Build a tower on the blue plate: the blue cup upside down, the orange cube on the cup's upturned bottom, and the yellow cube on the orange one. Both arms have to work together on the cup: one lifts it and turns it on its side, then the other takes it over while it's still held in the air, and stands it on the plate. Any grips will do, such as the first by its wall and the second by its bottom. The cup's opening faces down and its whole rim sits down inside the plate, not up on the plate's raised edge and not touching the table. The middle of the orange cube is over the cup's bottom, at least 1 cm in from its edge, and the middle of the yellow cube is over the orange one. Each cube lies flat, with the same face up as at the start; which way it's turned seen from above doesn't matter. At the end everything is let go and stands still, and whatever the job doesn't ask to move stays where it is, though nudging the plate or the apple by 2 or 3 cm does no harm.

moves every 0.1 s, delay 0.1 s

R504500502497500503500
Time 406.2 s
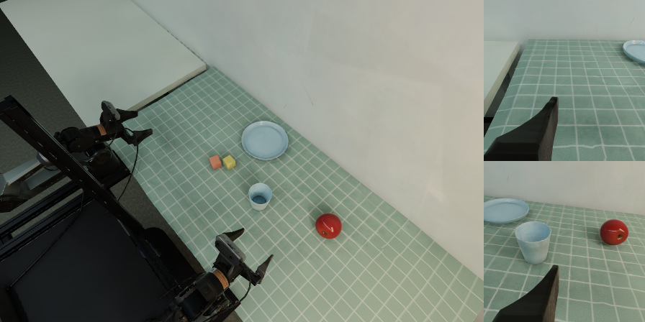C559 R506689300568535564571489430100 L410691407575533557562497421100

R507500505494501507500
R519495513491502510500
R529488521490502511500
R524487518494502507500
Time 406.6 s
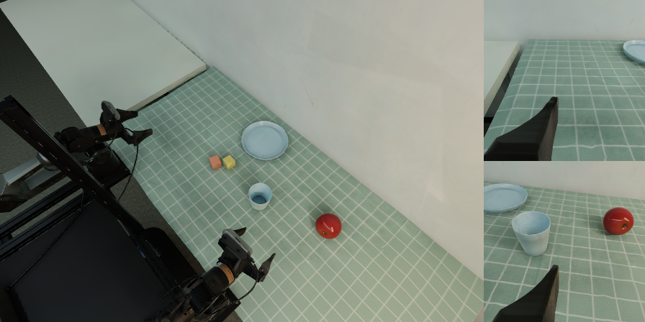C559 R508691302564549560572490431100 L410691407575533557562497421100

R514492519496500509500
R505499520496499514500
R499503526494499518500
R495506530492500520500
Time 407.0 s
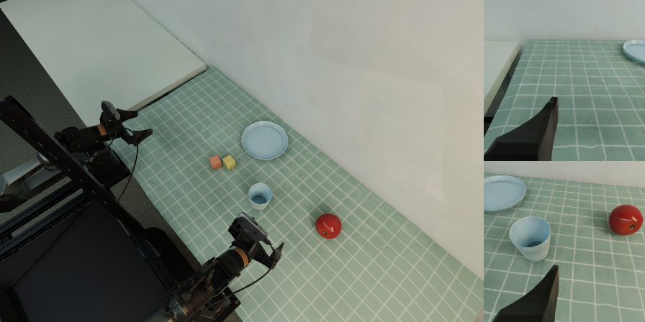C559 R513689309556561556573495432100 L410691407575533557562497421100

R493508532491501518500
R493509533490502515500
R491509535491502511500
R490509534492503508500
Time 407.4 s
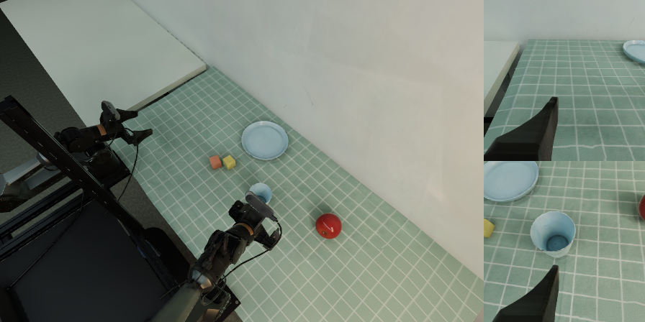C559 R510692320542576550574504433100 L410691407575533557562497421100

R493506525494503504500
R495505521495503502500
R496505518495502501500
R496503517496502500500
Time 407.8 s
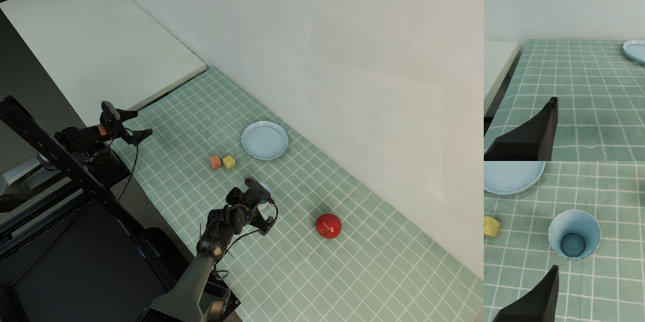C559 R507695329537583542572503431100 L410691407575533557562497421100

R497503515497502500500
R498502510
R499501508
R499501508
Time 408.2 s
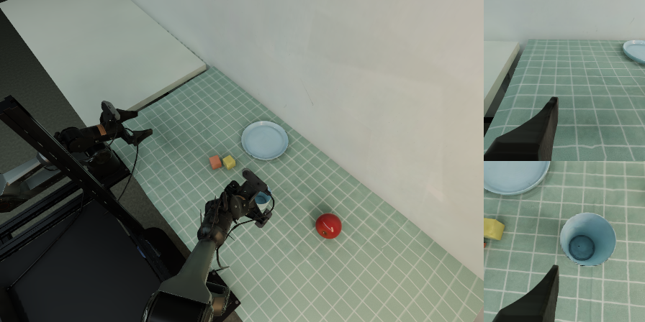C559 R505696333537584540572502430100 L410691407575533557562497421100

R499502509498501499500
R499502509
R499501508
R500501507498501498500
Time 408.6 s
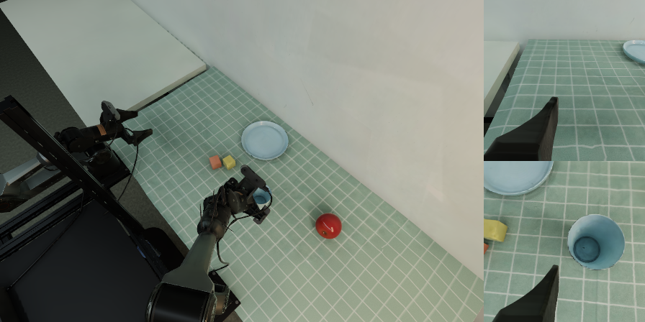C559 R504697336537584539571501430100 L410691407575533557562497421100

R501500504
R502500502
R502500501
hold
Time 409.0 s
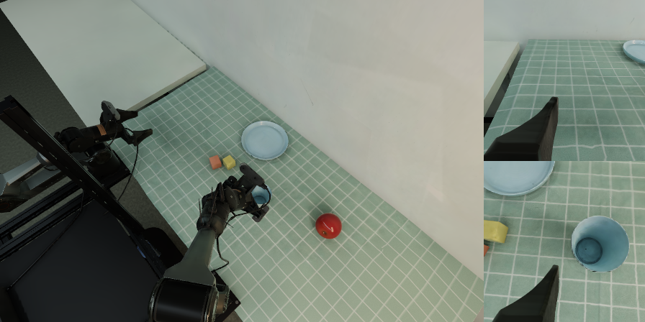C559 R504697337538584538571500429100 L410691407575533557562497421100

hold
hold
hold
hold
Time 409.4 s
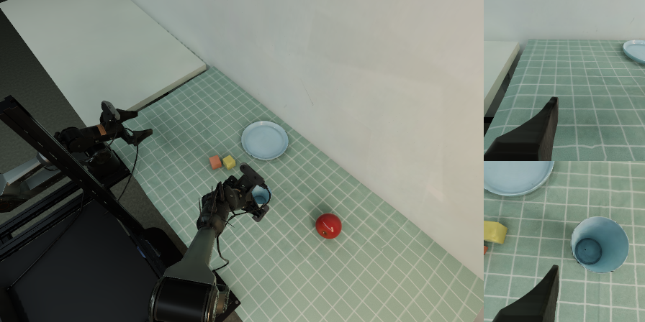C559 R504697337539584538571499429100 L410691407575533557562497421100

hold
hold
R504505504
R507510509
R510517513
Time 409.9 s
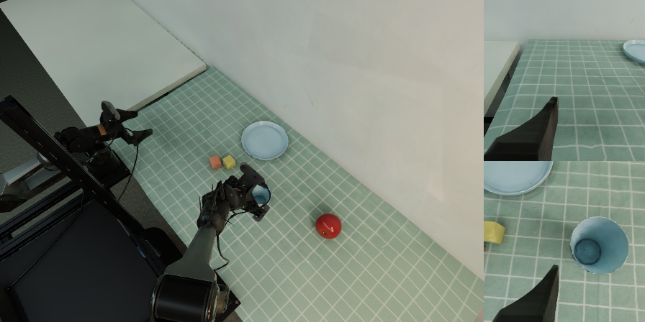C559 R505699338539585536571497429100 L410691407575533557562497421100

R512520516503500501500
R512520515503500501500
R510519513
R508516509
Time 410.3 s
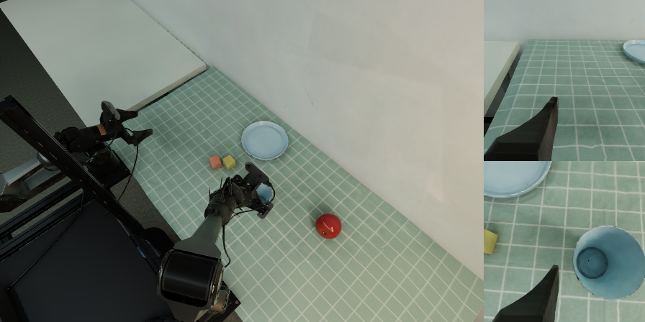C559 R509706342539584537571498429100 L410691407575533557562497421100

R506512507
R503507504502500501460
R501504502501500501460
R501502501501500501460
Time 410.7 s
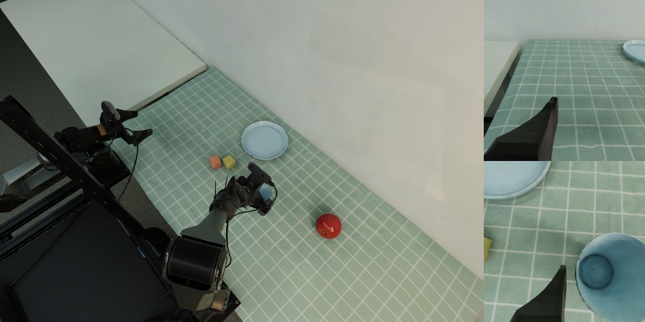C559 R510708344539584537571498429079 L410691407575533557562497421100

R500501500501500501460
R500502500501500501460
R500502500501500501460
L503499502497500503500
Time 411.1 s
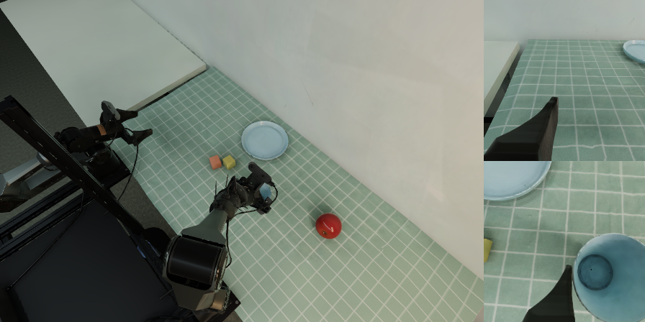C559 R510708344539584538571499429074 L410691407575533557562497421100

L505497505494500507500
R499501498 L516493515491499511494
R499501498 L525487523490499512494
R499501498 L522487519494499507500
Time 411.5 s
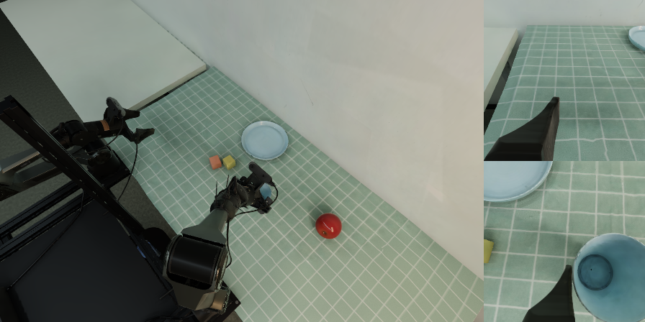C559 R510709344539584538571500429074 L412692409570547554562497422096

R500495498 L518487512490496500500
R500489498 L515489506485494496500
R500482498500501502490 L517488504480491494494
R500475500501502504490 L517488502477490493494
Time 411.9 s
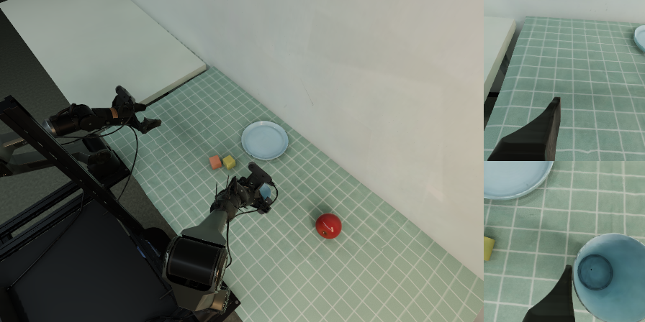C559 R510708344538584538571500430074 L418688413566555551566490425093

R500470505503503507490 L518490502476490492500
R499468509505504510490 L518491501476490492500
R496468516506504515490 L519491501477490492500
R493467523507505518490 L520490500477490492500
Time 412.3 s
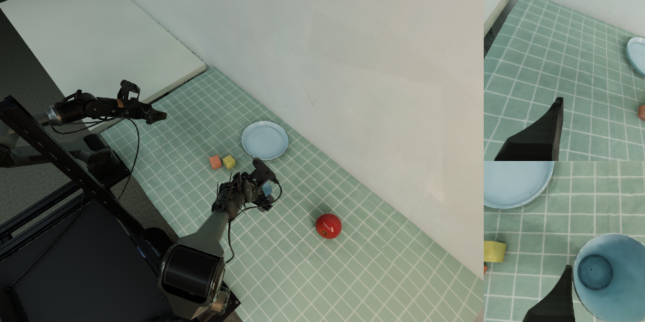C559 R510700345530587538567509426074 L424685413566563541571465440089

R489469529507505520490 L521490500476489492500
R486473533507505522490 L521490500476489492500
R486477536507505522490 L522490501476489492500
R485479537507505523490 L522491501476490492500
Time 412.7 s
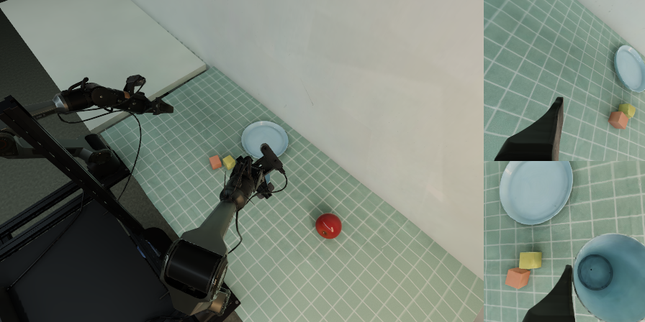C559 R507693353515589543558527423074 L430682413567567533574448457089

R485479538508505523490 L523490500476490492500
R485480539508505523490 L523489500476490492500
R484480540508504523490 L524489500476490492500
R484480540508504523490 L525489501476490492500
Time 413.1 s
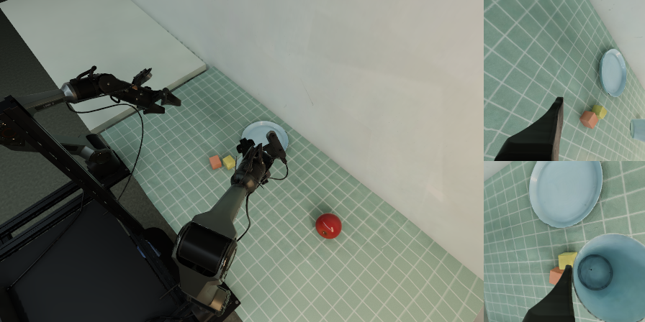C559 R504689365497587549543545422074 L437679413569569523572434480089

R484480540508505523490 L525488501476490492500
R484480540508505523490 L526488501476490492500
R484479540508505523490 L526486502476491492500
R484479540509505524490 L526486502476491492500
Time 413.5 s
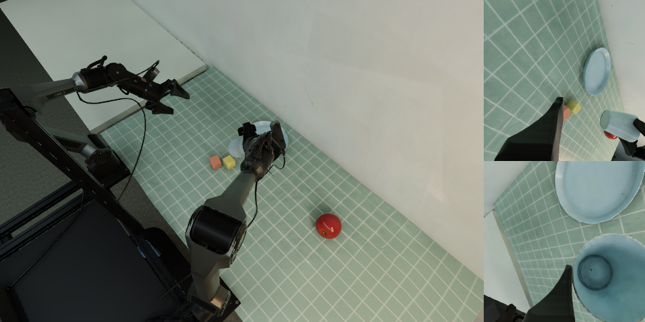C559 R499685380478579556522561424074 L446675413572568511567427509089

R484478539509505524490 L527486503475492492500
R484478540509505524490 L527486503475492492500
R484476540509505524490 L528485503475493492500
R484476540509505524490 L528484504475493492500
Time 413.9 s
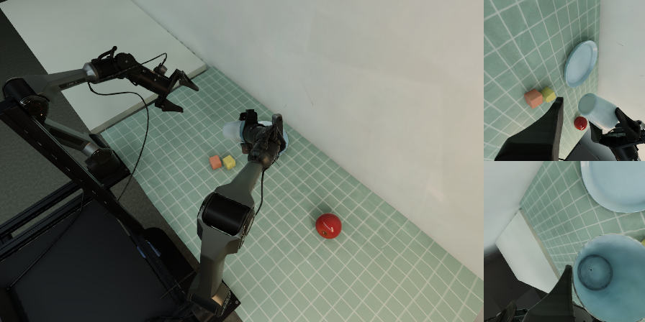C559 R496682391466569564502568427074 L454672414576564502561427531089

R483475538509505523490 L527484504476493492500
R482476534508504521490 L524485504478494493500
R483478527507502517490 L519488503482496494500
R485479522507501514490 L516490503485497495500
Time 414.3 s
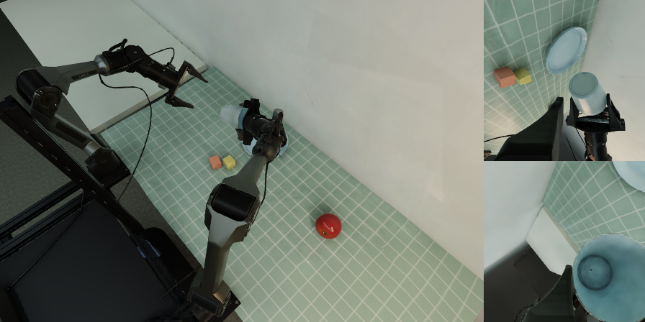C559 R494679402458556572480571433074 L462667416581558494552433553089

R487479519506500511490 L513491503487498496500
R488480517506500510490 L512492503489498497500
R488481514505500509490 L510493502490499497500
R489483509505499506490 L507495501493499498500
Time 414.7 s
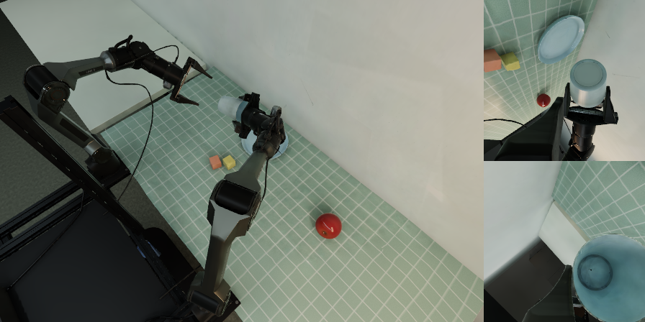C559 R492677408455548575470571436074 L466665417583554489548438562089

R490484508504499505490 L506495501494499498500
R491483509504499504490 L506495501495499498500
R491482511505499505490 L506495501494500498500
R490482511505499505490 L506495501494500498500
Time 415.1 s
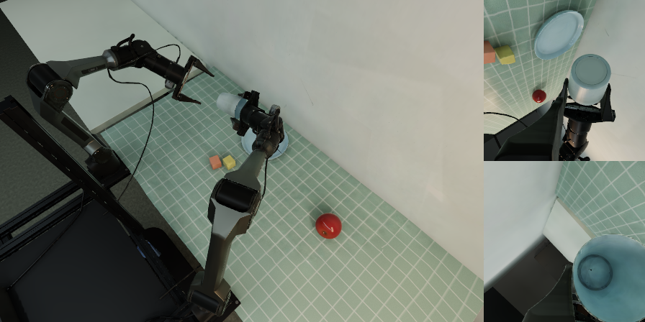C559 R491676410453545576465570437074 L468664418584552487546441566089

R491483509505499504490 L506496501495500498500
R492485507504499503490 L504496501496500498500
R493485505504498502490 L503497500497500498500
R494486504503498502490 L502497500
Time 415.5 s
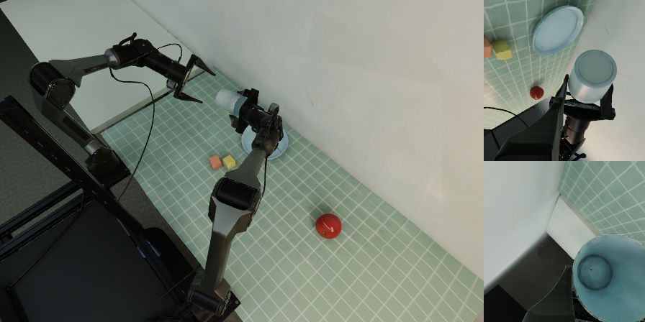C559 R491675412453543577463570438074 L469663418585551486546443568089

R493486503503498502490 L502498500
R493486502503498501490 L502498500
R492487502503498501490 L502499500
R493489501503498501490
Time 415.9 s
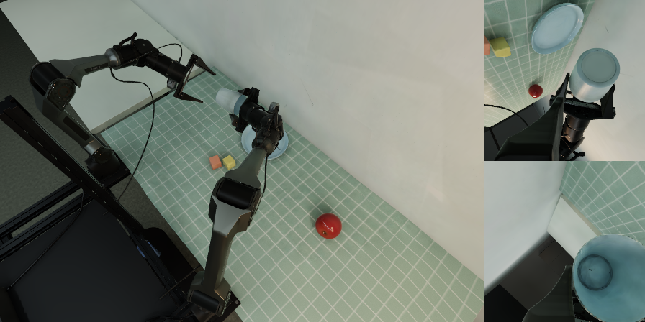C559 R491674413452542577463570439074 L469663418585550485545443569089

R494491500
R497494500
R499495500
R500497500
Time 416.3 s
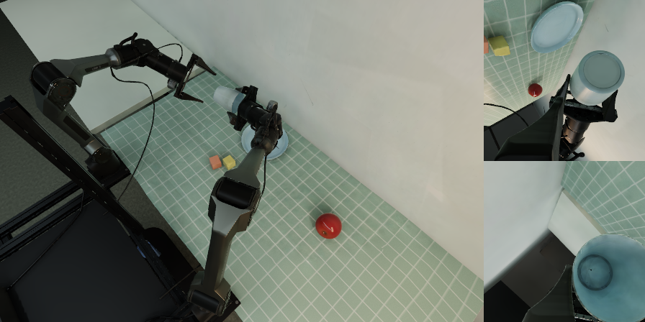C559 R489672413451540577463570439074 L469663418585550485545444569089

R500498499
hold
hold
hold
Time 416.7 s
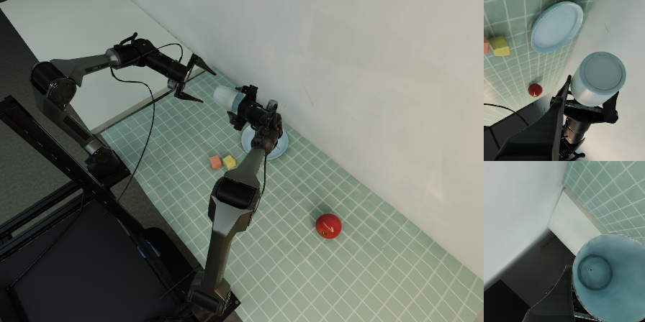C559 R489672413451540577463571440074 L469663418585550485545444569089

hold
hold
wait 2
L505505503
L510511506499501499500
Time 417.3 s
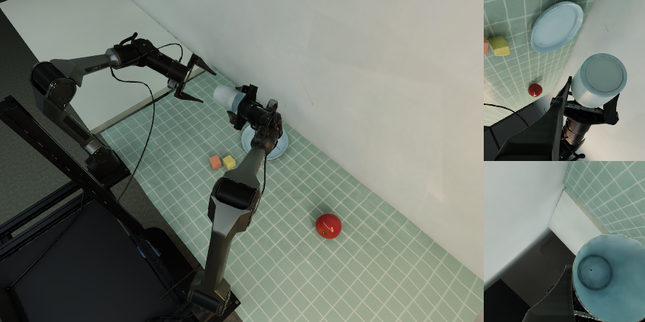C559 R489672413451540577463571440074 L469663418585550485545444569089

L517515505
L519514503499501498500
L518511501
L516508500
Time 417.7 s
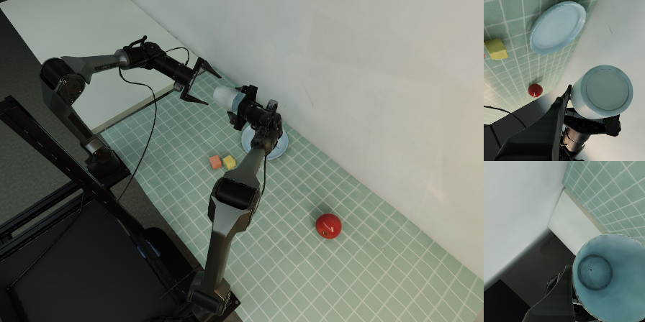C559 R489672413451540577463571440074 L474668419586548482546445570089

L514506499
L512505499
L511504499
L508503499
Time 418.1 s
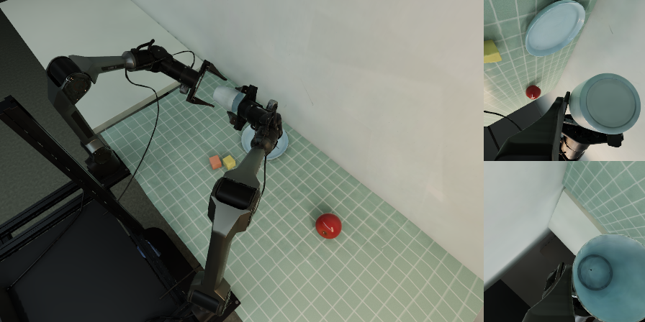C559 R489672413451540577463571440074 L478670419586548482545445570089

L508503499
L508503499
L509504499
L506503499500500499460
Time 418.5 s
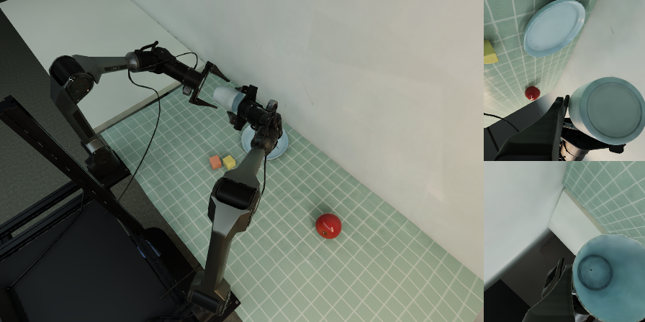C559 R489672413451540577463571440074 L480671419586548482545444570089

L504501499500500499460
L502500499501500500460
L501499500501499500460
L501499501501499500460
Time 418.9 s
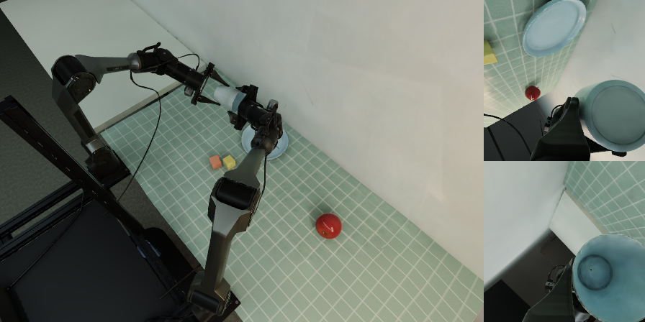C559 R489672413451540578463571440074 L481672418586547481546444569061

L501500501501499500460
hold
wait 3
R499500500500500500527
R499500500500500500527
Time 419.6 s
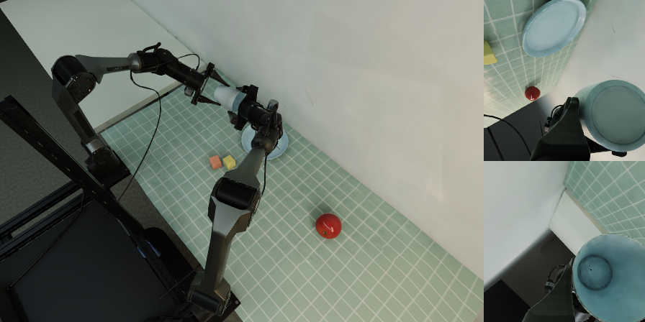C559 R489672413451540578463571440078 L482672418586547482545444569061

R499500500500500500522
hold
R502500501 L499499498
R502500501 L499499498
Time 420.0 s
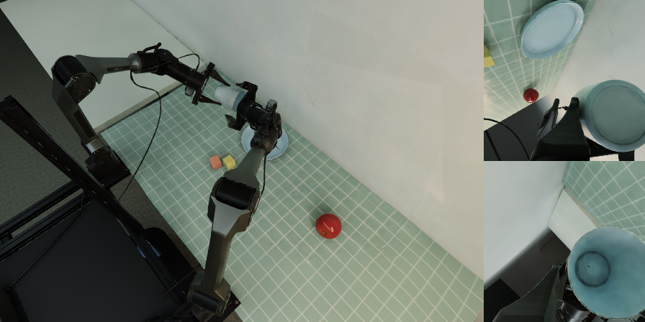C559 R488672413450540577464571440099 L482672419586548483545444569061

R502500500 L499499498
R504499498 L501501497502503500490
R505498496 L504503496504504501490
R506496494 L506506495509508501490
R508495492 L509509495513510502490
R510494489 L510512495517513503490
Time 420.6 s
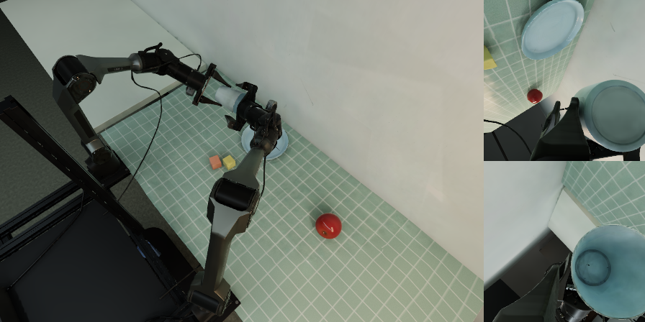C559 R489671412451540577463571440099 L483672418585549482548440564061

R511494487 L511514495519514504490
R512493484500501498500 L512514495520515504490
R513492483500501497500 L512515495521515504490
R516491482500503494500 L511517495522515504490
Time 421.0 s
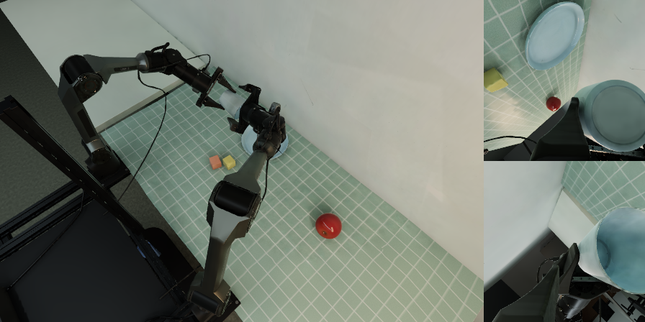C559 R491669407451541577463570439099 L487675415581554479558431543061

R518491481500504492500 L511518496522515504490
R520494481499505490500 L511517496522515504490
R521496481499506490500 L512516497522515503490
R522499482498506489500 L512514498522514503490
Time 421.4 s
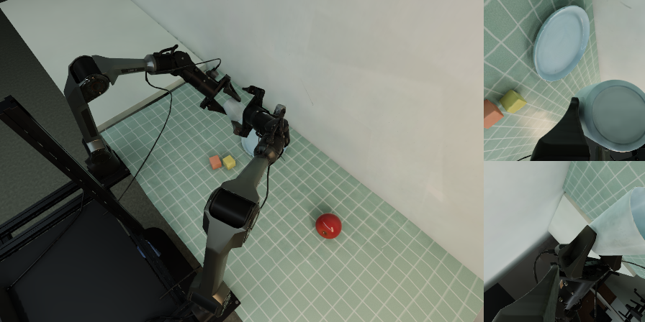C559 R494665401456544578466572440100 L490680412575562477566426515061

R523501482498507489500 L513514499522514503490
R524502482499507489500 L513514499522514503490
R525502482499507490500 L513514499522514503490
R525502482499506490500 L513513499522514502490
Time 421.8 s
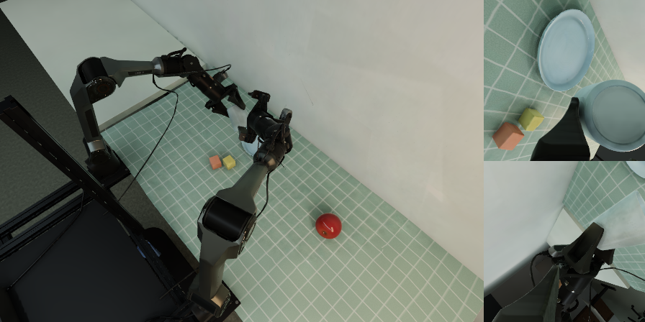C559 R500664394465549580470575441100 L493684410569569479568428486061

R524503482498506489500 L514513499522514502490
R524503482498506489500 L514513500522514502490
R524504482499506489500 L514512500522514502490
R525504482499507489500 L514512500522514502490
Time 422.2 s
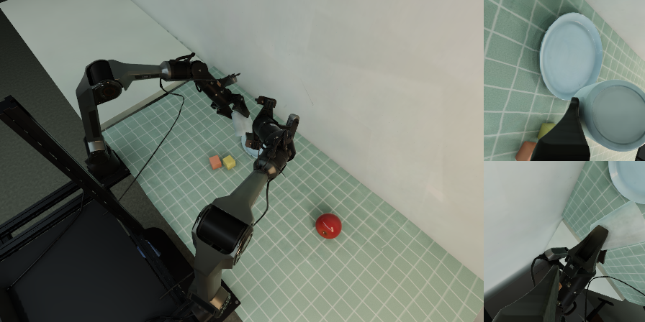C559 R505664388474553581473576441100 L496688408564575484565436459061

R525504482499507489500 L514512499523514502490
R525503482498507489500 L515512499523514502490
R525503482498506488500 L515511499523514501490
R525504482498506489500 L515510500522514501490
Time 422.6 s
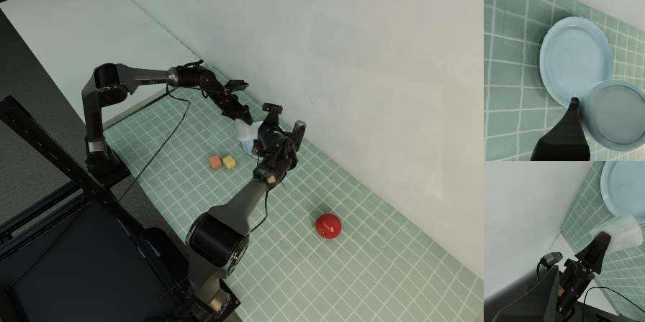C559 R511665382484556581477578442100 L500692406559581491558451435061

R525504481499506489500 L516510500522515501490
R524503482499506489500 L516510500522515501490
R523503483499506489500 L516510499522515501490
R521502485499505490500 L516510499522514501490
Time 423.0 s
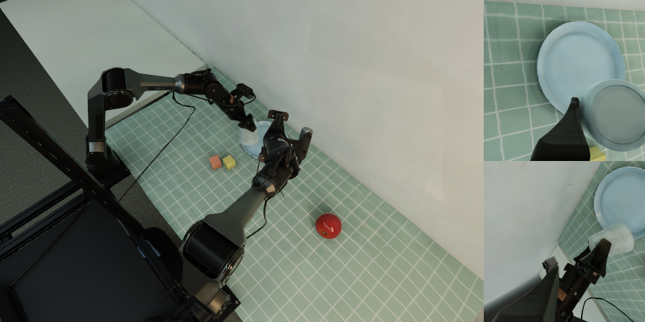C559 R517666376495558581482579442100 L504697405555584500544471415061

R520502487499505491500 L515508499521513500490
R516502490499503493500 L513505501516510499490
R514501491499503494500 L512503501513508499490
R513501492499503494500 L511502501511507499490
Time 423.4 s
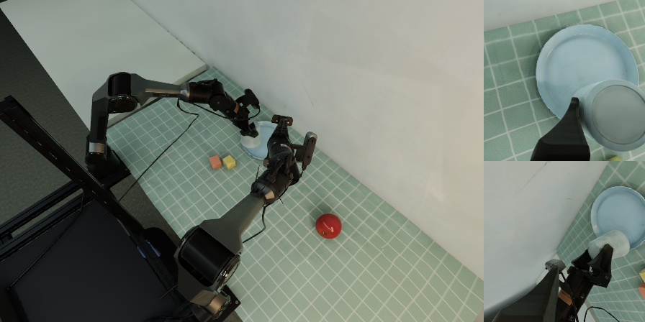C559 R521666372501559581485580442100 L506700404554584508533488407061

R514501492499503494500 L511502500511507499490
R512501494499503495500 L509501501508505498490
R512501494499502495500 L510501501507505498490
R512501494499502495500 L510502501507505498490
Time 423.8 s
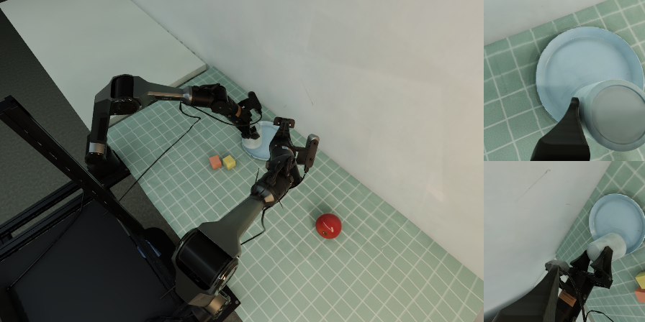C559 R522666370504559580486580442100 L507701403553584511528495404061

R512501493499502495500 L510502500507505498490
R510501495499502496500 L509500500505503498490
R509501497499502497500 L508499501503502498490
R508501498499502497500 L507498501502501498490
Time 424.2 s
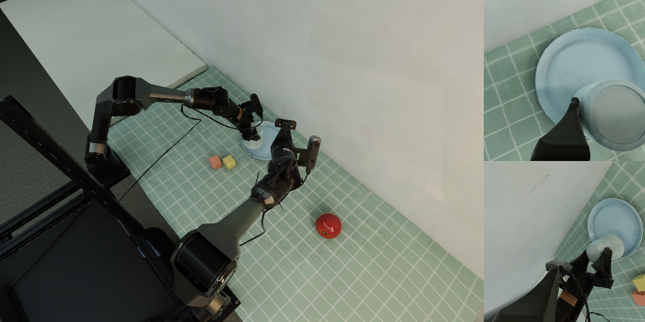C559 R524666369505560580487580441100 L509702403553584513524500403061

R508501498500502498500 L505498501
R507501499 L505499501
R507501499 L505499501
R506500499 L504499501
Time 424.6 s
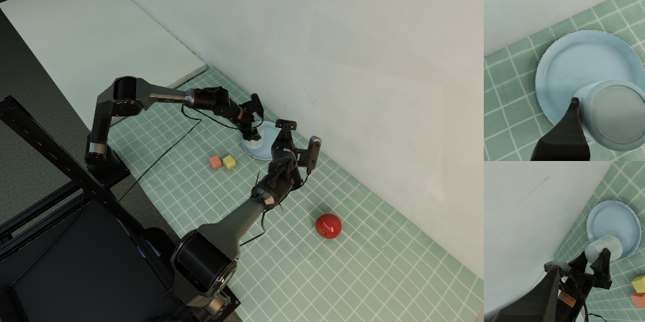C559 R524666369507560580488580441100 L509702403554583513524500403061

R504500500 L503499501
L502499500
hold
hold
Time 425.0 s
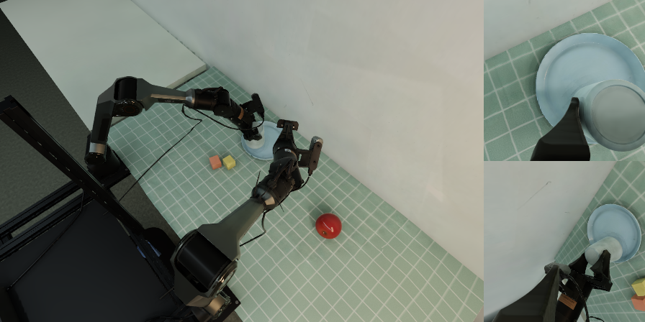C559 R525666369508560580488580441100 L510701403555583514523501403061

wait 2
L506499502
L512498504
L518496506499500500490
L520497508
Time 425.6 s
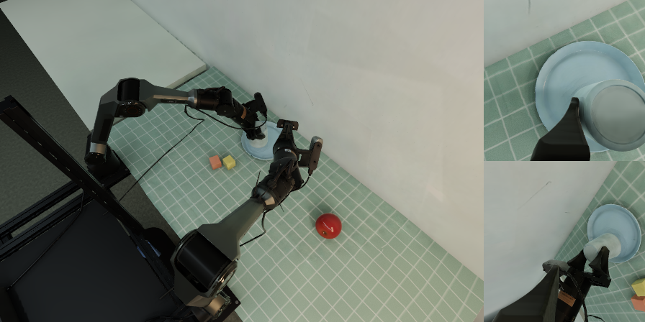C559 R525666369508560580488580441100 L514700404556581514523501403061

L518503507498499502490
L515509507497499502490
L506518506498499502490
L500524504
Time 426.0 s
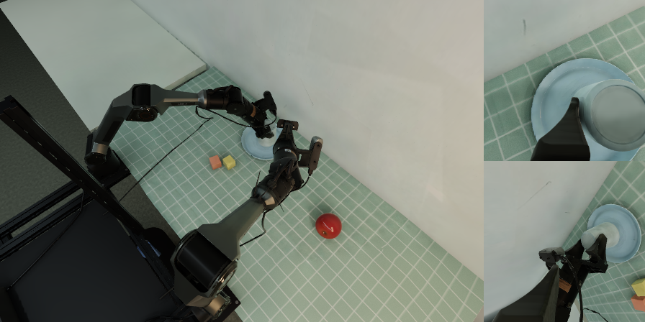C559 R525666369508560580488580441100 L521702405556581513523500403061

L498521503
L498516503
L497510503499499501528
L497506503499499501528
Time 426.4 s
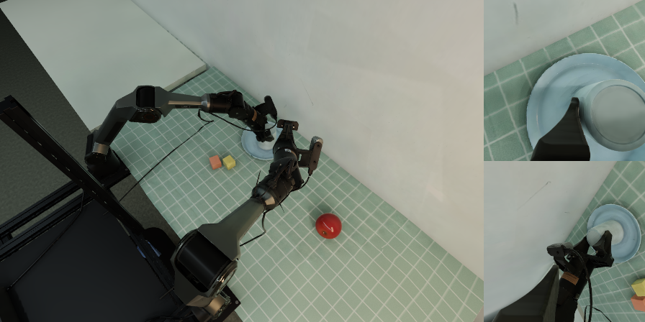C559 R525666369508560580488580441100 L521707405556582513522500403063

L497504503499499501523
L496504503
L496504503
L496505503
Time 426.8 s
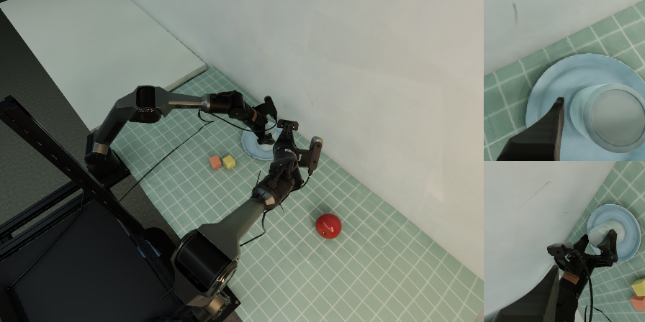C559 R526666369508560580488580441100 L522707405556582513522500403088

L497504502
L494494500
L491484498
L484470496499499501500
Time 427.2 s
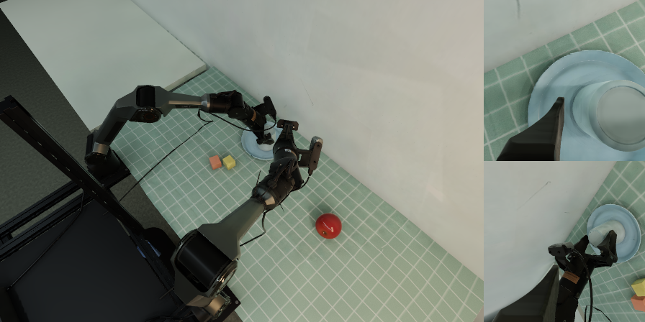C559 R526666369508560580488580441100 L520707406555582513523500403088

L479459495500497502500
L470464489500496502495
L464475485500495503495
L473488487501496503500
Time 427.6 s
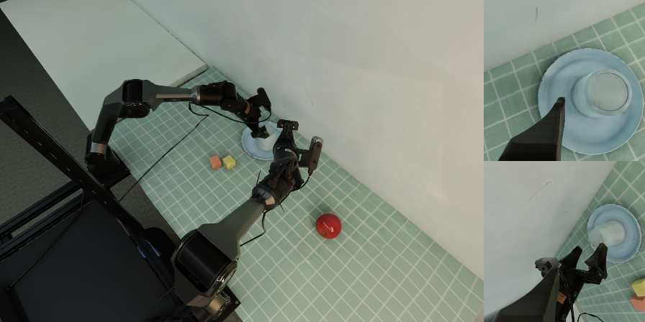C559 R526666369508560580488580441100 L513696405554583514527499404085

L473497484501497502494
L468502482501497502495
L471502484501497501500
L472503482502497500494
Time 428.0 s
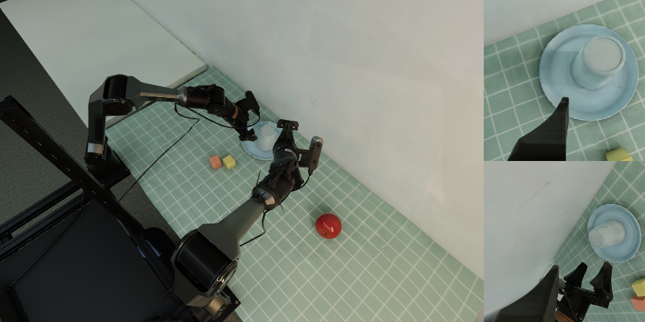C559 R526666369508560580488580441100 L501697399550585517532501405079

L471505481502497499494
L472506482
L471507482501498499495
L470508481501498499495
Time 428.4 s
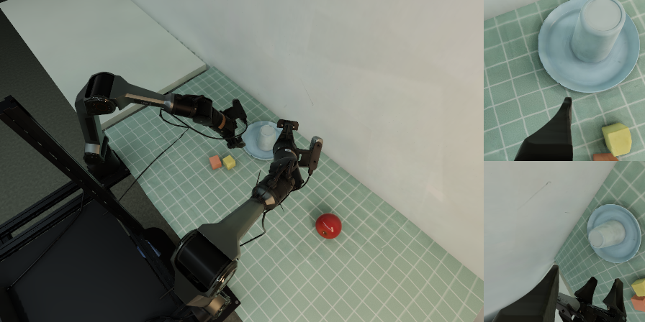C559 R526666369508560580488580441100 L492699395549585520534502406073

L469509480
L468511479501499498500
L468511479
L468511479
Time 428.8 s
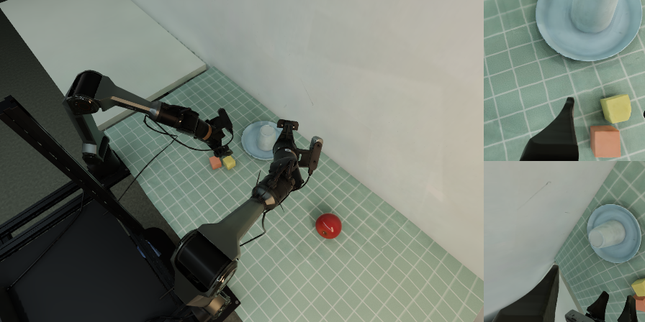C559 R526666369508560580488580441100 L481704389548585522537503407069

L479506485
L482504487500500498500
L483503488
L482504488
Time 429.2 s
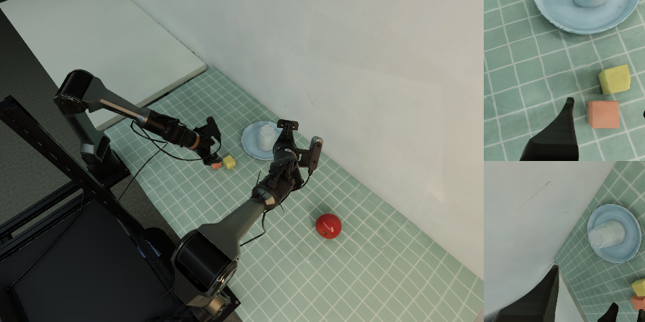C559 R526666369508560580488580441100 L473707384549584522537503407069

L484503490
L488502492
L490500493500501498500
L492500494
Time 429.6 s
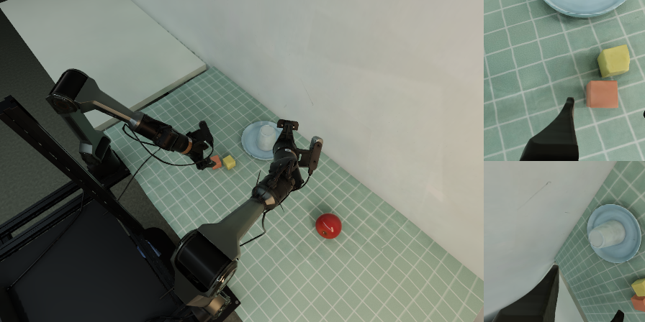C559 R526666369508560580488580441100 L467709381549584522538502407069

L493500494
L493500494
L492500494
L492499495
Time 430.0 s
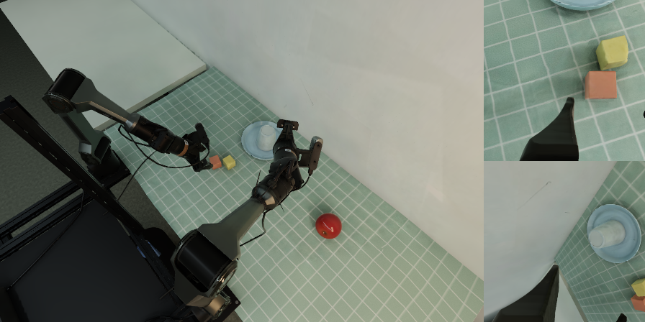C559 R526666369508560580488580441100 L465710379550584522538501407069

L495499496
L498498498
L499498499
L500498499
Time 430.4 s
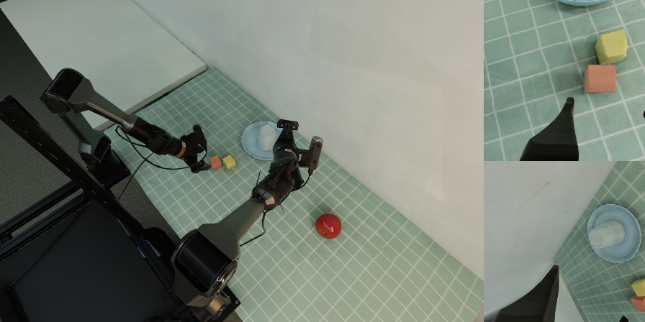C559 R526666369508560580488580441100 L463710379550584521538501407069

L500498499
L500498499
L500498499
hold
hold
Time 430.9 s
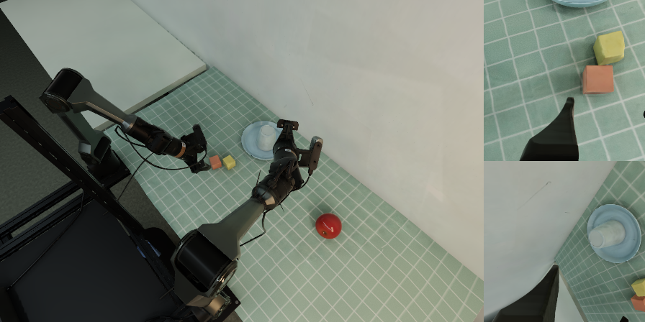C559 R526666369508560580488580441100 L463709378551583521537501407069

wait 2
L505505503
L511511505
L517519507
L523524508
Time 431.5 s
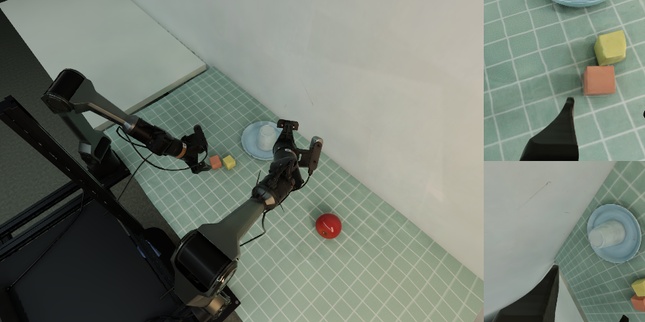C559 R526666369508560580488580441100 L465712379550583522536503407069

L523523507
L520522506
L516517504
L513514503
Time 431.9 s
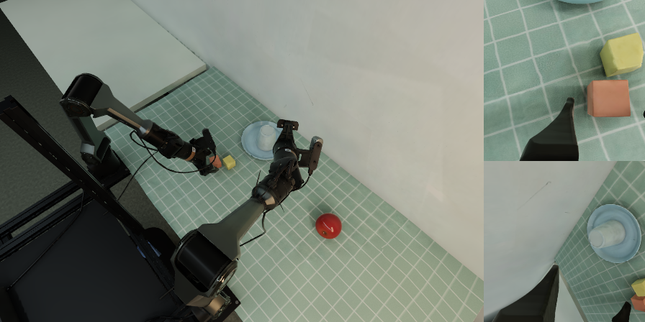C559 R526666369508560580488580441100 L470719381551583522536503407069

L510508502499499500460
L507504502499499500460
L505502501499499500460
L504502501499499500466
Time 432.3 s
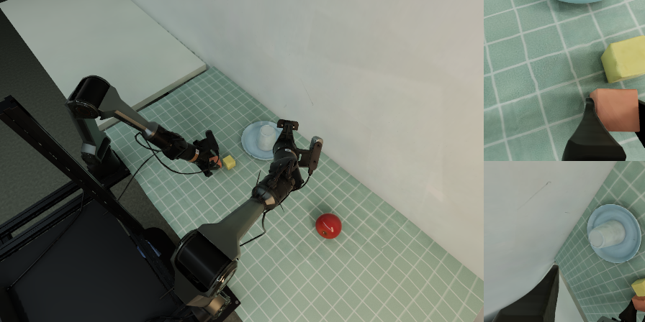C559 R526666369508560580488580441100 L472721381551583522536503407034

L504502501499499500468
L503502501499499500468
L502502501499500500469
L501502501
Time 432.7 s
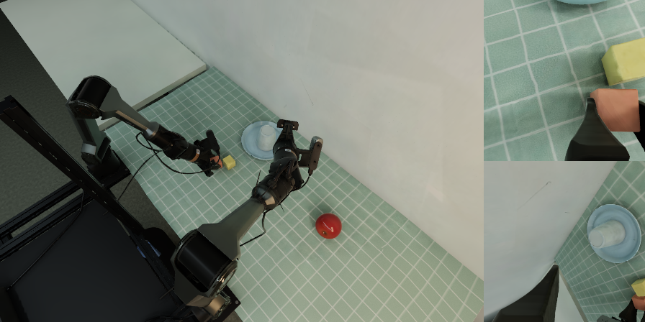C559 R526666369508560580488580441100 L473721382551583522537502407032

hold
R496506494498499498492
R492511489495498496492
R485520482491496491488 L500494500
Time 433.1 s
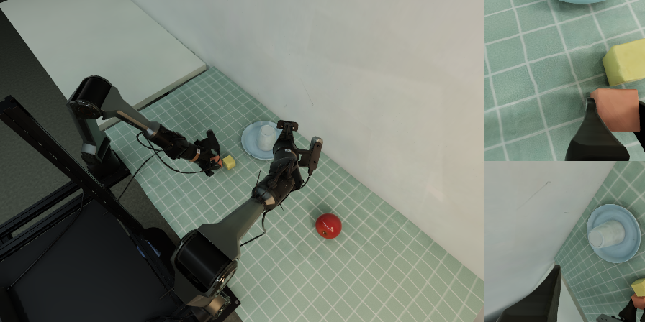C559 R525667368508561579488579440092 L473722382551583521537501407032

R480525477488495488492 L500489500
R475528478486494486489 L499477502502499500490
R473530480486494485492 L498467504503498499490
R478523485489495488500 L498468505504498498490
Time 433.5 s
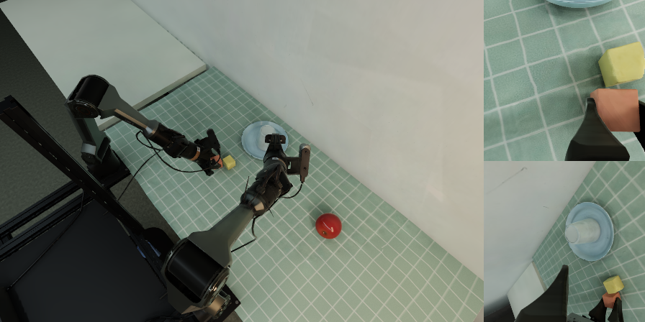C559 R519675362511569571500572430079 L473718382551584521536502407032

R481519489491496489491 L497469513505497499490
R482517492492497490491 L496468521505497500490
R483516494493497491500 L496467526506497500490
R484515495493497491500 L503469531504498501490
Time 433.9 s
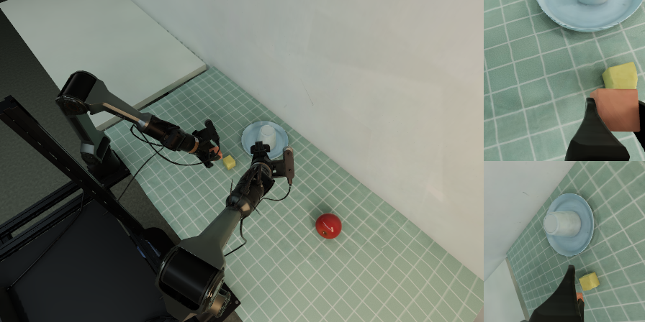C559 R511683359516576563513561422069 L473707387551582527539506408032

R484514497493497491500 L510473533504498501490
R485513498493497492500 L515475534503499502490
R484514500493497492500 L521479529501500502490
R483517501492496492500 L526484526500502503490
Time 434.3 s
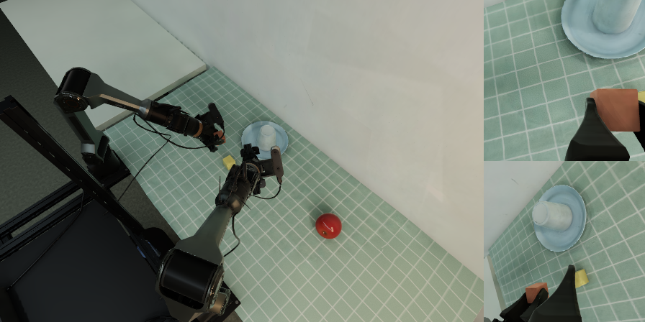C559 R507686359520579558519555419069 L477700397550581530541509409032

R483519501492497492500 L526488521500503504490
R480523503489496491500 L529490516499504504490
R476527505487496489500 L532490513498505503490
R480523504488496490500 L526492509498505502490
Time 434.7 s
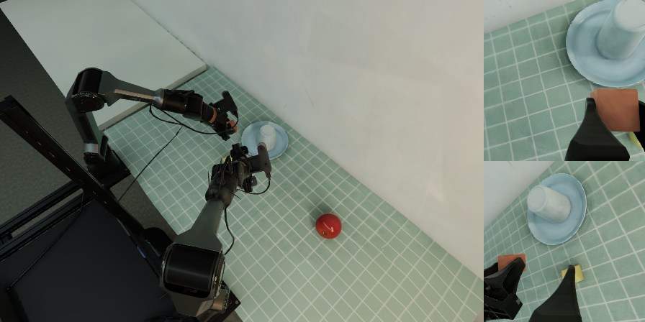C559 R499693361525583551530543415069 L490695404548583528537509408032

R479520508488496488500 L527493505497506502490
R477520513487496487500 L530493503497507502490
R479518512489496488500 L526493503497507501490
R479518513488496487500 L525494500497508500490
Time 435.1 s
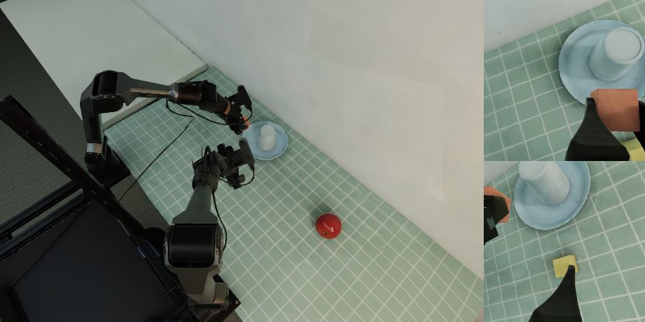C559 R491699365531585542538530412069 L499693406549584522531507405032

R479517514488496487500 L524494499497508500490
R482516513488496488500 L522494499497507500490
R485513511489497489500 L517495498498506500490
R488510509491497490500 L512496498498505500490
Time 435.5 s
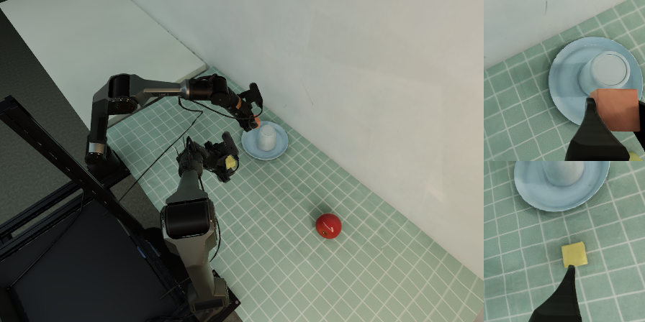C559 R482705372539586533545514412069 L508692406552584514522503403032

R491507507492497491500 L509497498499504500490
R493506505493498492500 L506497499
R496504503495498494500 L504497499
R498502502496498495500 L503497499499501500490
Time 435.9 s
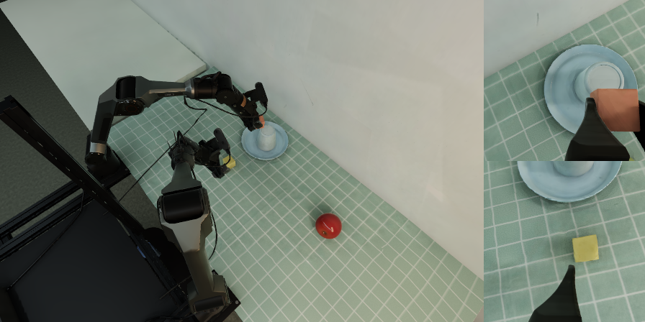C559 R479708375544585529547505412069 L511691405552584512519502402032

R498502502497498495500 L502497499
R497502503497499495500 L503497499
R496503503497499495500 L503497499
R497503502496499495500 L503497499500501500490
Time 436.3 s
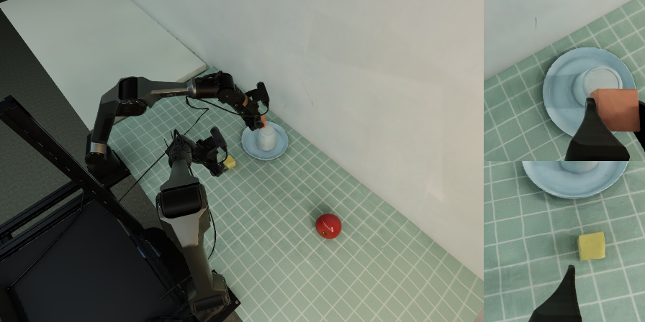C559 R478709376545585527549502413069 L513691405553584511518501402032

R499501500497499496500 L501498499
R501499499498499496500 L500498499
R502499498499499497500 L499498499
R502499498499499497500 L499498499
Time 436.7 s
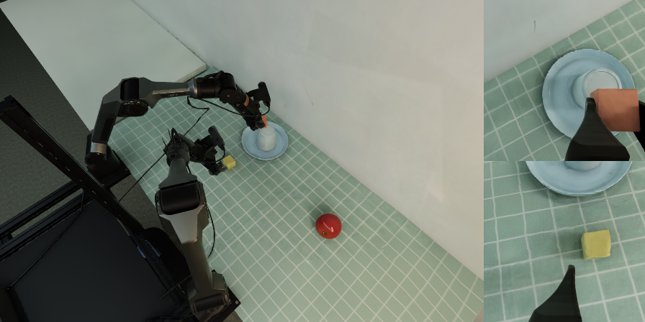C559 R477710377547584526549500413069 L513691405553584511517502402032

R502499497 L499498499
R502499497 L499498499
R502499497 L500498499
R502500497 L500498499
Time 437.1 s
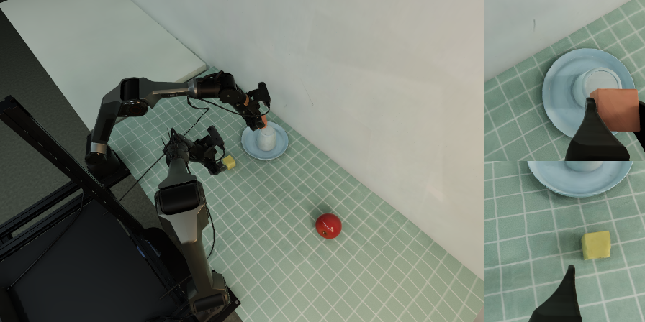C559 R477710377548584527550499413069 L513691405552585510517501402032

R501500498 L500498499
R500501498
hold
hold
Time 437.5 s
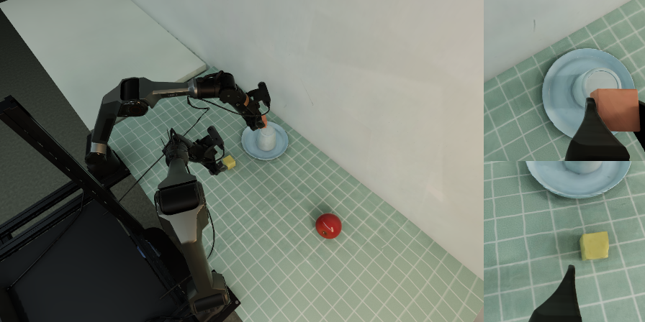C559 R477710377549583526550498413069 L513691405552584510517501402032

hold
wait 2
R505506503500498501500 L506501500500500500506
R509513505500495501500 L513503500
R513521510500492501500 L519508499499501500500
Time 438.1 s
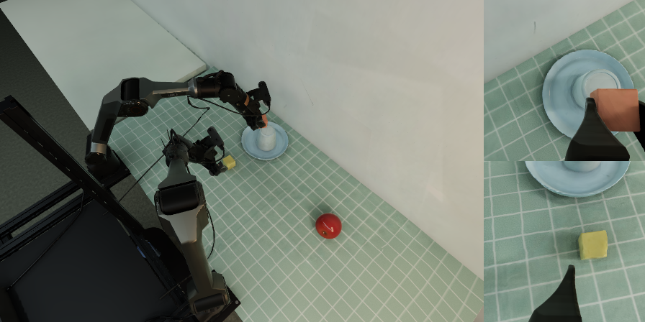C559 R478710376549583526550497414069 L514690405553584511518501402032

R516527513500490501500 L522515498
R515527514500492501500 L515521497
R513524513501495501500 L508523497500502502500
R509519511501497501500 L503521497
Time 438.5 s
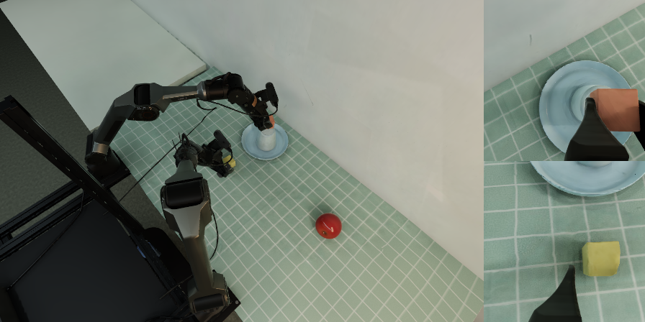C559 R482718379546584529558497418069 L520693405553584510517501402033

R507515508 L502518498
R504509506501500502495 L502514498500501500536
R503504505501500502495 L502511498500501500536
R502502504502500502492 L502508498500500500522
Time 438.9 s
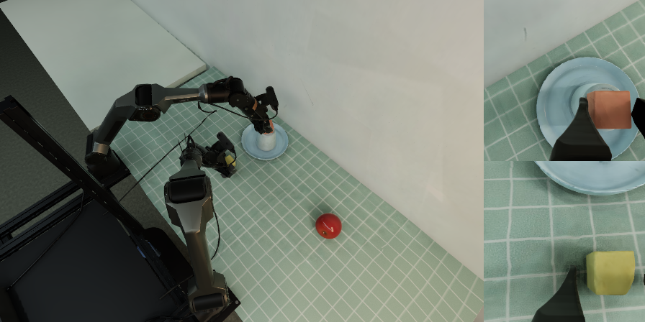C559 R485723380546584529559496420064 L520696405553584510516501401064

R500501504502500502492 L501507498
R500501504502500501492 L501507498
R500501503501500501492 L501507498
R501501502501501501492 L501506498
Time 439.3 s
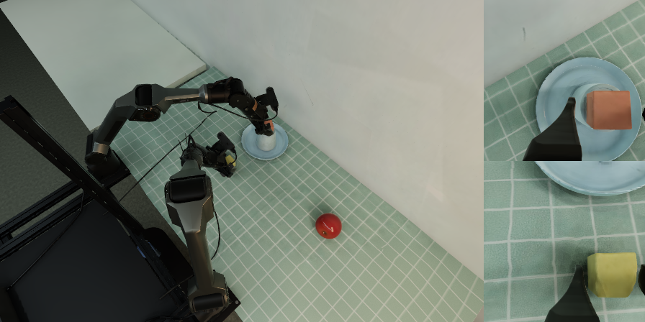C559 R485723381545584530560497420052 L520697405553584509516501401067

R501500502501500501492 L501505499
R500500502501500501492 L500503500
R499500501500500500492
R499500500500500500492
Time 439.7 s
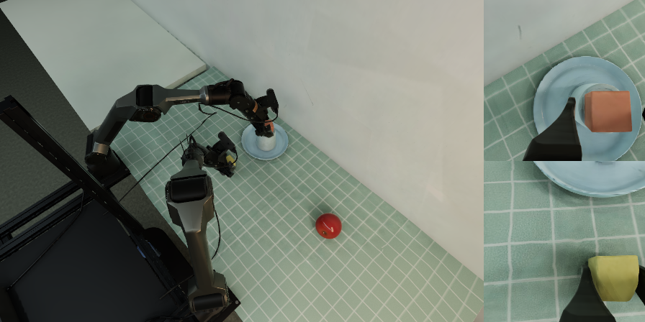C559 R485723381544584531560498420039 L520698405553584509516501401067

R500499500500500500492
R500499500500500500492
R500499500500500500492
R500499500500500500492
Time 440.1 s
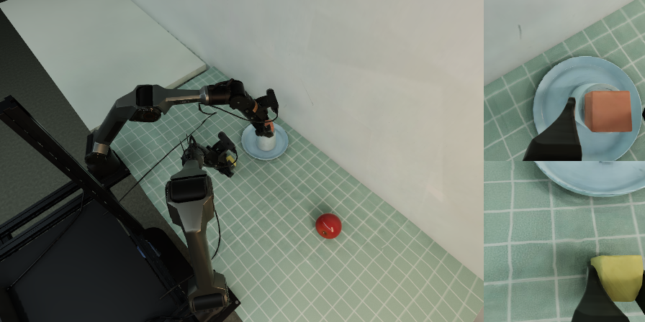C559 R485723381544584531560498420031 L520698405553584509516501401067

R500499500500500500492
R500499500500500500495
R500499500500500500506
L496491499
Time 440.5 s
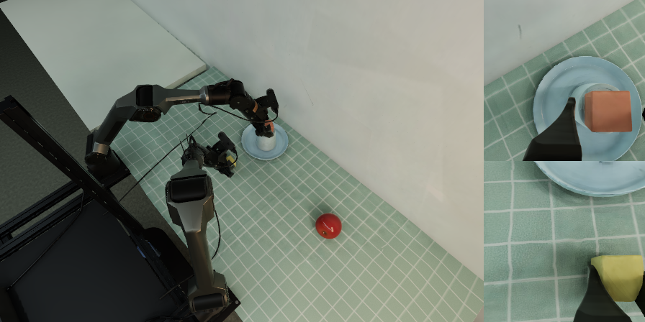C559 R485723381544584531560498420030 L520698405553584509516501401067

L492482499
L486471498
L482462498500499499500
L474465502500498499500
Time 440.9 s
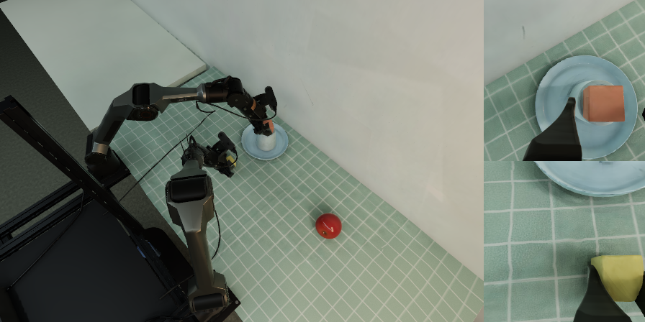C559 R485723381544584531560498420030 L518694404553584509516501401067

L467472505500496499500
L461481510501495499500
L460484514501495498500
L469486514501496497500
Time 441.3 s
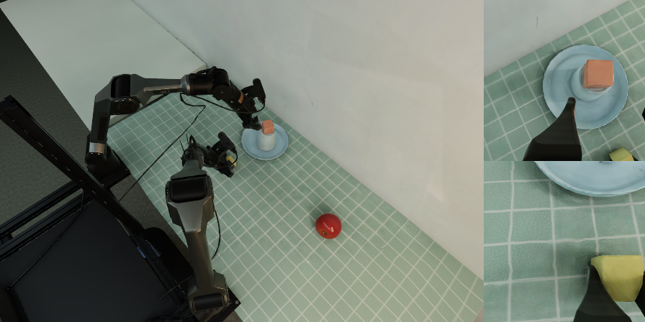C559 R485723381544584531560498420030 L507686404553584511519500402067

L468487515501496497500
L465488515501496497500
L464489515501496497500
R500492500 L463489516502495497500
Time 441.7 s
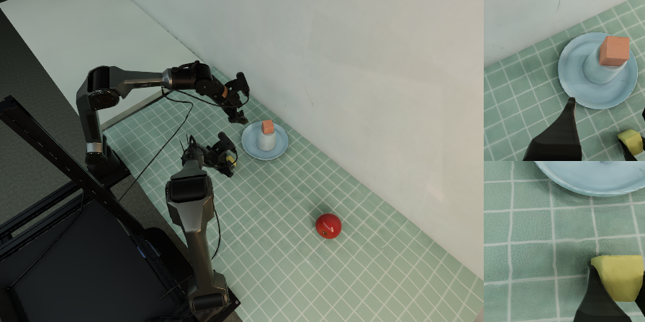C559 R485723381544584531559498420030 L494683409553583514525500403067

R500485500 L462490517502495497500
R500480500 L462491517502496497500
R503472502499499500500 L461492518502496497500
R506466504498497500500 L460493518502496497500
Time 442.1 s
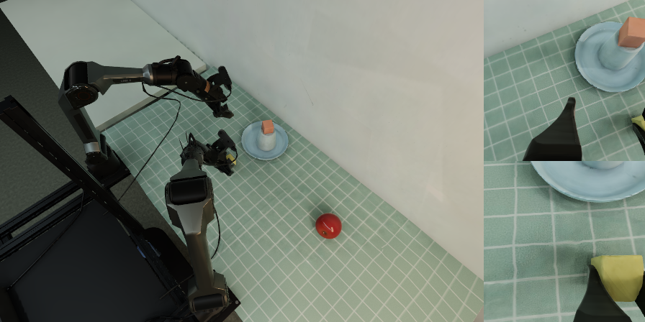C559 R485719381544584530559498419030 L483681414554582518530501405067

R509464504497496500500 L462494517501496498500
R517464507497495500500 L463494517501496498500
R523466509497494500500 L464495517501496497500
R527467511497493501500 L464496517501496497500
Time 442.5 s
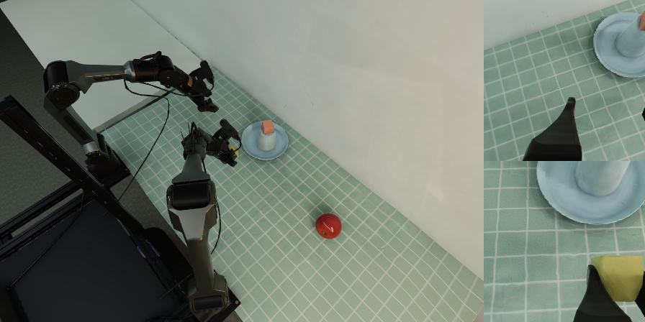C559 R489707384542585530563496422030 L468680420554581522535502406067

R518478508498495501500 L477496511501498498500
R519479509499494501500 L481496510501498498500
R523478511500492501500 L481496512
R529475514500490501500 L477497514500498498500
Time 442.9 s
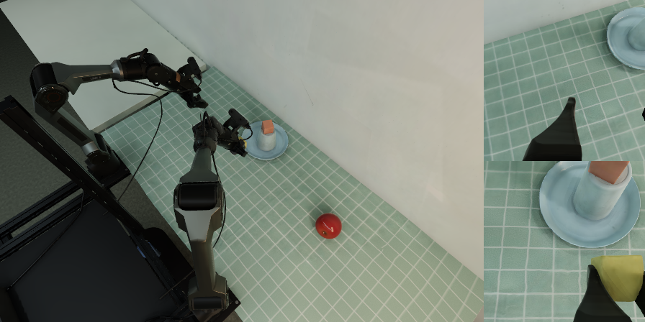C559 R495700387539587531567496426030 L461680424555580524538502408067

R532473515500489500500 L488497513500498498500
R532474516501488500500 L500496511501498498500
R529478515501488500500 L507496509501498498500
R518490511500491500500 L507496507
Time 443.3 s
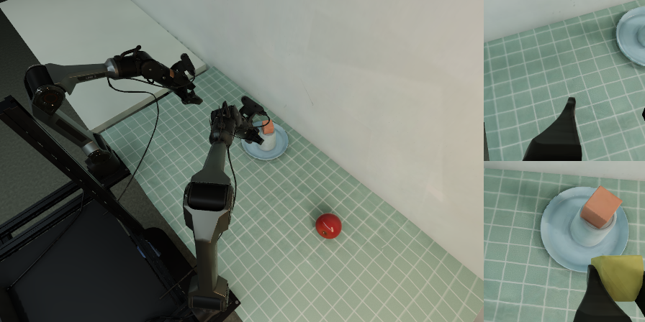C559 R507689393534586537576498434030 L457680428555579525540501409067

R515493509500492500500 L512496505501498499500
R513494509500492500500 L516496503
R515492509501492499500 L519496501501498499500
R514492508501493499500 L517497501
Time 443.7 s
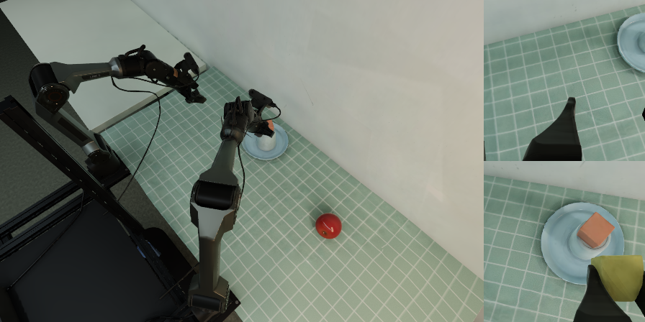C559 R512685396531586541581499441030 L461680428555579526542501409067

R510495506501495499500 L513497501
R508497505500496499500 L512496501501499499500
R507498505500496499500 L511496501
R507498505500496500500 L511496501
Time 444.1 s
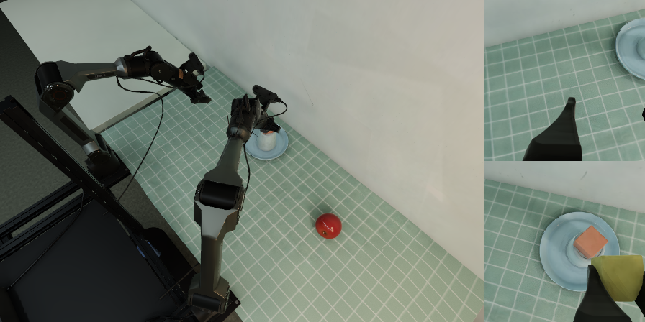C559 R515683397530585543583499444030 L464680428555579527543501410067

R507497505501497500500 L511496501
R507497505501497500500 L511496500501499499500
R506498504 L509497500
R504501503 L506497501
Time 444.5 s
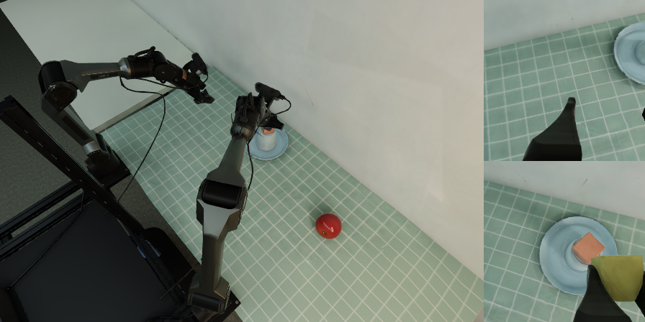C559 R517681398528585544585500447030 L467679428555579528544501410067

R502502503 L504497502
R501503502 L503497502
R501503502 L503497502
R501503502 L503497502
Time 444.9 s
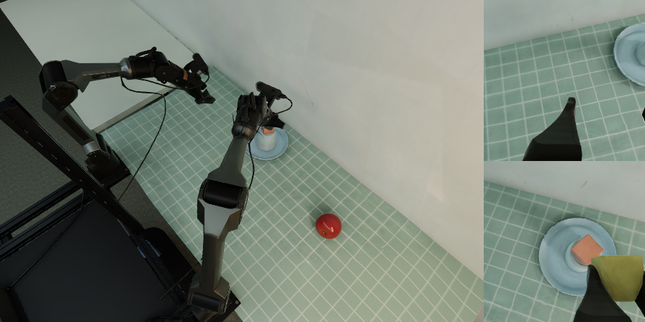C559 R517681398528585545585500448030 L467679428555579528545501411067

R501503502 L502498501
R501501502
R501500502
R501499502
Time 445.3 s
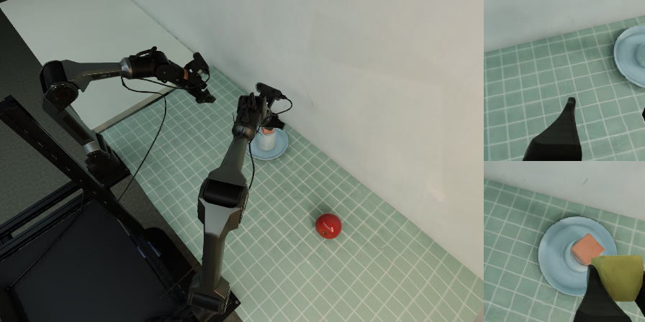C559 R518682398528585544585499448030 L468679428555578529545501411067

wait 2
R502502508501499499500
R503506514
R504510519
R504511519500498499500
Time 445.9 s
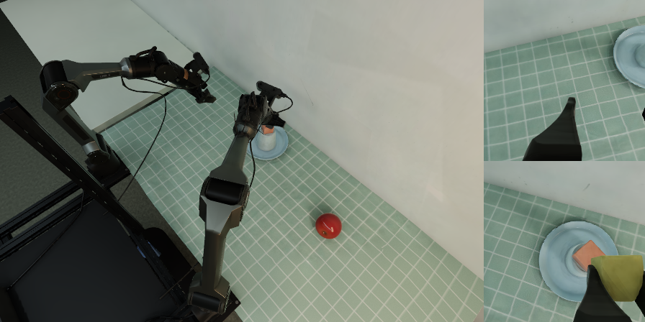C559 R519683403528584546586499449030 L468679428555578529545501410067

R503511516
R501512509
R500512503
R499511500
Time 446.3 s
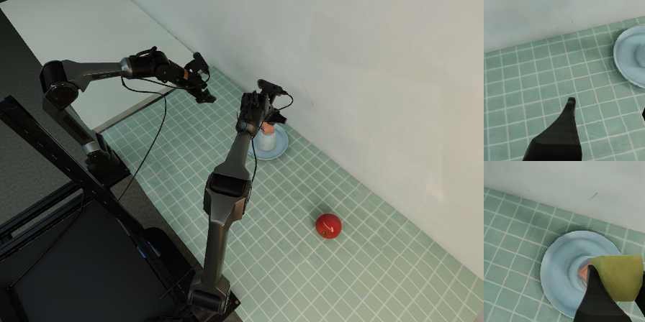C559 R520686407528584547587499450030 L468679428555578529545501410067

R499510500
R499509500
R499511499
R499512498
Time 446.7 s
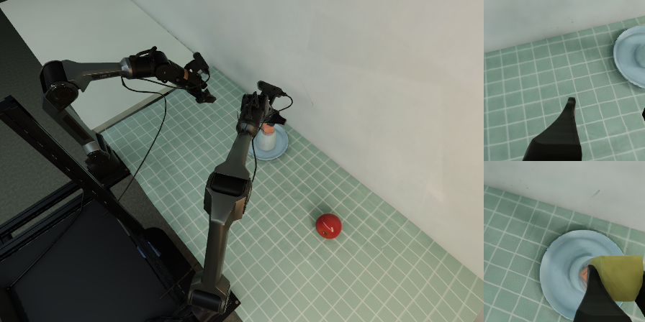C559 R520688408528584547587499450030 L468679428555578529545501410067

R499511498
R499508498
R500505498
R500504498
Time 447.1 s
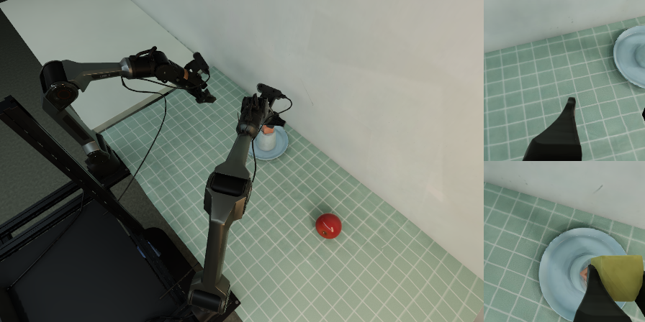C559 R520691407527584546587499451030 L468679428555578529545501410067

R500504498
R499504498
R500502498
hold
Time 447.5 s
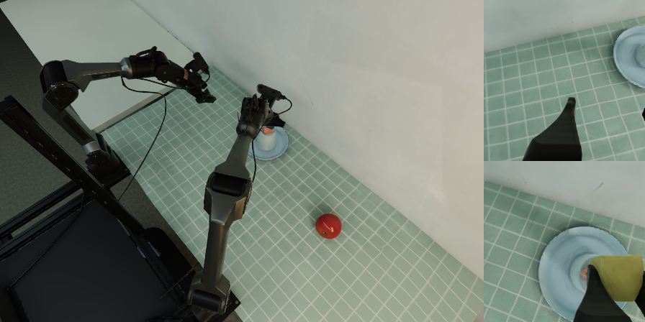C559 R520692407527585546587499450030 L468679428555578529545501410067

hold
hold
R499499500501499500539
R499499500501499500539
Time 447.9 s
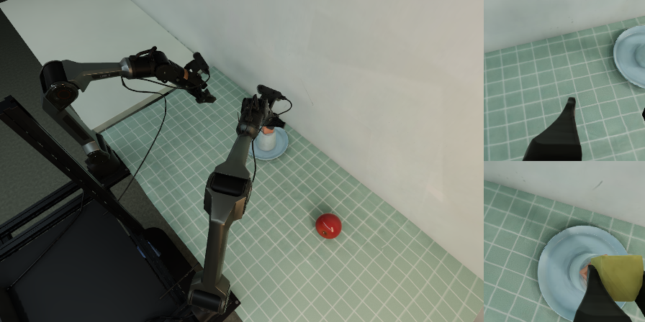C559 R520692407528585545587498450037 L468679428555578529545501410067

R499498501501500500525
R500496501501500500505
R500495501
R500495500
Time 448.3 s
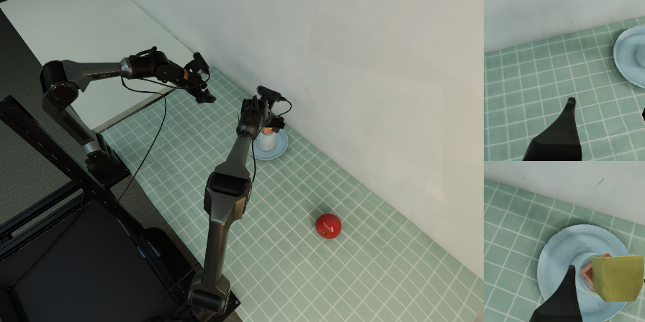C559 R520693407527585545587498450068 L468679428555578529545501410067

R500496500
R498489497
R496483494
R493474489
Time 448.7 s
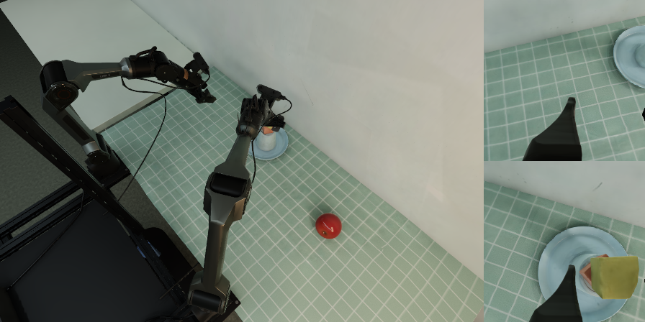C559 R520690407528584546587499450068 L468679428555578529545501410067

R491469485
R486471478
R482475472
R483487475
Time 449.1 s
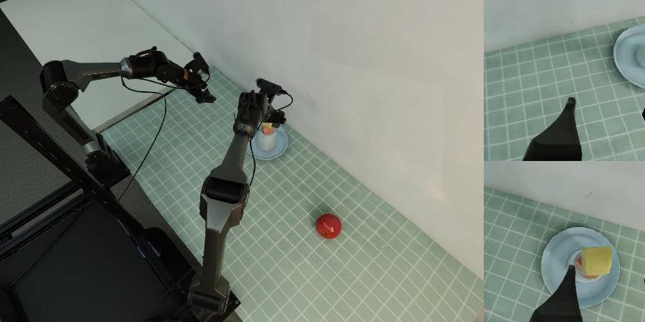C559 R518679402528583548586499450068 L468679428555578529545501410067

R487497481
R492502487
R494503490
R495502492
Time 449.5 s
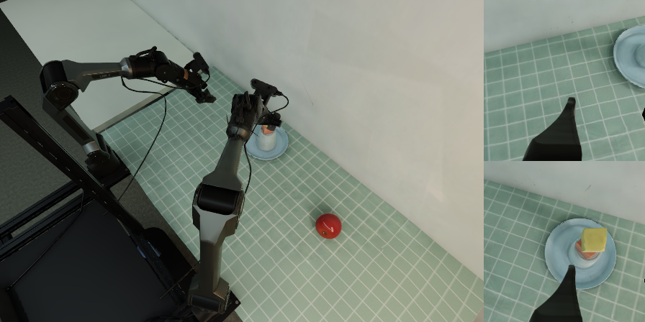C559 R514675396528584547587500450068 L468679428555578529545501410067

R495501492
R495501492
R496503494
R497504497
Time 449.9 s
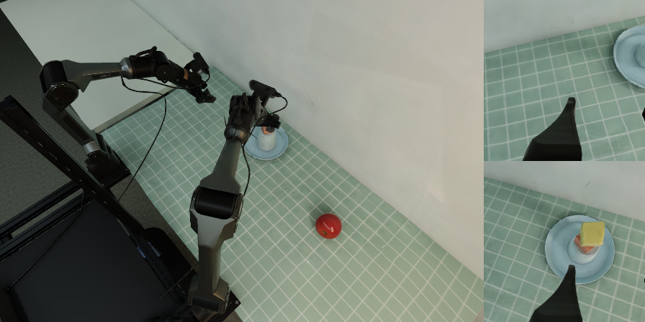C559 R513674394528584547587500450068 L468679428555578529545501410067

R498504499
R498504499
R499505499
R499505499
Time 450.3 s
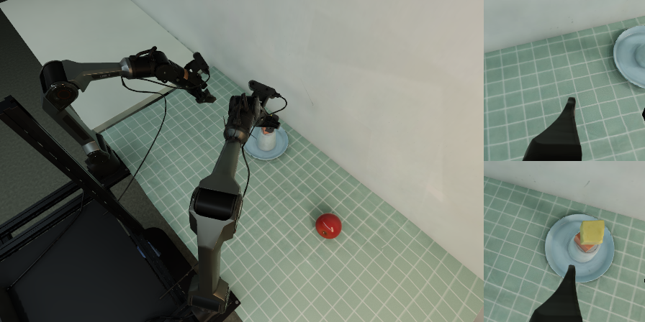C559 R512674393528584547587499450068 L468679428555578529545501410067

R499504500
R499502500
hold
hold
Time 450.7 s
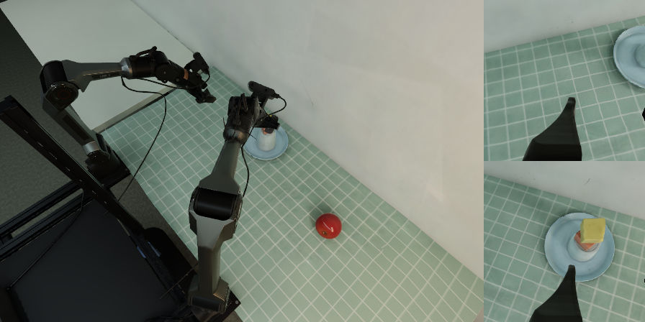C559 R512675393528584546587499450068 L468679428555578529545501410067

hold
hold
hold
hold
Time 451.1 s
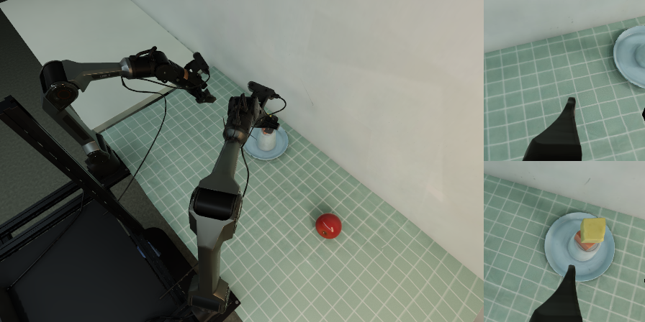C559 R512675393528584546587499450068 L468679428555578529545501410067

hold
hold
hold
hold
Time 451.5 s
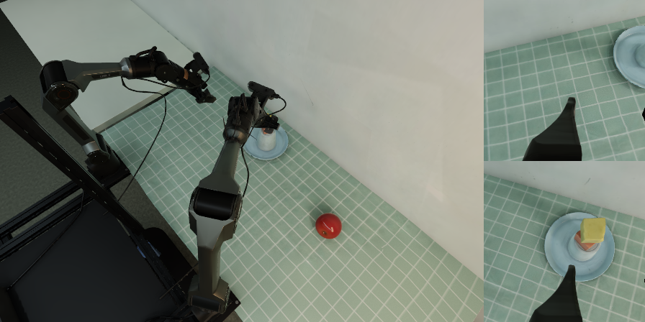C559 R512675393528584546587499450068 L468679428555578529545501410067

hold
hold
hold
hold
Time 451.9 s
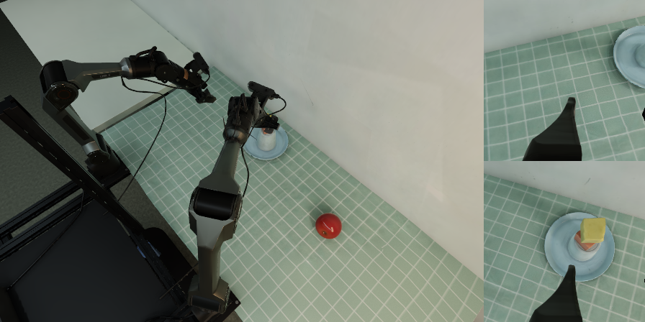C559 R512675393528584546587499450068 L468679428555578529545501410067

done
